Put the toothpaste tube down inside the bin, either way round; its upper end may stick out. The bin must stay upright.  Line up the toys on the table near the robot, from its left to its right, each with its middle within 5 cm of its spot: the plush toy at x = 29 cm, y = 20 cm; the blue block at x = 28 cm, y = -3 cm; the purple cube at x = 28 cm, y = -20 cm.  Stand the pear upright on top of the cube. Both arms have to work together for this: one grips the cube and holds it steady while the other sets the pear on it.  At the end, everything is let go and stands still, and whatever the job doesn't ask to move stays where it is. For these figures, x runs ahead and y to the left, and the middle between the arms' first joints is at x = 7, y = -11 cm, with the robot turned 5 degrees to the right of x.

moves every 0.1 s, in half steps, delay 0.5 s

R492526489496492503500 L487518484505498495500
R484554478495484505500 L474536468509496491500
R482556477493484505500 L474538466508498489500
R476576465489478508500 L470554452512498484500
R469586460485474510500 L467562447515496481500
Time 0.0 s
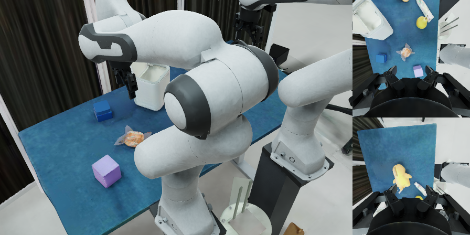C545 R570684535500600498552498414085e631599435 L462685470503600498553497415085e523598371

R465594459484470513500 L466568443519496481500
R465598457482468513500 L464572441520494476500
R467598457482466513500 L466572441522494474500
R467594459482468511500 L467572445522492474500
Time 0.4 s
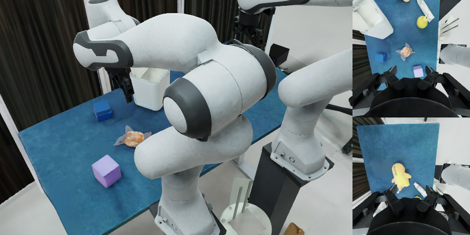C545 R569689533499600497557498418085e631598436 L458688466507600501554497416085e522598370

R467592461482466511500 L463574447522492472500
R467592461482466511500 L461576448522492472500
R470588462484468511500 L461574450520494472500
R469590460484468511500 L459576450520494472500
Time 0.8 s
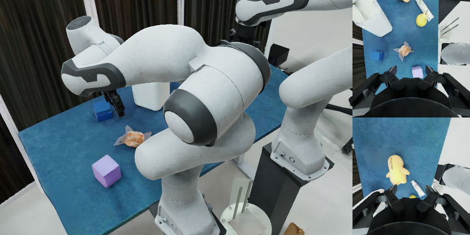C545 R565702527494599490571497430085e631596441 L451698456519597512557500418085e520598369

R471592460484468511500 L457576448520492472500
R471588460483470509500 L454570451518494473500
R474586462483472509500 L449570449516494473500
R476584465485474507500 L447570450516496473500
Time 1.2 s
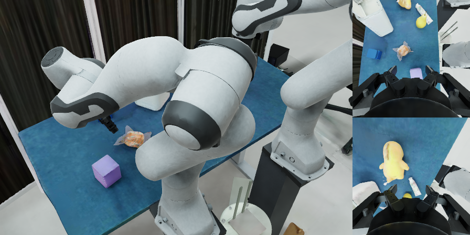C545 R562712523492598484581497442085e629594449 L446706449529593524560502420085e516597370

R478580467487476506500 L450568451514498473500
R481576471489478506500 L447572448512498472500
R481572473488480504500 L446574444510500472500
R484564476490484504500 L446574444506502475500
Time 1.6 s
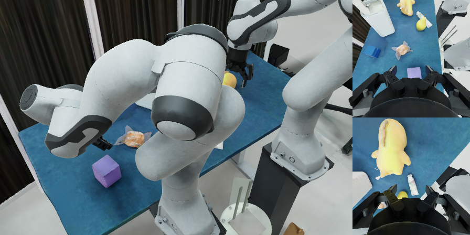C545 R558723518490597476590498456085e624592459 L441715441539584537564504423085e506595377

R485556480492486501500 L446578442503504479500
R486546486494490501500 L453578445503504479500
R484538490494492501500 L459570450505502481500
R487528496496496501500 L474550466504502485500
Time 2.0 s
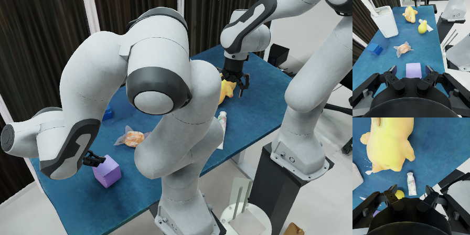C545 R555732514490595470594500467085e616591467 L435722434547572551569506428085e490594393

R490520500 L477538473504500489500
R492516501 L479526481507500491500
R492514499 L480520487509498492500
R494512499 L482520487509498492500
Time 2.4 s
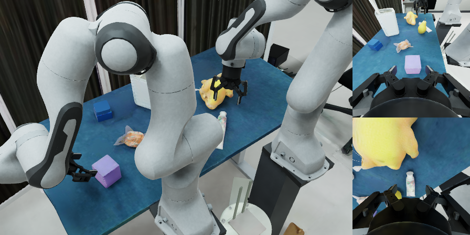C545 R554738511490594467596500473085e610591472 L429731427554566553569502428085e472599417

R494512499 L484520488507498493500
R496512499 L486522488507500493500
R496510501 L488522490507500493500
R498508500 L486522490507500493500
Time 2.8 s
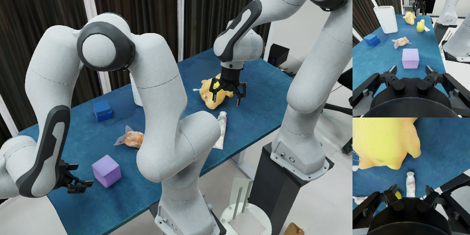C545 R554739511491594467596500473085e608591474 L426736423557563553569499427085e462607424

L488522490505500495500
L491520493505500495500
L493516497
R500496500 L494512501
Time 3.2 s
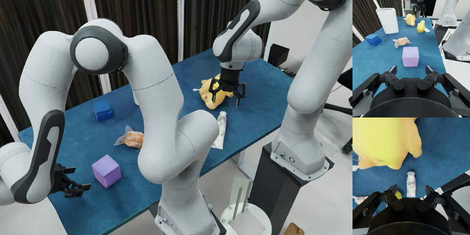C545 R553741510490594466596500473085e607591475 L424737421558560555569499428085e458610424

R500496498 L494508503
R500496498 L496508503
R500496498 L496508501
R500496498 L498508498
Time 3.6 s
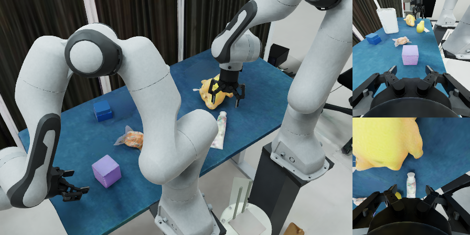C545 R553742511491593466596499473085e605591476 L423739419559559555569499428085e455613425

R500496498 L500504498
R500496498
R500496498
R500496498 L498496502
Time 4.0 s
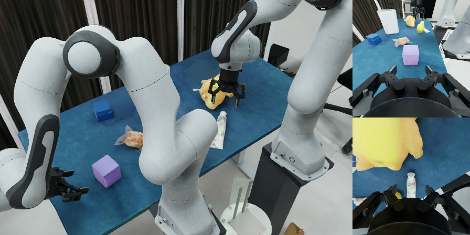C545 R553742511491593466596499473085e605591476 L423740420559558557569499428085e453614425

R500496498 L500496502
R500496498 L500496502
R500496498 L500496502
R500496498 L500496502
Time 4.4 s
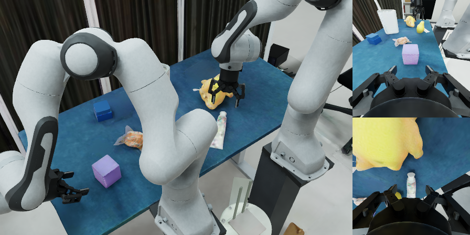C545 R553741511491593466596499473085e605591476 L423741419559557557569499428085e452615426

R502496498 L500496502
R502496498 L500496502
R502496498 L500496502
R502498498 L500496502
R504498497 L500496502
R503500495 L500496502
R505500495 L500496502
R505500495
R504500497
hold
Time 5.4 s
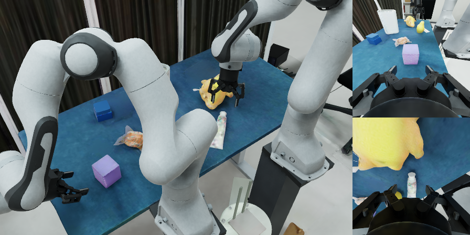C545 R552741511490594466596500473085e606591475 L423741419559557556569499428085e452615426

hold
L504502499
L504502499
R495522495500498500481 L504502499
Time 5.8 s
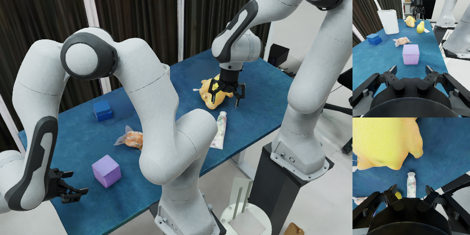C545 R553741510491593466596500473085e606591475 L422740420559557557569500428085e452615426

R492544489498496500481 L504502499
R492544489500496500484 L504502499
R494560489
R494568491503496493500
R494572491501496494500
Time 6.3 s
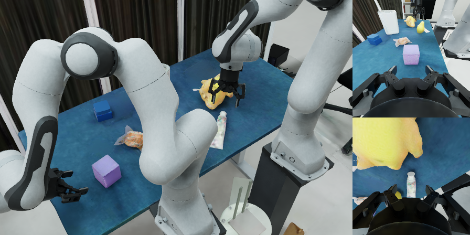C545 R553741510490593466596500473082e606591475 L422740420559557557569500428085e452615425

R497564494501496492500
R498560498503496491500
R494554503503496493500
R490548504503496493500
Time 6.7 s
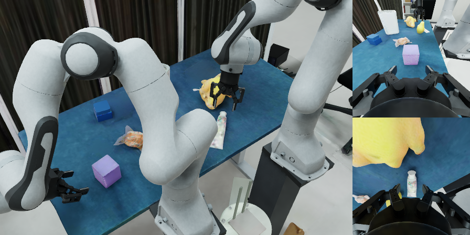C545 R551745507487593465596503473066e602592477 L423740420559557557569500428085e452615425

R488546504501496494500
R488546504501498494500
R487548506501498496500
R489548506503496495500
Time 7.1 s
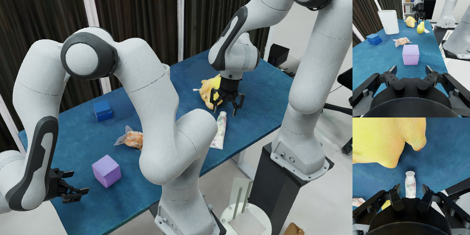C545 R552750505488593465596502474066e597593479 L423740420559557557570499428085e452615425

R489544508503496493500
R491540508503496493500
R489534510503496493500
R489530510501498494500
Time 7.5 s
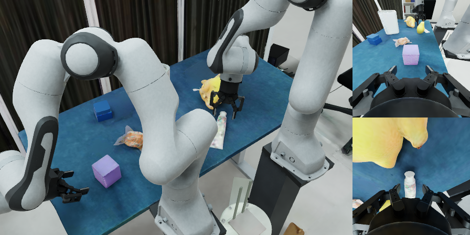C545 R552752504488593464596503473066e594594480 L423740420559557557570499428085e452615425

R489530510501498496500
R489530510501498496500
R493530507501496494500
R502528502501498492500
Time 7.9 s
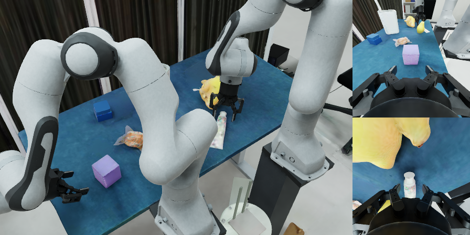C545 R552753504488593465596502474066e592595481 L423740419559557557570499428085e452615425

R508524497499498494500
R512516496
R510506496
R504498499
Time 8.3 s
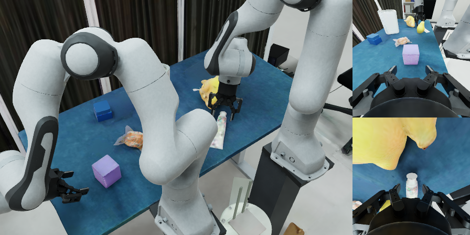C545 R550754505488593466597503474066e590595482 L423740420559557557570500428085e453615426

R500492500
R500492500
R500492500
R500492500
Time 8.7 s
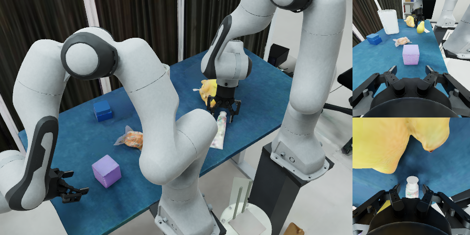C545 R551758505492593465597499475066e586597484 L423740420559557557569499428085e453615426

R500492500
R500492500
R500492500
R500492500
R500492500
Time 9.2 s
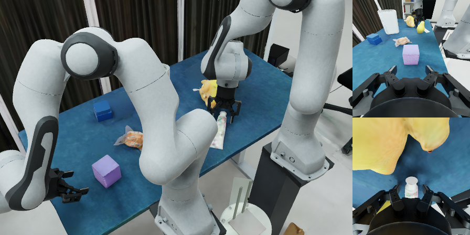C545 R551758505492593465597500475066e586597484 L423740420559557557569499428085e453615426

R502492500
R504494497
R505496495
R507498493
R507500493
R503500495
R502500498500500498460
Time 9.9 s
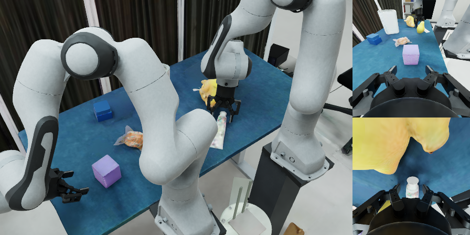C545 R550757506490593466597501475066e586597484 L423740420559557557569499428085e453615426

R500500500500500498460
R498500500500500498460
R500500500500500498460
R500498500500500498467
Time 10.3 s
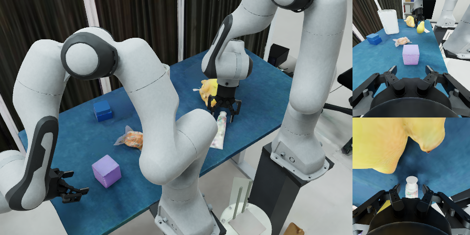C545 R551757505490593466597501475066e587597483 L423740420559557557569499428085e453615426

R500500500500498498471
R500500500500498498471
R500500500500498498471
hold
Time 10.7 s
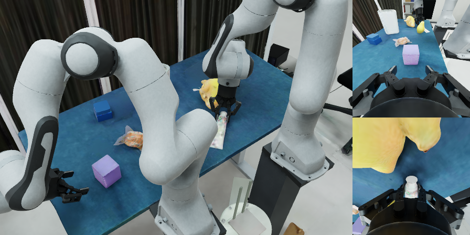C545 R551756505490593466597501474029e588596483 L423740420559557557569499428085e453615426

hold
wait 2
R498476502
R498452502
R496438501
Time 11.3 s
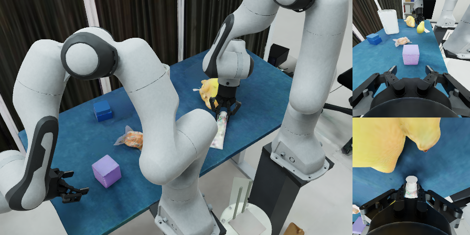C545 R551756505490593465597501475029e588596483 L423740420559557557569499428085e453615426

R496430499
R499446496501504504490
R503466495
R508486497
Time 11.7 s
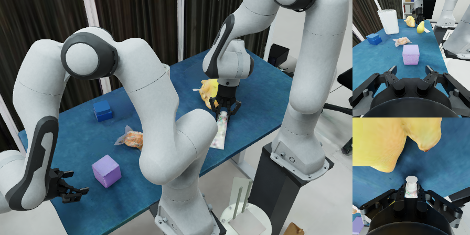C545 R552755505493593465597499477029e591595482 L423740420559557557569499428085e453615426

R508498499
R506502501
R505502503
hold
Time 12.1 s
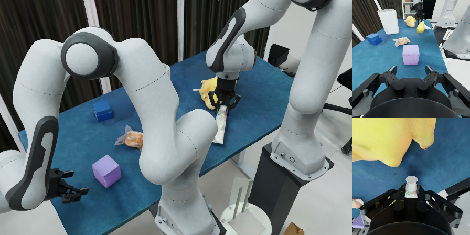C545 R550747505491593465597500476029e598593478 L423740420559557557569499428085e453615426

hold
hold
hold
hold
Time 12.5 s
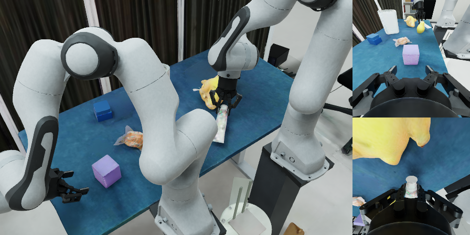C545 R551746505491593465597500476029e600592477 L423740420559557557569499428085e453615426

R489468508508498501490
R480436513514496502490
R465392520525492504490
R455356520530490507490
R452334516536488508490
R456326515538486510490
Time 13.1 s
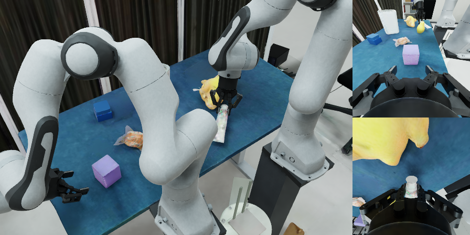C545 R552746505492594465597499476029e603592475 L423740420559557557569499428085e453615426

R458328519542484509490
R461332521544484507490
R456340525545482505490
R450344528547482503490
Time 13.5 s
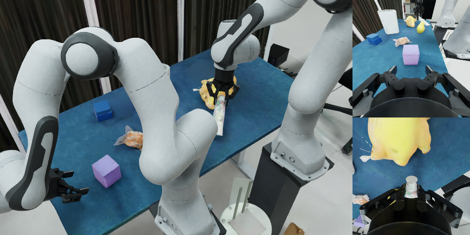C545 R545728510494598481598502482029e617592464 L423740420559557557569499428085e453615426

R439360534549480502490
R429372540549480502490
R416392546549480500490
R405408552549478500490
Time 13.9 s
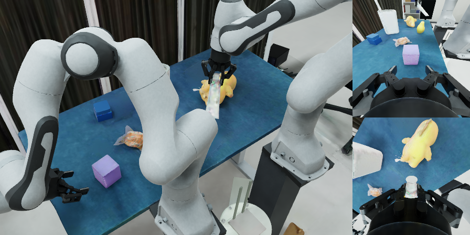C545 R539704514491600503599509492029e633595449 L423740420559557557569499428085e453615426

R399434553545480501490
R395456552538482500490
R393476550530484499490
R387494553526484498490
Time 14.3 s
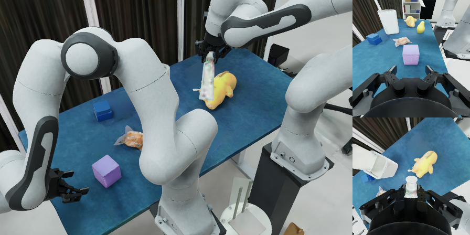C545 R532686520488596526599511502029e636598441 L423740420559557557569499428085e453615426

R381504556522484498490
R377508556522484498490
R395512541514488500490
R395514539510488500490
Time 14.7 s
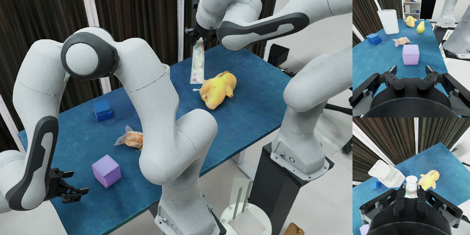C545 R522675527484586549599510513029e631597439 L423740420559557557569499428085e453615426

R391512542508488501490
R384510547509488503490
R397514537504490501490
R393516540504490501490
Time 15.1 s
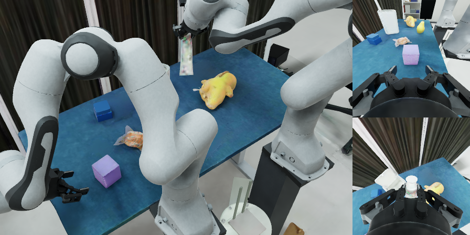C545 R510673536482577561598507520029e620594442 L423740420559557557569499428085e453615426

R389516540505490503490
R380516546507490503490
R394516535503490504490
R393518540507490503490
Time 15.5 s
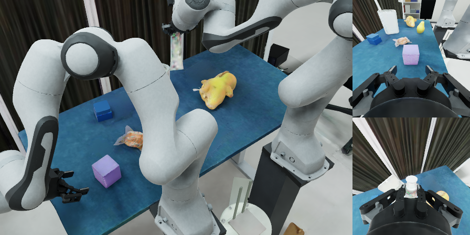C545 R500672542480572567597504524029e610592448 L423740420559557557569499428085e453615426

R389516542514488502490
R393516542517488503490
R410548521509488503490
R430580505500492502490
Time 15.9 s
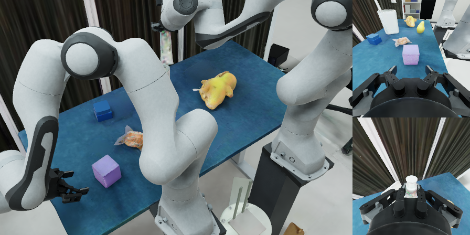C545 R489672548478566572596502528029e602592458 L423740420559557557569499428085e453615426

R450582494496494501490
R463594482492496501490
R470596475492496501490
R473594470492498501490
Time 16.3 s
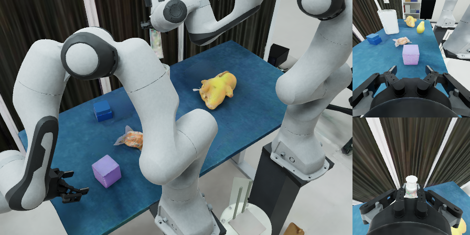C545 R479672555474556578594499533029e596592469 L423740420559557557569499428085e453615426

R480612463490498500490
R484624462490498500490
R484618464492498499490
R486616466492498499490
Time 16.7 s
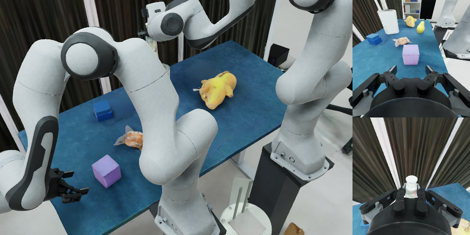C545 R477682555472554579594499534029e592594478 L423740420559557557569499428085e453615426

R487608468491498497490
R487598470494500499490
R486574476494500499490
R486566476494500499490
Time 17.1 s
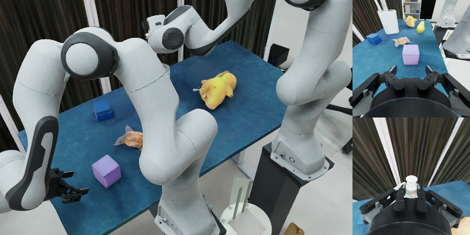C545 R477696552471555579594500535029e589596484 L423740420559557557569499428085e453615426

R486560476494498499490
R486558478
R488556478494498499490
R489552480493500497490
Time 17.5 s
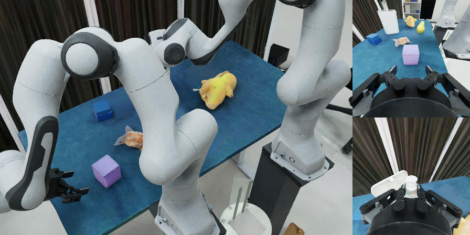C545 R478706550471555578594500535029e586599489 L423740420559557557569499428085e453615426

R489550480493500497490
R487548480
R487548480
R487548480
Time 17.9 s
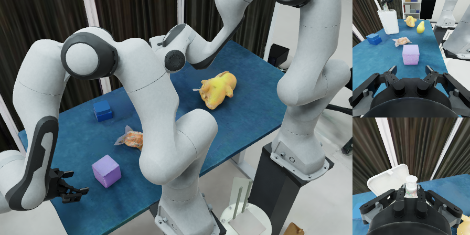C545 R478711548471555578594500535029e584600491 L423740420559557557569499428085e453615426

R487544480
R487540482496500499524
R487534482496498499524
R487532482496498499524
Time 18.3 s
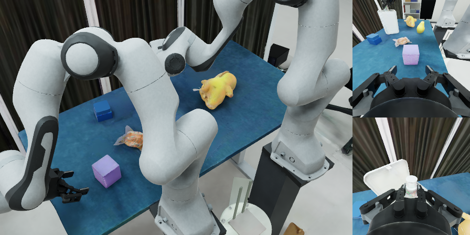C545 R478714548471556578594500535029e583601493 L423740420559557557569499428085e453615426

R487530484496498499515
R489530484
R490528485
R490522489
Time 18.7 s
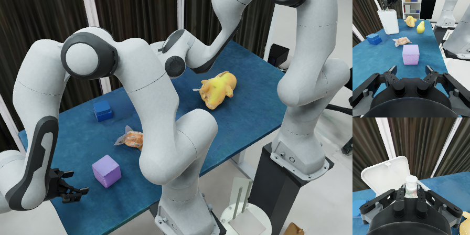C545 R478716548471556578594500535038e582602493 L423740420559557557569499428085e453615426

R491514497
R492504503
R493496505
R495494505
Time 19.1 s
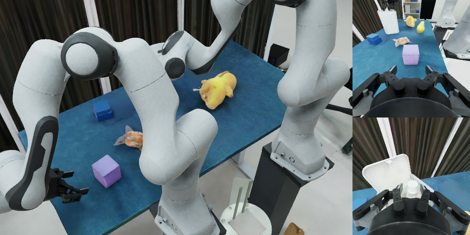C545 R477718545471557577593500535053e581603494 L423740420559557557569499428085e453615426

R498494500
hold
hold
hold
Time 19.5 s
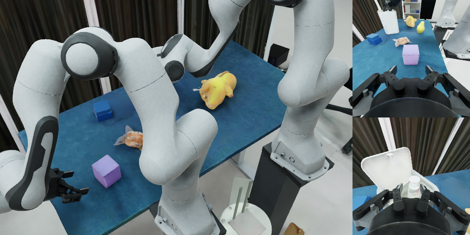C545 R477720545471557577594500535053e580604495 L423740420559557557569499428085e453615426

hold
R508472485
R511444470
R521416454
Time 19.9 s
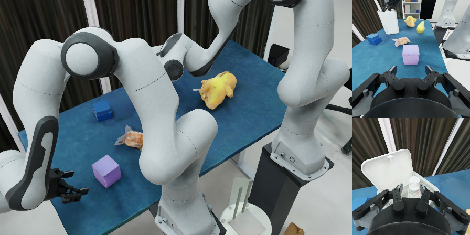C545 R476719546471557577594501535053e580604495 L423740420559557557569499428085e453615426

R535390442
R556406434489504494532
R578434433476506490532
R595474436466508487530
R600502443457510487517
R599520447453510485500
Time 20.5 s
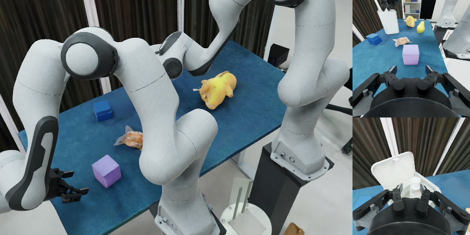C545 R474712540470559575593502536054e583600489 L423740420559557557569499428085e453615426

R591526449451510486500
R583524452453510487500
R580520455454510489500
R576518455454508489500
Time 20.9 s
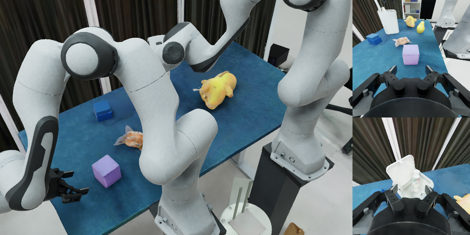C545 R481707530474572565594504533085e589595479 L423740420559557557569499428085e453615426

R574516454454508491500
R571514452454508491500
R571514452454510491500
R571514450454510489500
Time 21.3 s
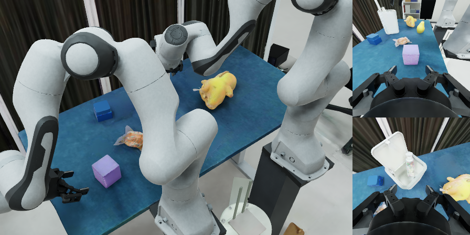C545 R490713522484589542596504527085e593593473 L423740420559557557569499428085e453615426

R569512450454510489500
R567514449452510490500
R567514449452510490500
R562514447450510490500
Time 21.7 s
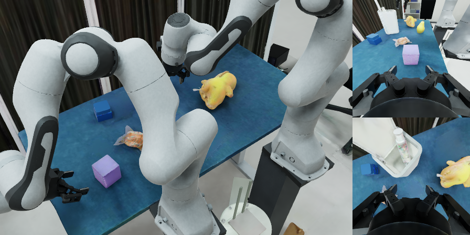C545 R498718515491598517597505523085e595592470 L423740420559557557569499428085e453615426

R558514446450510492500
R538510459465508496500
R532512462467506497500
R528516463469506497500
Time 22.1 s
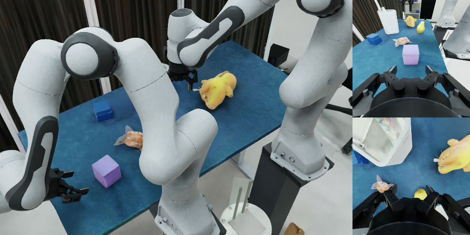C545 R507722507498600491599503517085e596592470 L423740420559557557569499428085e453615426

R526518463471506499500
R523518470474506500500
R520516472478506500500
R519514477480506501500
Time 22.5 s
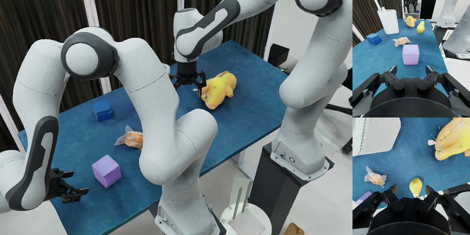C545 R515723501503596472599501513085e596592472 L423740420559557557569499428085e453615426

R515512479482506501500
R512508484486506502500
R512508486486506502500
R514508486486506502500
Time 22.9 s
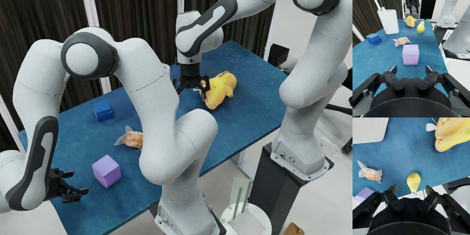C545 R519725496506591460599499512085e595593474 L423740420559557557569499428085e453615426

R516508483486506502500
R512506488488506504500
R509506492490504504500
R505502495492504503500
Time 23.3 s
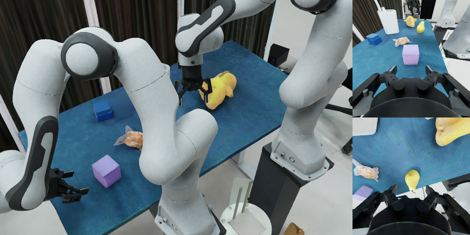C545 R520727494506589455599498511085e594593475 L423740420559557557569499428085e453615426

R503502495493504505500
R501502496495504505500
R502500498495504505500
R504502499494504503500
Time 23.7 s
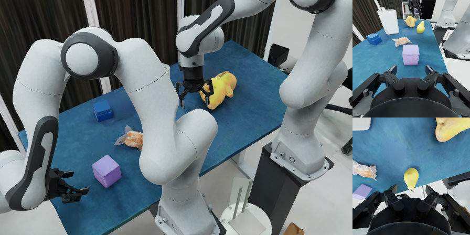C545 R522727493507588453599498510085e594593476 L423740420559557557569499428085e453615426

hold
hold
hold
R497500496
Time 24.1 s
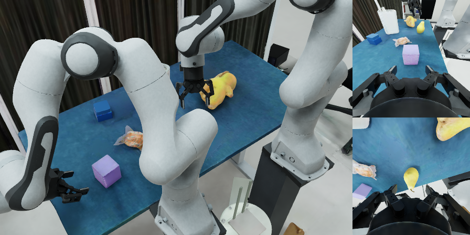C545 R522727493505587451600499509085e594593476 L423740420559557557569499428085e453615426

R497500496
R497500496
hold
R496522487
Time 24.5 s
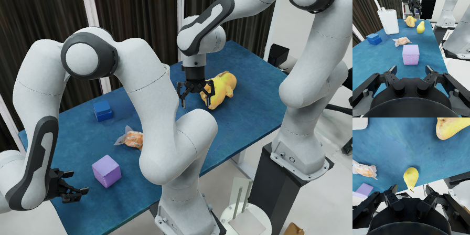C545 R522728493504586450600500508085e594593476 L423740420559557557569499428085e453615426

R496546476
R497566468
R498578464
R500580462
R500578462
R499570466
R497562470
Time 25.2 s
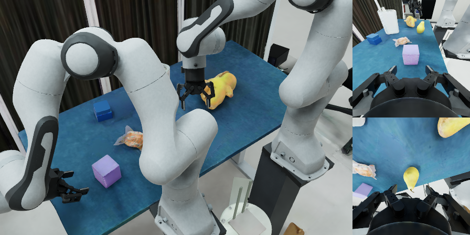C545 R522732490504586449600500508085e592594479 L423740420559557557569499428085e453615426

R496548476
R495538483
R496524490505500503460
R496512499507500503460
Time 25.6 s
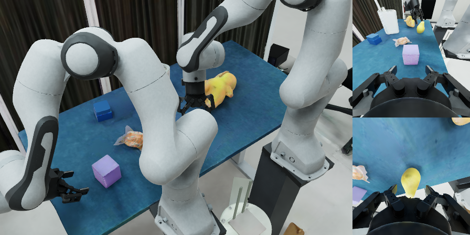C545 R523742484505586449600499508085e587597483 L423740420559557557569499428085e453615426

R496506501507500503460
R496502503504500501460
R496502503504500501460
R496502503504500501460
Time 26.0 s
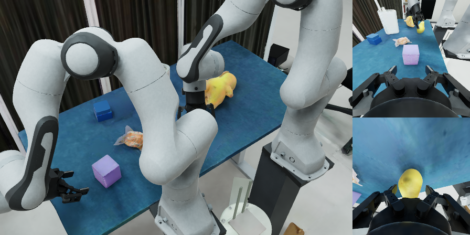C545 R523749481505585448600499508082e584599487 L423740420559557557569499428085e453615426

R496502503504500501460
hold
hold
hold
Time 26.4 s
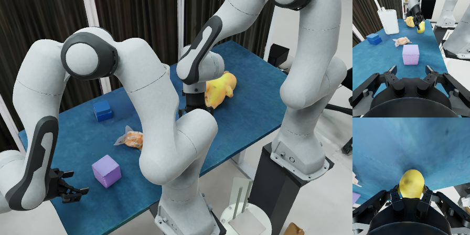C545 R523749481505586448600499508062e583599487 L423740420559557557569499428085e453615426

hold
R499474506
R498448512
R498430514
R499416516
R501426516
R503444516
R506464511
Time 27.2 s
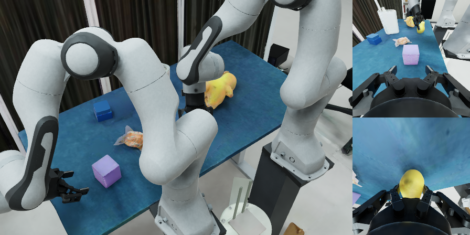C545 R523749481505586449600500509062e584599486 L423740420559557557569499428085e453615426

R509476509
R511482506499504496490
R511482506499504496490
R509484507
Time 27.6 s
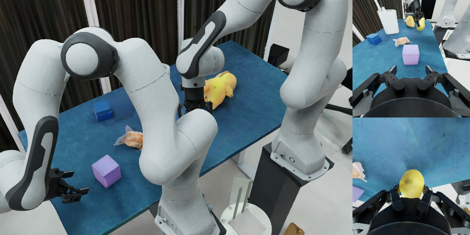C545 R521741482504587450599501510062e587596482 L423740420559557557569499428085e453615426

R505486507
R505490505
R504494501
R504500499
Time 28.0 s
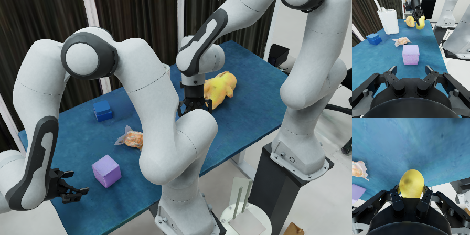C545 R522740482504586450600501509062e589595480 L423740420559557557569499428085e453615426

R504504499
R504506499
R502506500
R500504500
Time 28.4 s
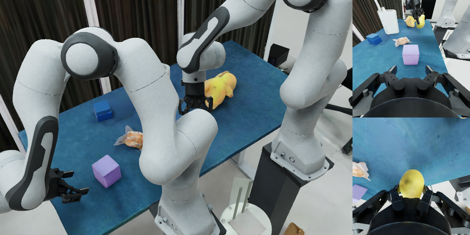C545 R522738483504586450600500508062e590595479 L423740420559557557569499428085e453615426

hold
R498502500
R498502500
R498502500
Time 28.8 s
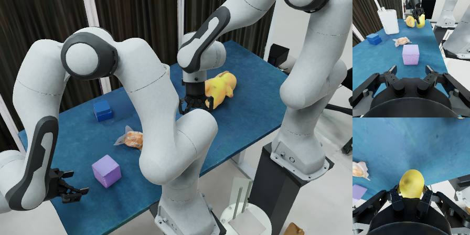C545 R523738483504586450600500508062e590595478 L423740420559557557569499428085e453615426

R498502500
R498502500 L508508513
R498502500 L518518523500498500500
L526526534
L529532542
L527534544
L523534545501496504500
L521532541501494504500
L521532539501494504500
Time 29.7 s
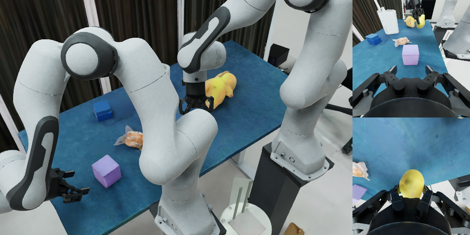C545 R523738483504587450600500508062e590595478 L425741420560557556569499428085e453615426

L522530537501496504500
L522532537501496504500
L522532537501496504500
L522530535503496506500
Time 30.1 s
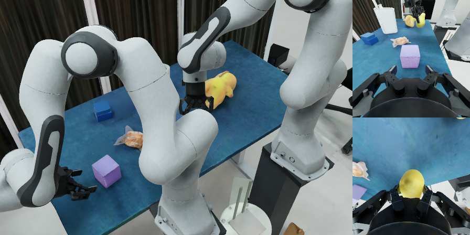C545 R523738483504587450600500509062e590595478 L429745425561557556569498427085e453615428

L515526528503496506500
L512524524501496506500
L509522521
L509522521
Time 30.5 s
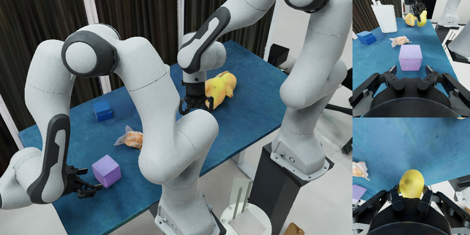C545 R523738483504587450600500509062e590595478 L433749429560557556569498428085e454615429

L507518519
L507518519
L507520519
L507520519
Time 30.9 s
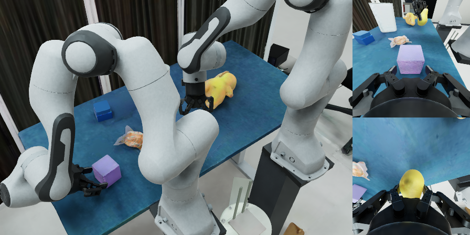C545 R523738483504587450600500509062e590595478 L436752432560557556569498428085e454615430

L505518517
L502516514
L500512512
L498512511
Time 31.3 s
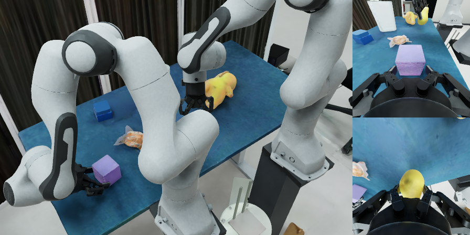C545 R523738483504587450600500509062e590595478 L437753433560557556569498428085e455615431

L499510508
L501508504
L500506500
L500504498
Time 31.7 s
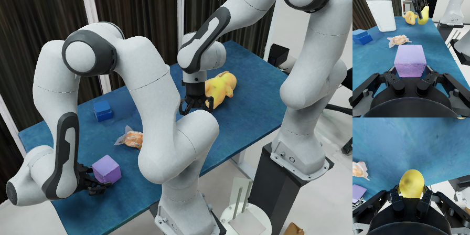C545 R523738483504587450600500509062e590595478 L438753434559557557570499428085e455616431

L499504496
L499504496
L499504496
L499504496
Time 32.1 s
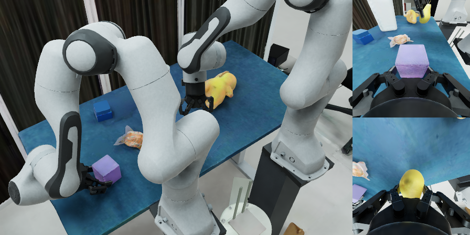C545 R523738483504587450600500509062e590595478 L438754436558558557570500429085e455616432

L499502496
L499502496
hold
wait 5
L496500503502500498460
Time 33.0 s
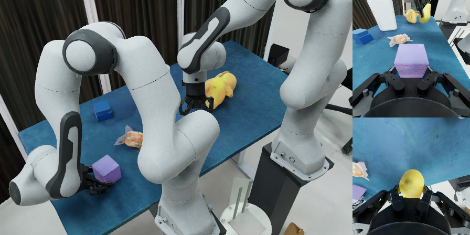C545 R523738483504587450600500509062e590595479 L438755435558558557571500429085e455616432

L496500503502500498460
L496500503502500498460
L498498502502500498460
L498500500500500498460
L500500500500500498460
L500500500500500500460
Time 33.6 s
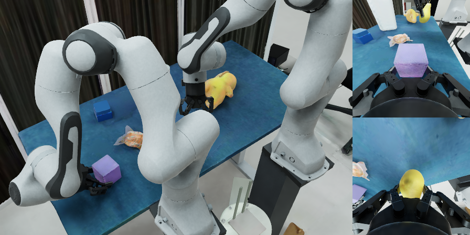C545 R523738483504587450600500509062e590595479 L438755435558558557571500429070e455616432

hold
hold
hold
hold
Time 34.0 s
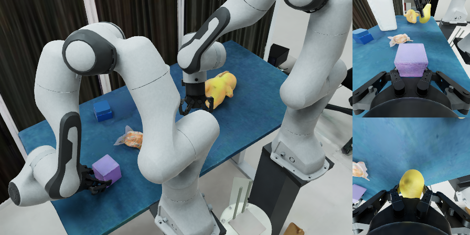C545 R523738483504587450600500509062e590595479 L438755435558558557570500429061e455616432

L500476500
L502452500
L502436500
L504422499
L510430500
L517446503
L523462504
L527474502
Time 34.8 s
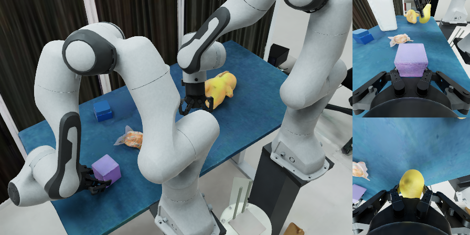C545 R522738483504587450600500509062e590595479 L437753435557558558571500429061e456615431

L526480500497504494490
L520484501
L511486502
L502490502
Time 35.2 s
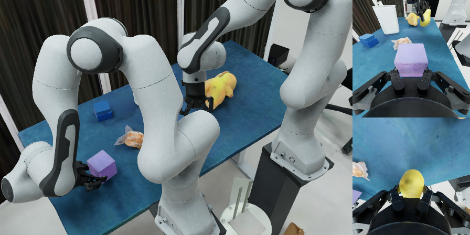C545 R522738483504587450600500509062e590595479 L435747435556558559571502430061e458611429

L498494498
L495500497
L497504496
L498506498
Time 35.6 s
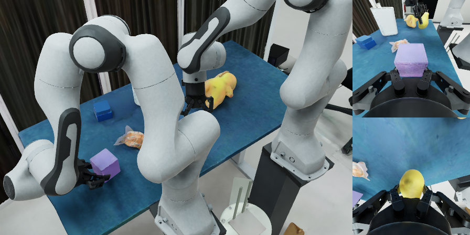C545 R522738483504587450600500509062e590595479 L438745435559557557570499429061e460609428

L498506498
L498506498
L498506498
L500506498
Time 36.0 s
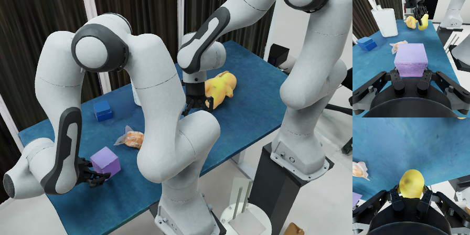C545 R522738483504587450600500509062e590595479 L438744435559557558570500429061e461608427

L500504500
L500504500
R503474506500506500490 L512494524
R506446509500510500490 L524486551
R506444509500510500490 L524484551
R510420515502512502490 L534474570500500502490
R515404516505514503490 L539468579
R519392517505516503490 L547462590503498504490
R518410511505514505490 L536466573505496503490
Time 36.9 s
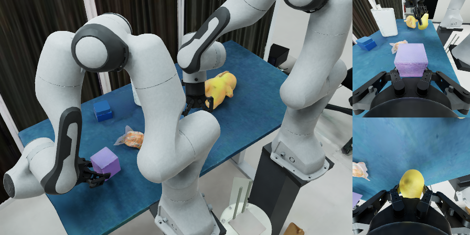C545 R522737483504586449600499507062e591594478 L439744436559557557570499428061e462608427

R521408515503516506490 L542468574505496503490
R523410515503520506490 L547470575505494503490
R527404518501524506490 L556472580505494503490
R522424513501520506490 L545476568504494501490
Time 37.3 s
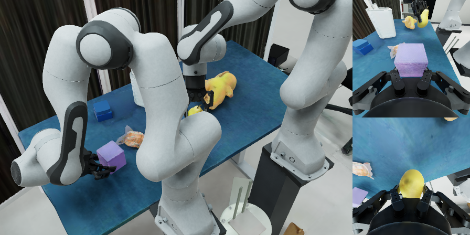C545 R523727486503586449600497502062e596593472 L445742446562558553567497425061e468604426

R527424518503524506490 L551476567504494501490
R530426523503528506490 L556476568504494501490
R535422529501532506490 L564476573504494501490
R532438521501526508490 L552478560504494501490
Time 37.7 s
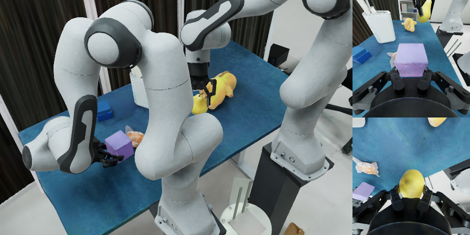C545 R525715489500586449600497495062e603591464 L452739455562559552565498424061e475600423

R537454528501526508490 L560480559506496501490
R542468536503526506490 L564482558506496501490
R550478545501528506490 L575482563504496499490
R544486531501522506490 L559484551
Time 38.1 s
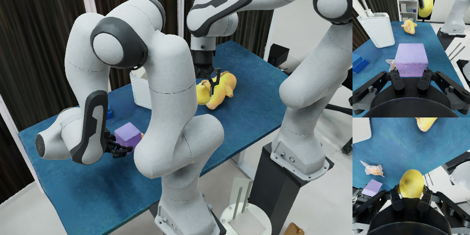C545 R527707494496587450599497485062e608591459 L459738462562559552565498424061e479597421

R550490534503520504490 L565486550
R553492538503518504490 L567486550504496501490
R558492547505518503490 L578488554504496501490
R552492534505512503490 L564488544
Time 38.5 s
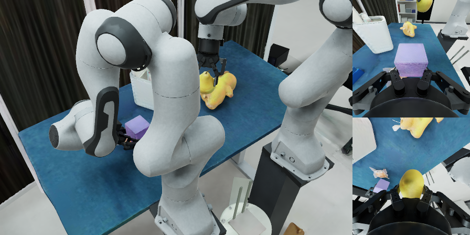C545 R531702501489587451596498474062e612591455 L468737469563558551564499423061e484595418

R545492525505510503490 L568488544
R539494516505506503490 L570488545504496499490
R537494514505504503490 L579488552
R532494509505502503490 L565488540
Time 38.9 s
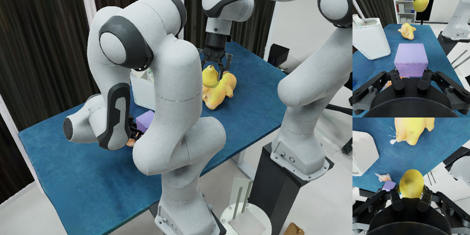C545 R537701510483586452593498463062e612591456 L479736476564559550562499422061e488594417

R525494502 L569490539502498500490
R519494495 L571492539
R517494491505496503490 L582492543502496500490
R516494489505496503490 L566492534
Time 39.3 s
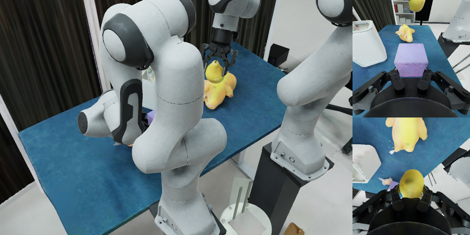C545 R540701514481586453591498459062e613591456 L488736481564558550562499422061e491593417

R515494492505498503490 L572496531502500500490
R513496492 L574496531
R509496492 L584500533
R503498493 L567500524
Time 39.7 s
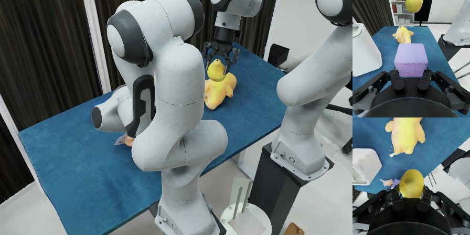C545 R542701516480586453591498458062e613591456 L500737486565558549561499421061e494593418

R497500496 L572508517504500501490
R494502499 L573512512504502501490
R492502501 L585520511
R492502503 L566520508
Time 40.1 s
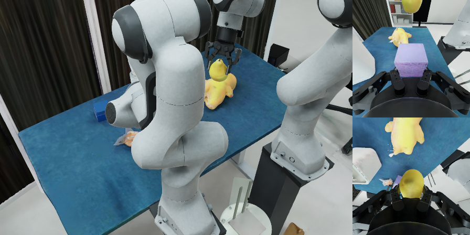C545 R544700515479587455591500458062e614591453 L511737490566558548560498420061e497593420

R492502503 L569528501
R492502503 L570536497503502504490
R492502503 L572538494
R492502503 L570548493
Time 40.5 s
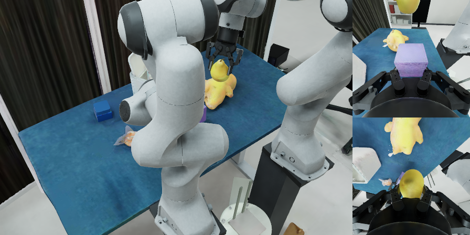C545 R544700514480587455591500459062e614592451 L522738492567557548559498420061e501593422

R492502503 L558552497
R494502503 L543550501
R495504505 L526550508
R497504505 L517546517
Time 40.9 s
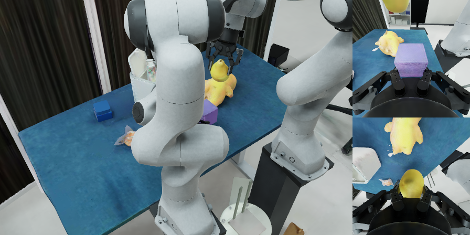C545 R544700514480587455591500459062e614592451 L532740491567557547559498419061e504594424

R497504505 L512544522
R497502505 L510540523
R496500503 L508532523
R496498503 L507530521
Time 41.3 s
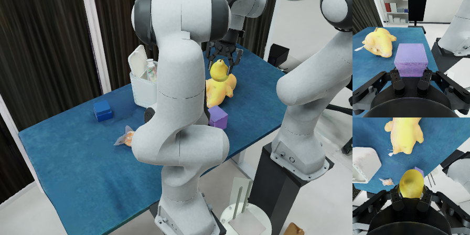C545 R544700514479587455591500458062e614592451 L539745487567559545558498418061e506596430

R498496502 L506528523506498499490
R498496502 L506530523506498499490
L504532522506498501490
L502528522506496501490
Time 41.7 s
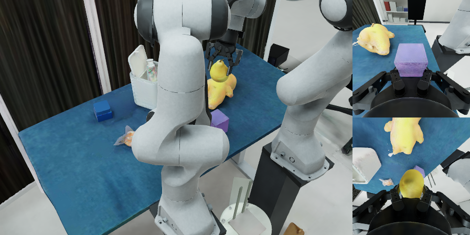C545 R544701514479587455591500458062e614592452 L540750487567559545557498418061e507598436

L502522522506496501490
L502516522506496501490
L502512524508496501490
L502510524508496499490
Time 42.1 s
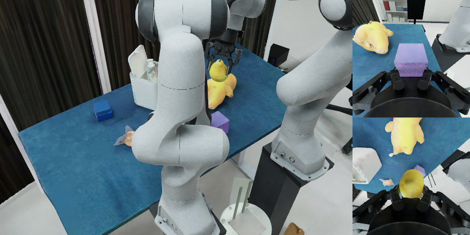C545 R543700515479587455591500458062e614591452 L541752487567559544557497418061e507600439

L502510522508496499490
L501512518
L498512512
L497508507
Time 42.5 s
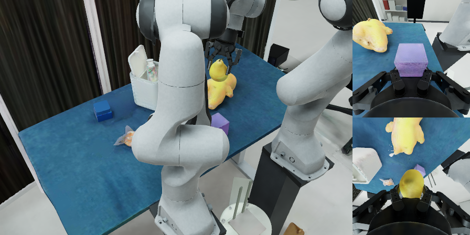C545 R543700515479587455591500458062e614591452 L541754487567559544557497418061e507601442

L496502503
hold
hold
hold
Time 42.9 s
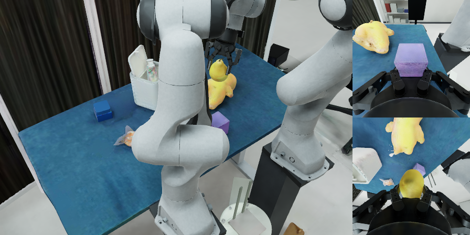C545 R543700515479587455591500458062e614591452 L541755490567557547558499419061e507602444

hold
hold
hold
hold
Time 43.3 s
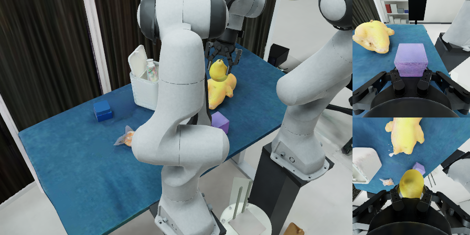C545 R543700515479587455591500458062e614591453 L541755490567557548558500419061e507603445

R500518476
R498536452
R497554430498498500490
R496568415
R498570413503500504490
R501570417
R503566420505502505490
R508554434507502505490
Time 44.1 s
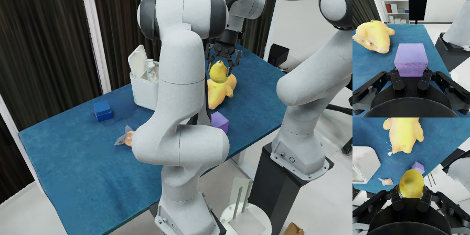C545 R543703511479585452591499459062e614592452 L541755490567557548558500419061e507603445

R508552448507500503490
R508550462509500503490
R506540475509502503490
R505540483509502503490
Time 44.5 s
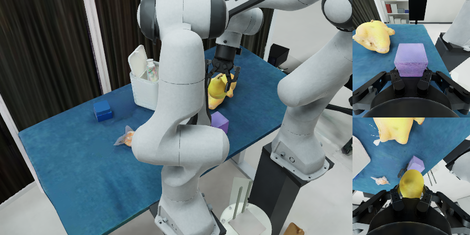C545 R541713499479584450591498459062e614592452 L541755490567557548558500419061e507603445

R504540489507500503490
R505540491507500503490
R503538493
R503532493
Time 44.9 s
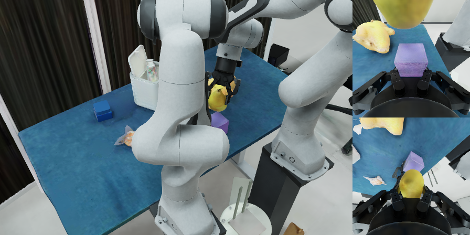C545 R542720492478584450591499459062e614592452 L541755490567557548558500419061e507603445

R501530496
R501530496
R502532498
R503532495
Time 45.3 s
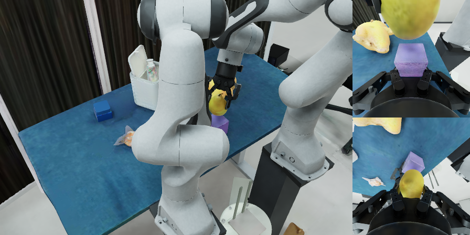C545 R542723491477584451591500459062e614591453 L541755490567557548558500419061e507603444

R503528495
R503522495
R503516495
R502514498
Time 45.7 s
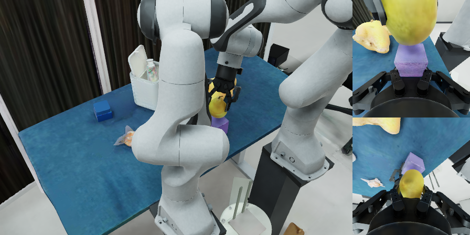C545 R542726491477584451591500459062e612591455 L541755490567558548558500419061e507603444

R502512498
R504510497
R503508495
R502504498
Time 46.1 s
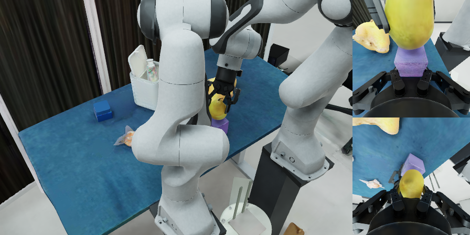C545 R542728490477584450591500459062e611591457 L541755490567558547558500419061e507603444

hold
hold
hold
hold
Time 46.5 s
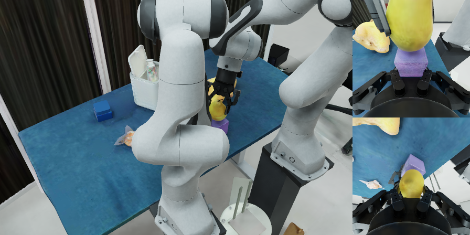C545 R542729490477585452591501459062e611591457 L541755490567558547558500419061e507603444

R500498502500500500523
R500498502500500500523
R500498502500500500523
R500498502500500500515
hold
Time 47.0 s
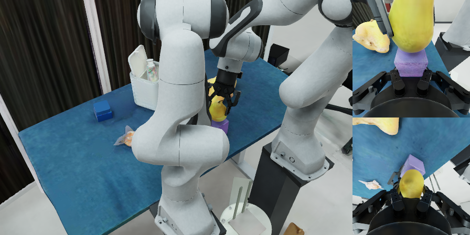C545 R542729490477585452591501459062e611591457 L541755490567558547558500419061e507603444

hold
hold
hold
hold
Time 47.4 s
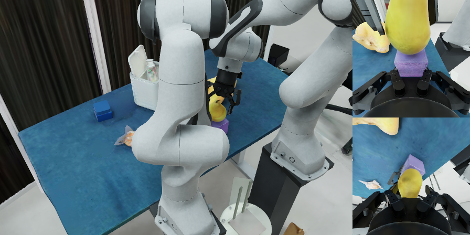C545 R542729490477585452591501459085e611591457 L541755490567558547558500419061e507603444

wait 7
R507474515 L500500500500500500523
R513448528 L500500500500500500523
R521426541 L500500500500500500523
R526408548 L500500500500500500518
R524422539 L500500500500500500507
R529430542503504495500 L486490486
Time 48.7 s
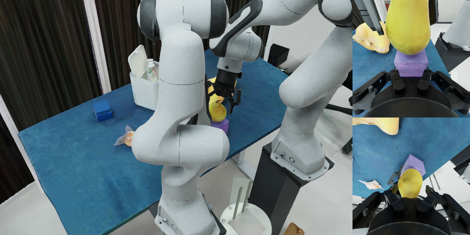C545 R542729491477585452591502459085e611591456 L541755490567557548558500419064e507603444

R532440549503504493500 L469478471
R529456540501504492500 L467476469
R529480554503508491500 L453468463
R529502566505512491500 L447460460
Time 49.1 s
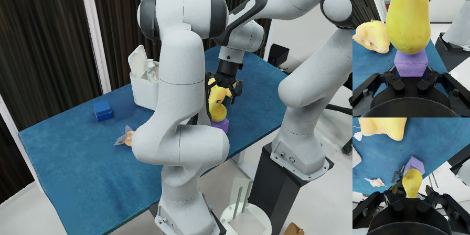C545 R544718498476584452591503460085e614591453 L541755490567557548558500419084e507602443

R531518576504514489500 L441458459
R530530586504514487500 L432452468500502502500
R527540593502516488500 L426450480499502504500
R524546595502516488500 L419450491497504507500
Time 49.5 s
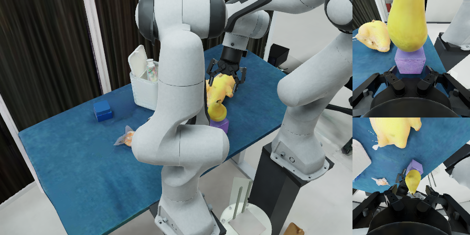C545 R547712505475585453591504458085e616592450 L537753487566558548559500419084e506601440

R515540570500512488500 L441462495499504504500
R515540568500510488500 L436462506499504506500
R514540573500512488500 L431464509495506509500
R517540582502514488500 L419462515494506511500
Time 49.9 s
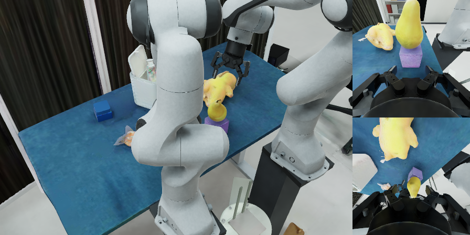C545 R552713516474588460588504452085e614591453 L529748482567558547559499419084e502597432

R515534568500512490500 L428468520496504511500
R517536570500512490500 L421470527498504511500
R518538572502512489500 L417474526496506511500
R519540580504514487500 L406478530494508513500
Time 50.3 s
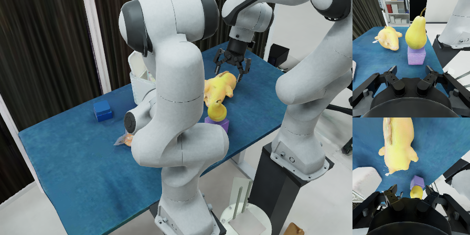C545 R555718528474590464584503446085e610591463 L519741483566560545557499418084e499593421

R515536565502512489500 L417484526494506513500
R512534561500510490500 L413488528494504513500
R512534561500510490500 L411492527494506513500
R515534565500510490500 L401494528492508513500
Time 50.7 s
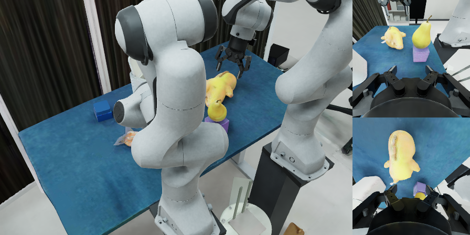C545 R557721537474591467581503442085e608591470 L511736485565562544556500417084e498592415

R513530553499508492500 L417498524494506511500
R512530549499508492500 L413502526493506509500
R509530545499506492500 L411510527491508509500
R510530547501506492500 L401514528489508510500
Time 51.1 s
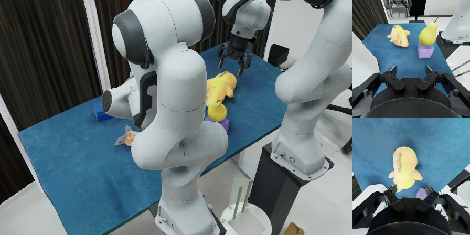C545 R559725547475593472578502438085e607592478 L498733490563566541554501416084e497592413

R508526537499506492500 L415518524489508506500
R507524533499504492500 L411522525489508506500
R507522529499504492500 L407526525489510506500
R507522529499504494500 L397528527487510508500
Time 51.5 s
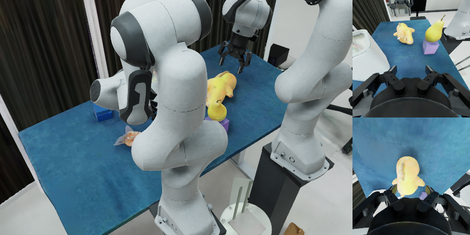C545 R561727554475593474576502435085e605593483 L487730494560570540553503415084e495592414

R504520524499504494500 L414526522489508508500
R503518518499504494500 L410528523489510508500
R502516512499502494500 L408528523487510508500
R501514508497502494500 L397526527487510508500
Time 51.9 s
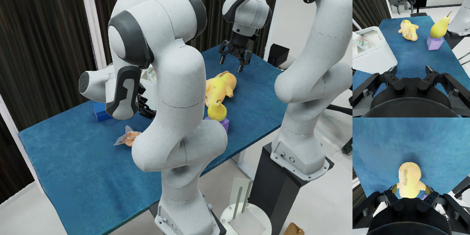C545 R562729557475593474575502434085e605594486 L478729497558572538552503414084e493593417

R501514506497502494500 L412524522487510508500
R501514506497502494500 L408526523489510508500
R501512506 L405528524487510508500
R499510504 L395528525487510508500
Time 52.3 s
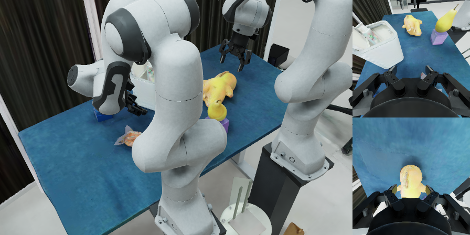C545 R563730560475594475574502433085e604594488 L465729501556575535550504413084e490595424

R498506502 L410528519489508506500
L408532521489508506500
L404536520487510506500
R500496498 L396538523487510508500
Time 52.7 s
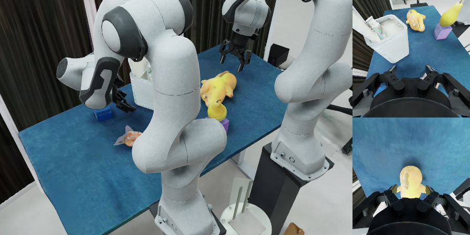C545 R563731560477594475574500433085e604595489 L455729505554578533548504412084e487598429

R500496498 L414536518487510506500
R499496496 L412542520487510508500
R499496496 L416546518487510508500
R499496496 L418546517487510508500
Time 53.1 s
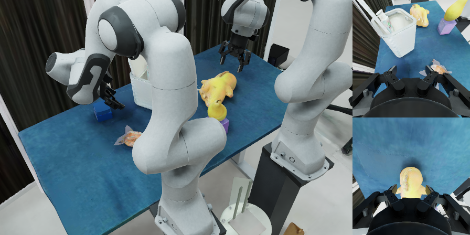C545 R563732561477594474574499433085e604595491 L443730509552580531546504412084e483601435

R499496496 L435542511489508506500
R499496496 L442544507489508506500
R499496496 L450546504489508506500
R499496496 L454546503489510506500
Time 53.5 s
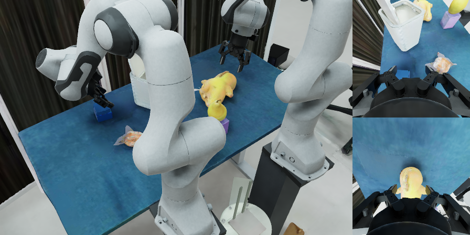C545 R563732561477594474574499433085e604595491 L433731512550582528545504411084e479605440

R499496496 L456544503489510506500
R499496496 L462540500488508504500
R500496498 L465540500490508504500
R502496498 L469542497490508504500
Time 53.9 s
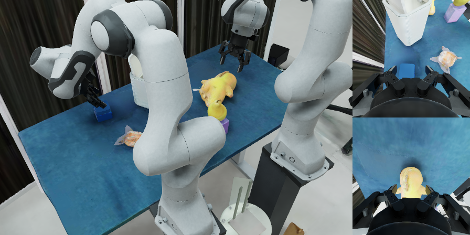C545 R563732561477594474574499433085e604595491 L427734514548584527544503410084e476609444

R502496498 L473542496490508504500
R502496498 L473544496490508504500
R501498496 L475540496490508504500
R501500496 L477534496492508503500
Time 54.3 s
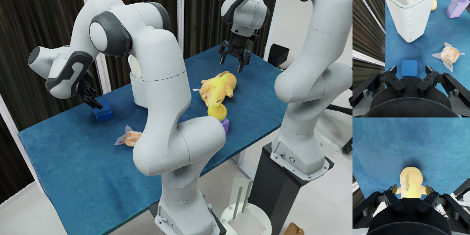C545 R563732561477594474574499433085e604595491 L423737515547585525543503410084e475612447

R501502496 L479530495492508503500
R501502496 L481526495492508503500
R501502496 L481526495492508503500
L481526495494506503500
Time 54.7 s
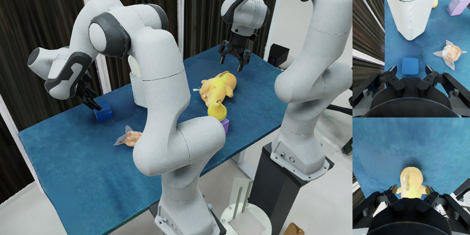C545 R562731561477594474574500433085e604595491 L422739516546585524543502410084e474613448

L484524499494506501500
L490518500
L496510501
hold
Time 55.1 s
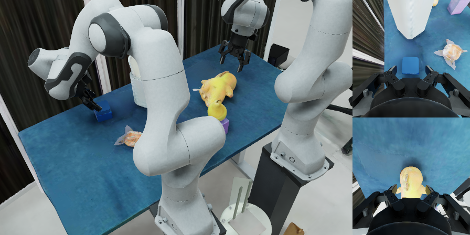C545 R563731560477594474574499433085e604595490 L421740515546586522541501409084e473615450

L502494502
L502492500
L502492498
L504494497
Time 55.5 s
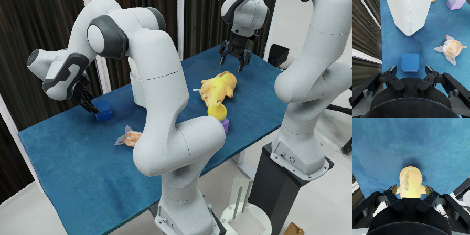C545 R563731560477594474574499433085e604595490 L419744515546587519539499408084e472617451

L504494497
L504494497
L504494497
L504494497
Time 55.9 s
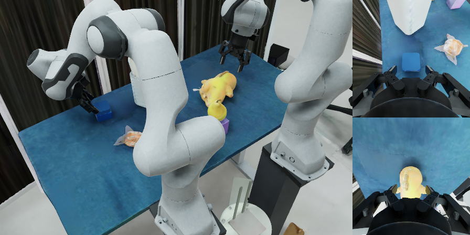C545 R563731560477594474574499433085e604595490 L419743516546587519539499408084e472618452

L504494497
L504496497
L503498495
L505500495
L505502495
L503502495
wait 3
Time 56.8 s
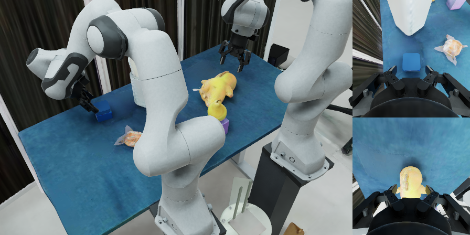C545 R563731560477594474574499433085e604595490 L419743516546587519539499408084e472617451

hold
L507520507
L514540514500498502500
L523558519
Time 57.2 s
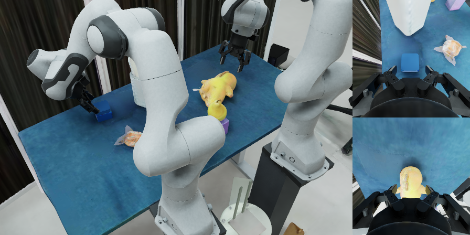C545 R563731560477594474574499433085e604595490 L420743515547586519539499408084e472617451

L528572520
L524570520
L516566522
L509554521
L503546520506496501500
L499534518506498501460
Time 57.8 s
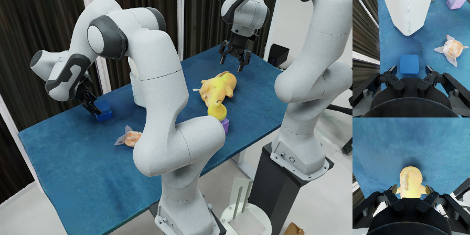C545 R563731560477594474574499433085e604595490 L424748516546587518539498408084e472618452

L497526517506498501460
L494522515506498501460
L492520515506498501460
L492520513506498501460
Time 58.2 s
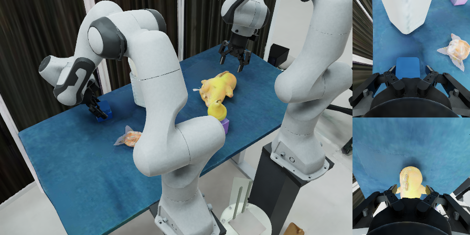C545 R563731560477594474574499433085e604595490 L427753516546587517539497408084e472620454

L494520513506498501460
L494520511504500501460
L493520507
L493520505
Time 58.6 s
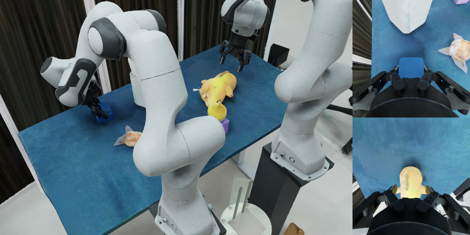C545 R563731560477594474574499433085e604595490 L427754517546587517539497408062e472620454

L495520505
L495520505
L488494502
L484468501
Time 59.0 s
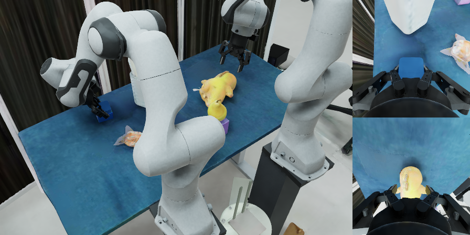C545 R563731560477594474574499433085e604595490 L427754518546587520541499409062e472620454

L482450499
L481434497
L489438496
L497448494
L503464491
L506476489494504499490
L506482487494504499490
L506482487494504499490
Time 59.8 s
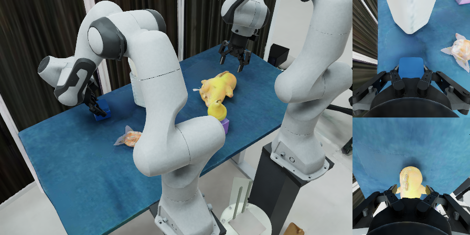C545 R563731560477594474574499433085e604595490 L424749519545587522541502409062e472619453

L504482489
L503482493
L502488498
L502494498
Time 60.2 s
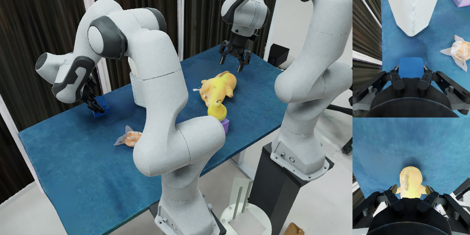C545 R563731560477594474574499433085e604595490 L424748519545587522541502409062e472618452

L504502497
L504506497
L502506498
L500504498
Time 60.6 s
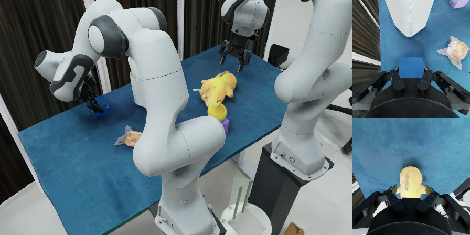C545 R563731560477594474574499433085e604595490 L424745518545587520539500408062e473617452

hold
hold
hold
hold
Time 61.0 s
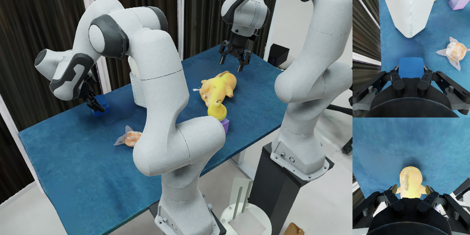C545 R563731560477594474574499433085e604595490 L424745518546587519540500408062e473616451

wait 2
L522494486500504500490
L548488472500510500490
L550488470500510500490
L565480463502514502490
L574476456504518501490
L583472448504522501490
L566476459504518501490
L568476459504520501490
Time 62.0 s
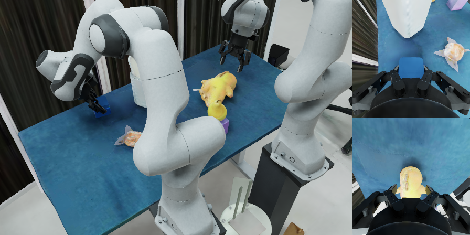C545 R563731560477594474574499433085e604595490 L428745515547587517538498408062e475615450

L570476456505522503490
L579476451505524503490
L563480463506520501490
L569480461506520501490
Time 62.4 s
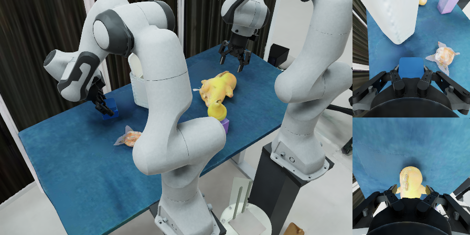C545 R563731560477594474574499433085e604595490 L438743509548587513531497405062e479610446

L570482456506524501490
L579482451504526501490
L563484463504520501490
L567484463507522503490
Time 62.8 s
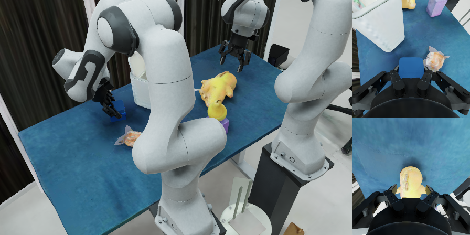C545 R563731560477594474574499433085e604595490 L448740503549587509523497403062e483604441

L570486458507524503490
L579488451507528503490
L563488461504522501490
L565490461506524501490
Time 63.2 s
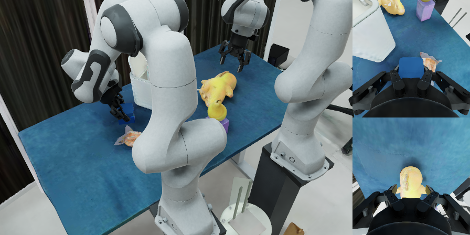C545 R563731560477594474574499433085e604595490 L458739496550586504512497401062e487600434

L566492459506526501490
L575494453506528501490
L561494464504522501490
L565496463507522503490
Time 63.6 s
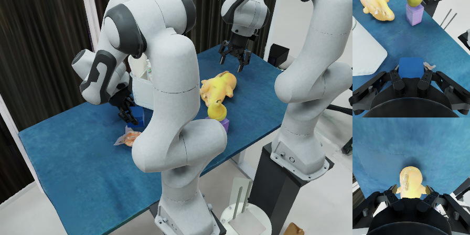C545 R563731560477594474574499433085e604595490 L469738490550586499502497400062e490597429

L567498461507524503490
L575502453506528501490
L559500464504522501490
L561502462506522501490
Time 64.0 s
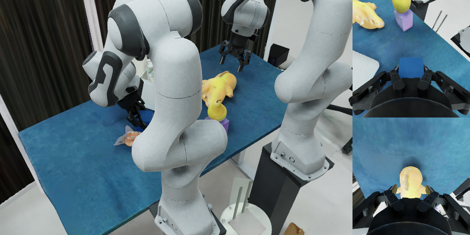C545 R563731560477594474574499433085e604595490 L477738485551586494492497400062e493595425

L563504461506524501490
L574508454506526501490
L557504466506520501490
L561504466506520501490
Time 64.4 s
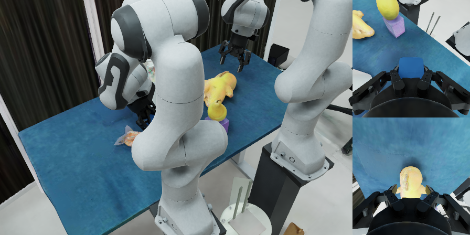C545 R563731560477594474574499433085e604595490 L488739478550586488481498402062e496593420

L565504465506518501490
L569506464506518501490
L569514464508516499490
L562520472508514499490
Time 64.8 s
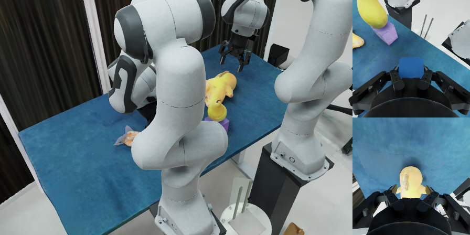C545 R563731560477594474574499433085e604595490 L497741472548586483472497404062e498592417

L549520480508510497490
L535526490508506497490
L522528500506502497490
L515530504
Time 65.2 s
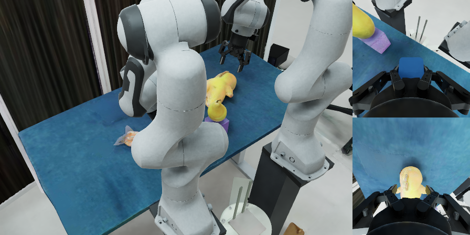C545 R563731560477594474574499433085e604595490 L505743466545587479463496407062e500592415

L511534504
L509530507
L509530507
L508530509
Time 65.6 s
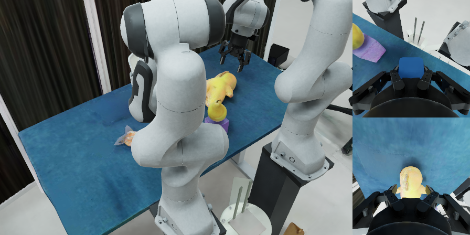C545 R563731560477594474574499433085e604595490 L511746462545587479459498409062e502592415

L508530513
L508532513
L507526515
L507522517502502498523
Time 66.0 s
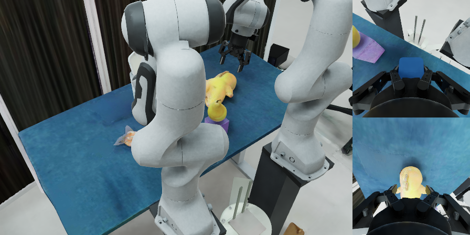C545 R563731560477594474574499433085e604595490 L512748462545587479460498409062e502592418

L507516519504502497523
L507512521504502497523
L507512521504502497518
L507512519502500498506
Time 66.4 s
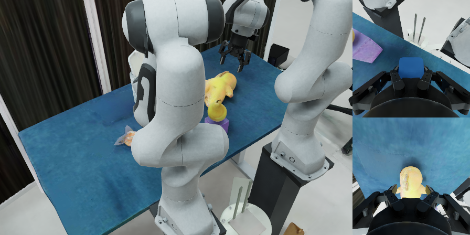C545 R563731560477594474574499433085e604595490 L512751461544587479460498409062e502593421

L507512515
L504510510
L501508506
hold
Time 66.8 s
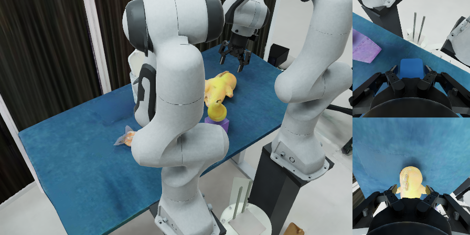C545 R563731560477594474574499433085e604595490 L512751461544587479459499409084e502594423

hold
L500496498
L500494498
L500494498
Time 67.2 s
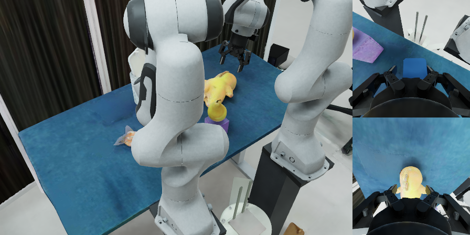C545 R563731560477594474574499433085e604595490 L513753463545587479459499409084e502594425

L500494498
L500494498
L500494498
L500494498
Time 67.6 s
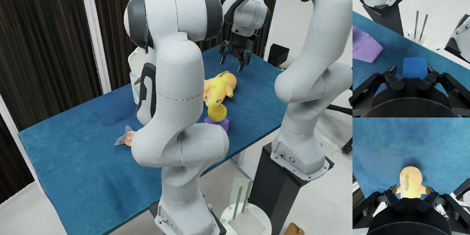C545 R563731560477594474574500433085e604595490 L512753464545587479459499409084e502595427

L500494498
L500494498
L500494498
L500496498
L501496496
L501498494
L499498496
L500500498
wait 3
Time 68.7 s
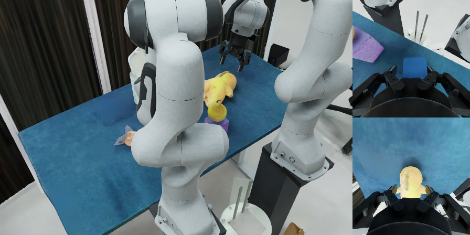C545 R563731560477594474574500433085e604595490 L513753463545587479459500409084e502594426

R496514499
R491528495
R489540492
R488548488
R488546488
R490540487
R492530491
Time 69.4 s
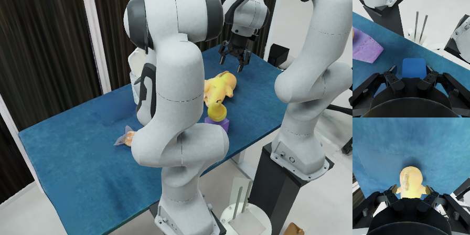C545 R562732560477594475574500432085e603595491 L513753463545587479459500409084e502594425

R495522493
R495518493
R497514494
R495514493
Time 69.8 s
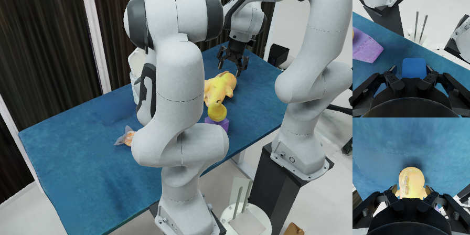C545 R560740559477594474574499433085e601597495 L513753463545587479459500409084e502594425

R495514493
R495514493
R497510494
R497506494
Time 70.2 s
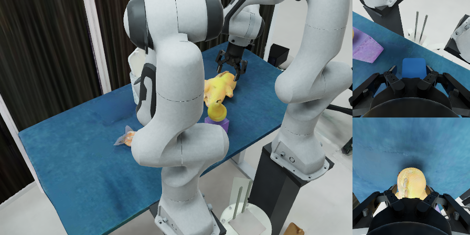C545 R560743558477594474574499433085e600598498 L513753463545587479459500409084e502594425

R497502496
R497502496
R497500496
R497500496
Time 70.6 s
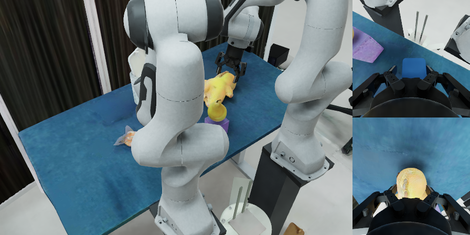C545 R559744558477594474574499433085e600599499 L513753463545587479459500409084e502594425

R497500496
hold
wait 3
R502500500500500500460
R502500500500500500460
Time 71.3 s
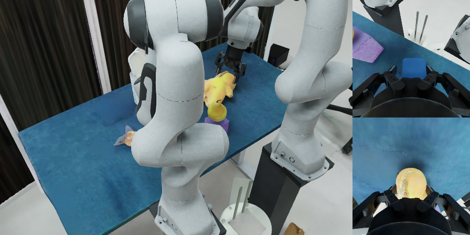C545 R559745557477594474574500433085e600599499 L512753463545587480459500409084e502594425

R502500500500500500460
R502500498500500500460
R502500498500500500460
R502500498500500500460
hold
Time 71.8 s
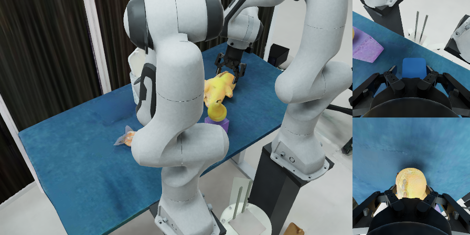C545 R559745557477594474574500433076e600599499 L512753463545587480459500409084e502594425

hold
hold
hold
R502476500
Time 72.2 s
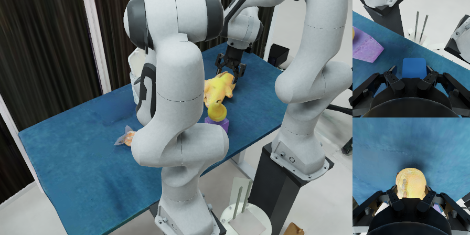C545 R559745557477594474574500433076e600599499 L512753463545587479459499409084e502594426

R502452500
R502436498
R502422500
R504430501
R508444501
R512462500
R514474498
R514478498
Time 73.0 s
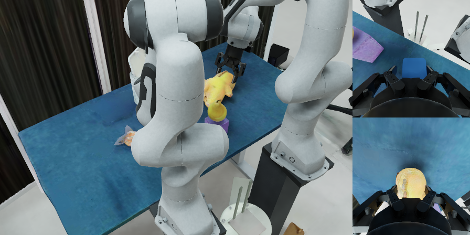C545 R558742557476594474574500433076e600598497 L513753463545587479459499409084e502594426

R514478500
R512478502
R509480503
R504488501
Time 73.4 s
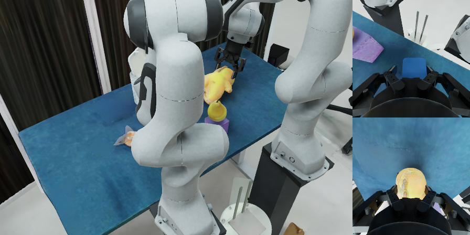C545 R557738557475594475575502433075e602596493 L513753463545587479459499409084e502594426

R500496500
hold
R500506498
R500506498
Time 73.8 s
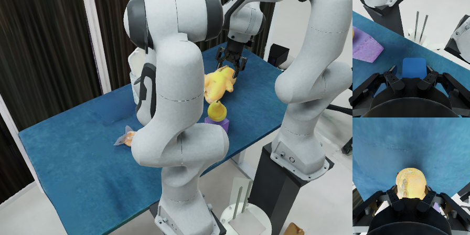C545 R559735557477594474574500433075e602596492 L513753463545587479459499409084e502594426

R498506500
R498504502
R497504505
R497504505
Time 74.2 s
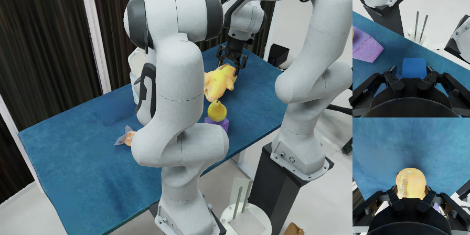C545 R559734557477594474574500433075e603595491 L513753463545587479459499409084e502594426

R497504505
R497504505
R476490488502494500490 L487474504
R453478473502488500490 L473450510
R453476471500488500490 L474448512
R441464463500486500490 L468436515
R438454457500486500490 L465430510506498499500
R433446452500484500490 L460428504
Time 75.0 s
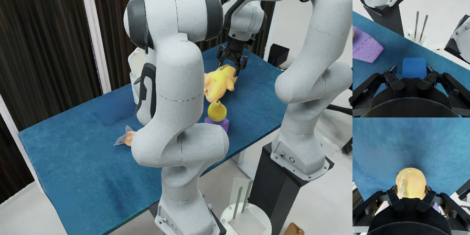C545 R559734556477594474574499433075e602595490 L512753463545587479459499409084e502594425

R450452464500488502490 L470442503
R447450462500486502490 L456448493505496503500
R445450460500484500490 L445452483505498507500
R438448453500482500490 L429452473506498509500
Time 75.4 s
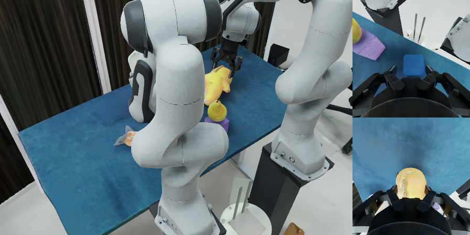C545 R550732551480594472579499439075e601594487 L507746465545586477457498410084e501593419

R450456464500486500490 L446460476507496507500
R445454462500484500490 L445460474507496507500
R445452460500482500490 L442462469508498509500
R438448455498480500490 L433460462508498511500
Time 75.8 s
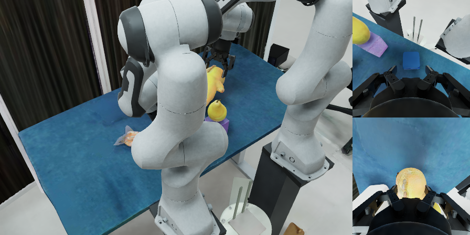C545 R543727546481594472583500445075e601593484 L500740465544587478457499410084e500591411

R450456466500484500490 L450468470508498509500
R446454464500484500490 L448466468509498509500
R445452460500482500490 L446466466509498509500
R438448455498478500490 L437464462510500511500
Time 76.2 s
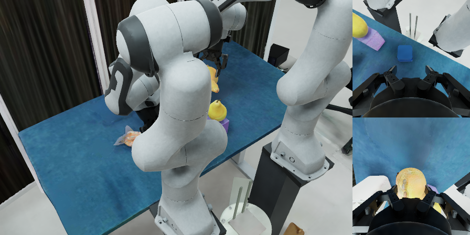C545 R534722539484594470588500453075e600593480 L489735462540589479458498409084e501591404

R450456464498484500490 L454468469509500509500
R445454462500482500490 L452468467511500508500
R443454461500480500490 L448468464512502510500
R436452454500476500490 L438468457512504512500
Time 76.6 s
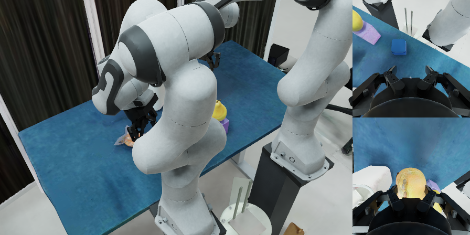C545 R525717533487594469593500462075e599593478 L477731458535592481459497409084e502591397

R448460464500482500490 L456474465511504508500
R445464458498480498490 L455474461513504508500
R442468455498478498490 L453476457512506510500
R435468450498476498490 L445476448512506512500
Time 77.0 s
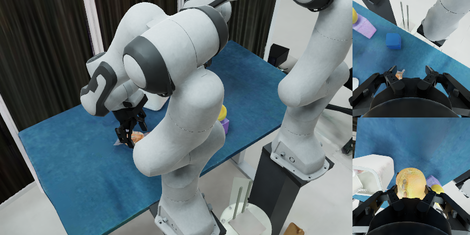C545 R517712528490594468596500470075e599592476 L468728454531594483460497408084e504591392

R443476461498480498490 L461482460511504508500
R438484455496478499490 L460482456513504508500
R435494452496476499490 L460484452514506510500
R426498445494474499490 L452486443514506512500
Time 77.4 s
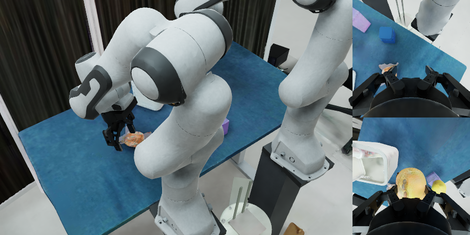C545 R510707521493594468598500481075e597593475 L458725448525596486461497408084e507592387

R438502457494478499490 L465488457514506510500
R437506451494476499490 L464492455514506512500
R437510449494476499490 L464494453514506514500
R432514440494472499490 L458496444515506516500
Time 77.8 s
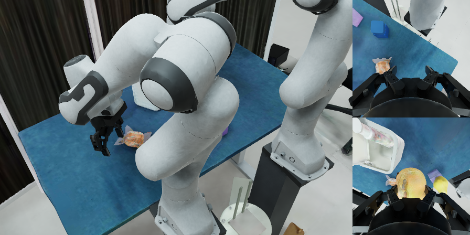C545 R502703513497595469600501492075e596593475 L449722440521597487461496408084e510592384

R441512451494478499490 L473498458516506512500
R443518446494476499490 L475500456516506512500
R442524443493476497490 L472502452516506514500
R439528435496472499490 L467504445514506514500
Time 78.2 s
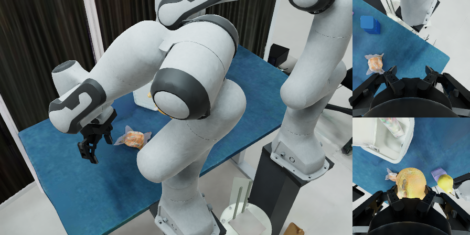C545 R495703505501595468600501504075e592594476 L440721431516598489461496408084e513593381

R447524450494478499490 L477504461514506512500
R447528446494480499490 L480502467514506510500
R444534444496480499490 L479502469512508512500
R441540437496476501490 L474500464512508512500
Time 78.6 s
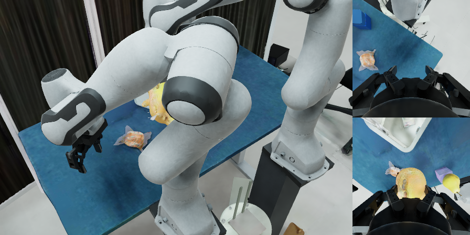C545 R488705496505595469599500516075e587596478 L433720421511599492461497408084e515594380

R447534450496482501490 L482500477512508510500
R446536444494482501490 L482500479511506508500
R444538442494482501490 L481498481509506509500
R439540435496480501490 L476498478508506509500
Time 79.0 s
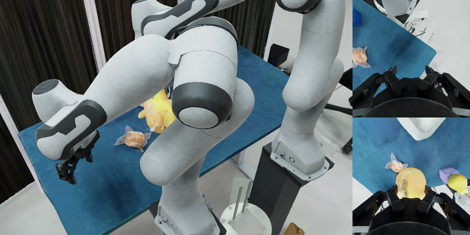C545 R482710486510595469596499529075e581598481 L427720411507600494461497408084e517594379

R447532448496484501490 L481498485508506509500
R444536442496484501490 L482500489507506507500
R442538441494482501490 L485502492507508507500
R438542433494480501490 L485502492507508505500e497506482
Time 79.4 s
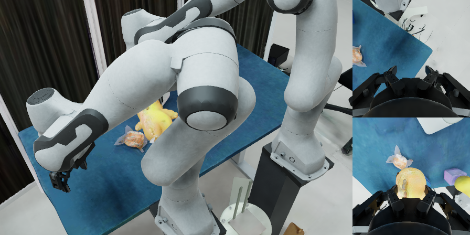C545 R478714478513595470593499537075e576601482 L424721406504600496462498408084e517595378

R447534446494486499490 L487504496505508505500
R444538442496486499490 L490504504505506503500
R441540439496486499490 L494504513505506503500
R438542431496482501490 L495504519505508503500
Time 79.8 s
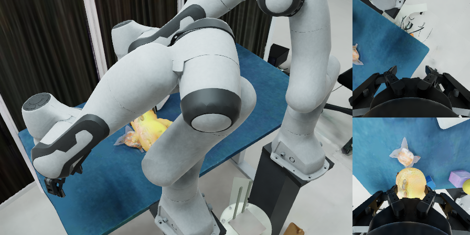C545 R473719470516595472589499546075e570605483 L422720402502600498462499408084e518595378

R449534446494488499490 L495504519505508503500
R448536442494488499490 L495504519505508503500
R446538442496486499490 L499504516505506503500
R444538440496486499490 L500504512
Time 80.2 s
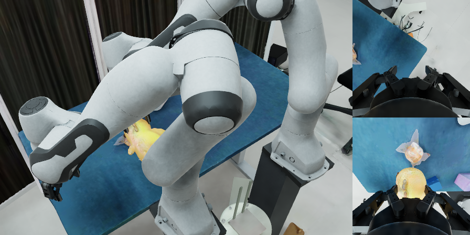C545 R467724460518595474583499555075e562611483 L421720400501600498462499408084e518595377

R448546442495486497490 L503504508
R454550451495490497490 L505502505
R462546468497492496490 L507502503
R471544482 L504502501
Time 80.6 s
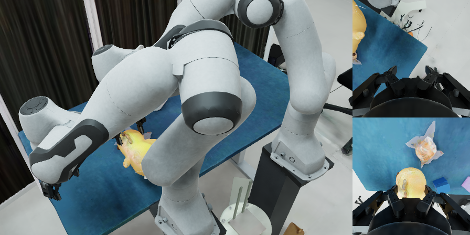C545 R462728452520595475580500561075e556616482 L420720401500600499460499408084e517595376

R477540494
R480534499 Le504504487
R482530499 Le504506487
R482522499
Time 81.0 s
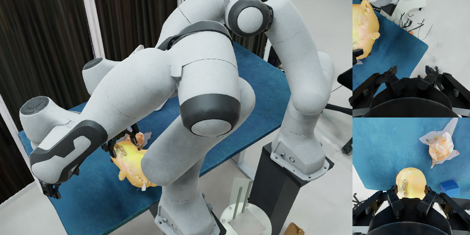C545 R457734443521595475575500566074e550622481 L420721402500600500459500409084e517595376

R482522499 L501494504
R482522499 L501492506
R482526499 L501494504
R482528499 L502496502
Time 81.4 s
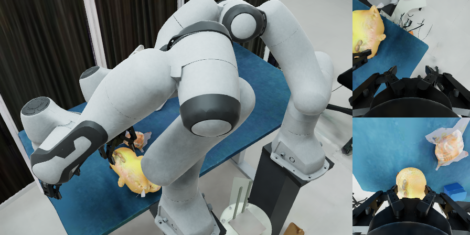C545 R456740442523594476574499567074e547626481 L420721401500600500458500409084e517595375

R482524499
R482520499498502500514 L504500499
R482516499498502500511 L504502499
R482516499498502500511
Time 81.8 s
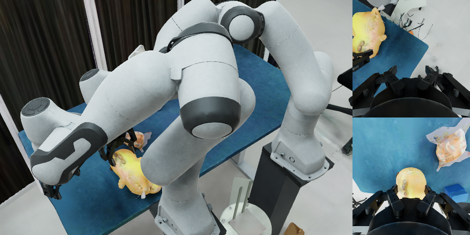C545 R456741442523594476574499567074e546627481 L420721402499600500458500409084e517596375

R482514499498502500505
R484514499
R486512498
R490510500
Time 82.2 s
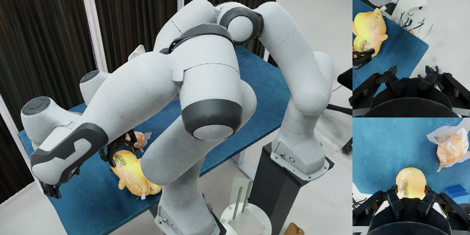C545 R456743442523594476574499567082e546628481 L420721402499600500459500409084e517596374

R494506499
hold
hold
R504498499
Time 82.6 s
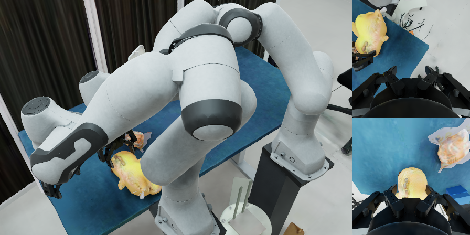C545 R455744442523594475575499566085e545629481 L420721402500600500459500409084e517596374

R504498499
R504498499
R504498499
R504498499
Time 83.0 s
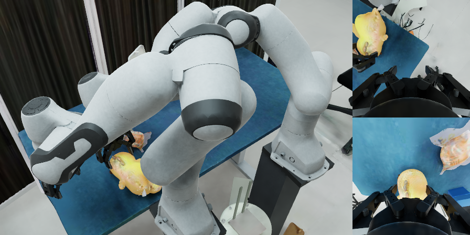C545 R454745442523594474575500566085e544630481 L420721402500600500459500409084e517596374

R504498501
R504498501
R504498501
R504498501
R504498501
R504498501
R502498502
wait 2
R502474502
R502448502
R502422502
R502402500
R502392498
R503390495
R505386495494502501500
R505384495494502501500
R505398495494504501500
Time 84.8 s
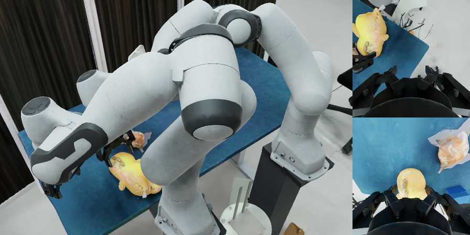C545 R454739443523594476574498567085e546628480 L420721402500600500459500409084e517596374

R505410495494504499500
R505442493492504499500
R505466491492502499500
R505484491492502499500
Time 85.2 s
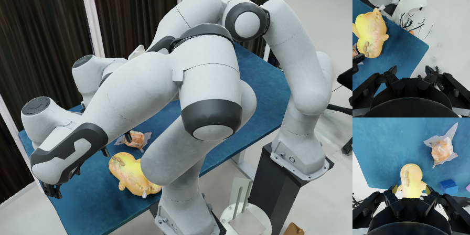C545 R454722443523595478574498567085e550621479 L420721402499600500459500409084e517596374

R505490491491502497500
R505490491492502499500
R503490491492502499500
R503492493494502499500
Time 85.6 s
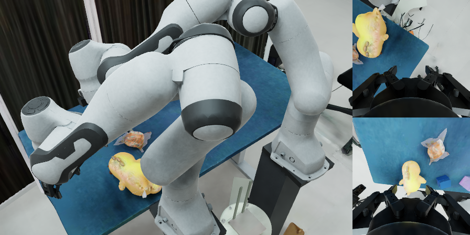C545 R454714443522595478574498567085e553618478 L420721402499600500459500409084e517596374

R504494497
R502496498
R502498500
hold
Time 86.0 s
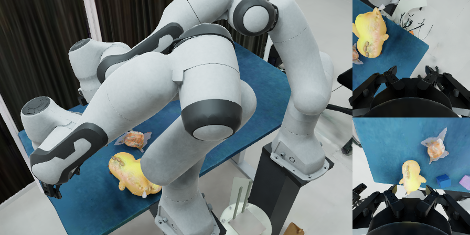C545 R454714442522595476575499566085e553618478 L420721402499600500459500409084e517596374

hold
hold
hold
hold
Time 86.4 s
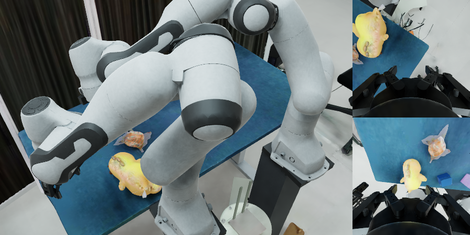C545 R454713442523594474575500566085e553618479 L420721402499600500459500409084e517596374

hold
hold
hold
hold
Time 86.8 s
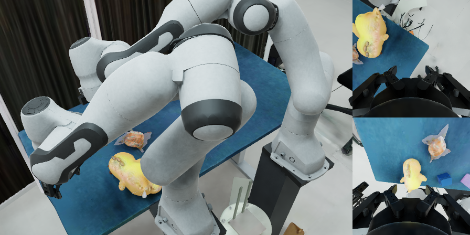C545 R454713442523594474575500566085e553618479 L420721402499600500459500409084e517596374

hold
hold
hold
hold
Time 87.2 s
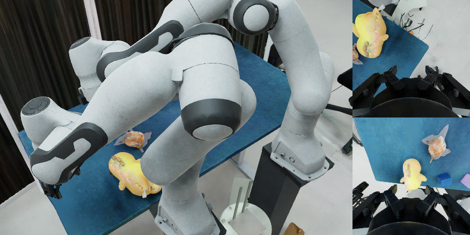C545 R454713442523594474575500566085e553618479 L420721402500600500459500409084e517596374

hold
hold
hold
hold
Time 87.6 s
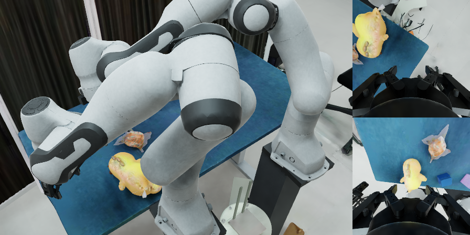C545 R454713442523594474575500566085e553618479 L420721402500600500459500409084e517596374

done
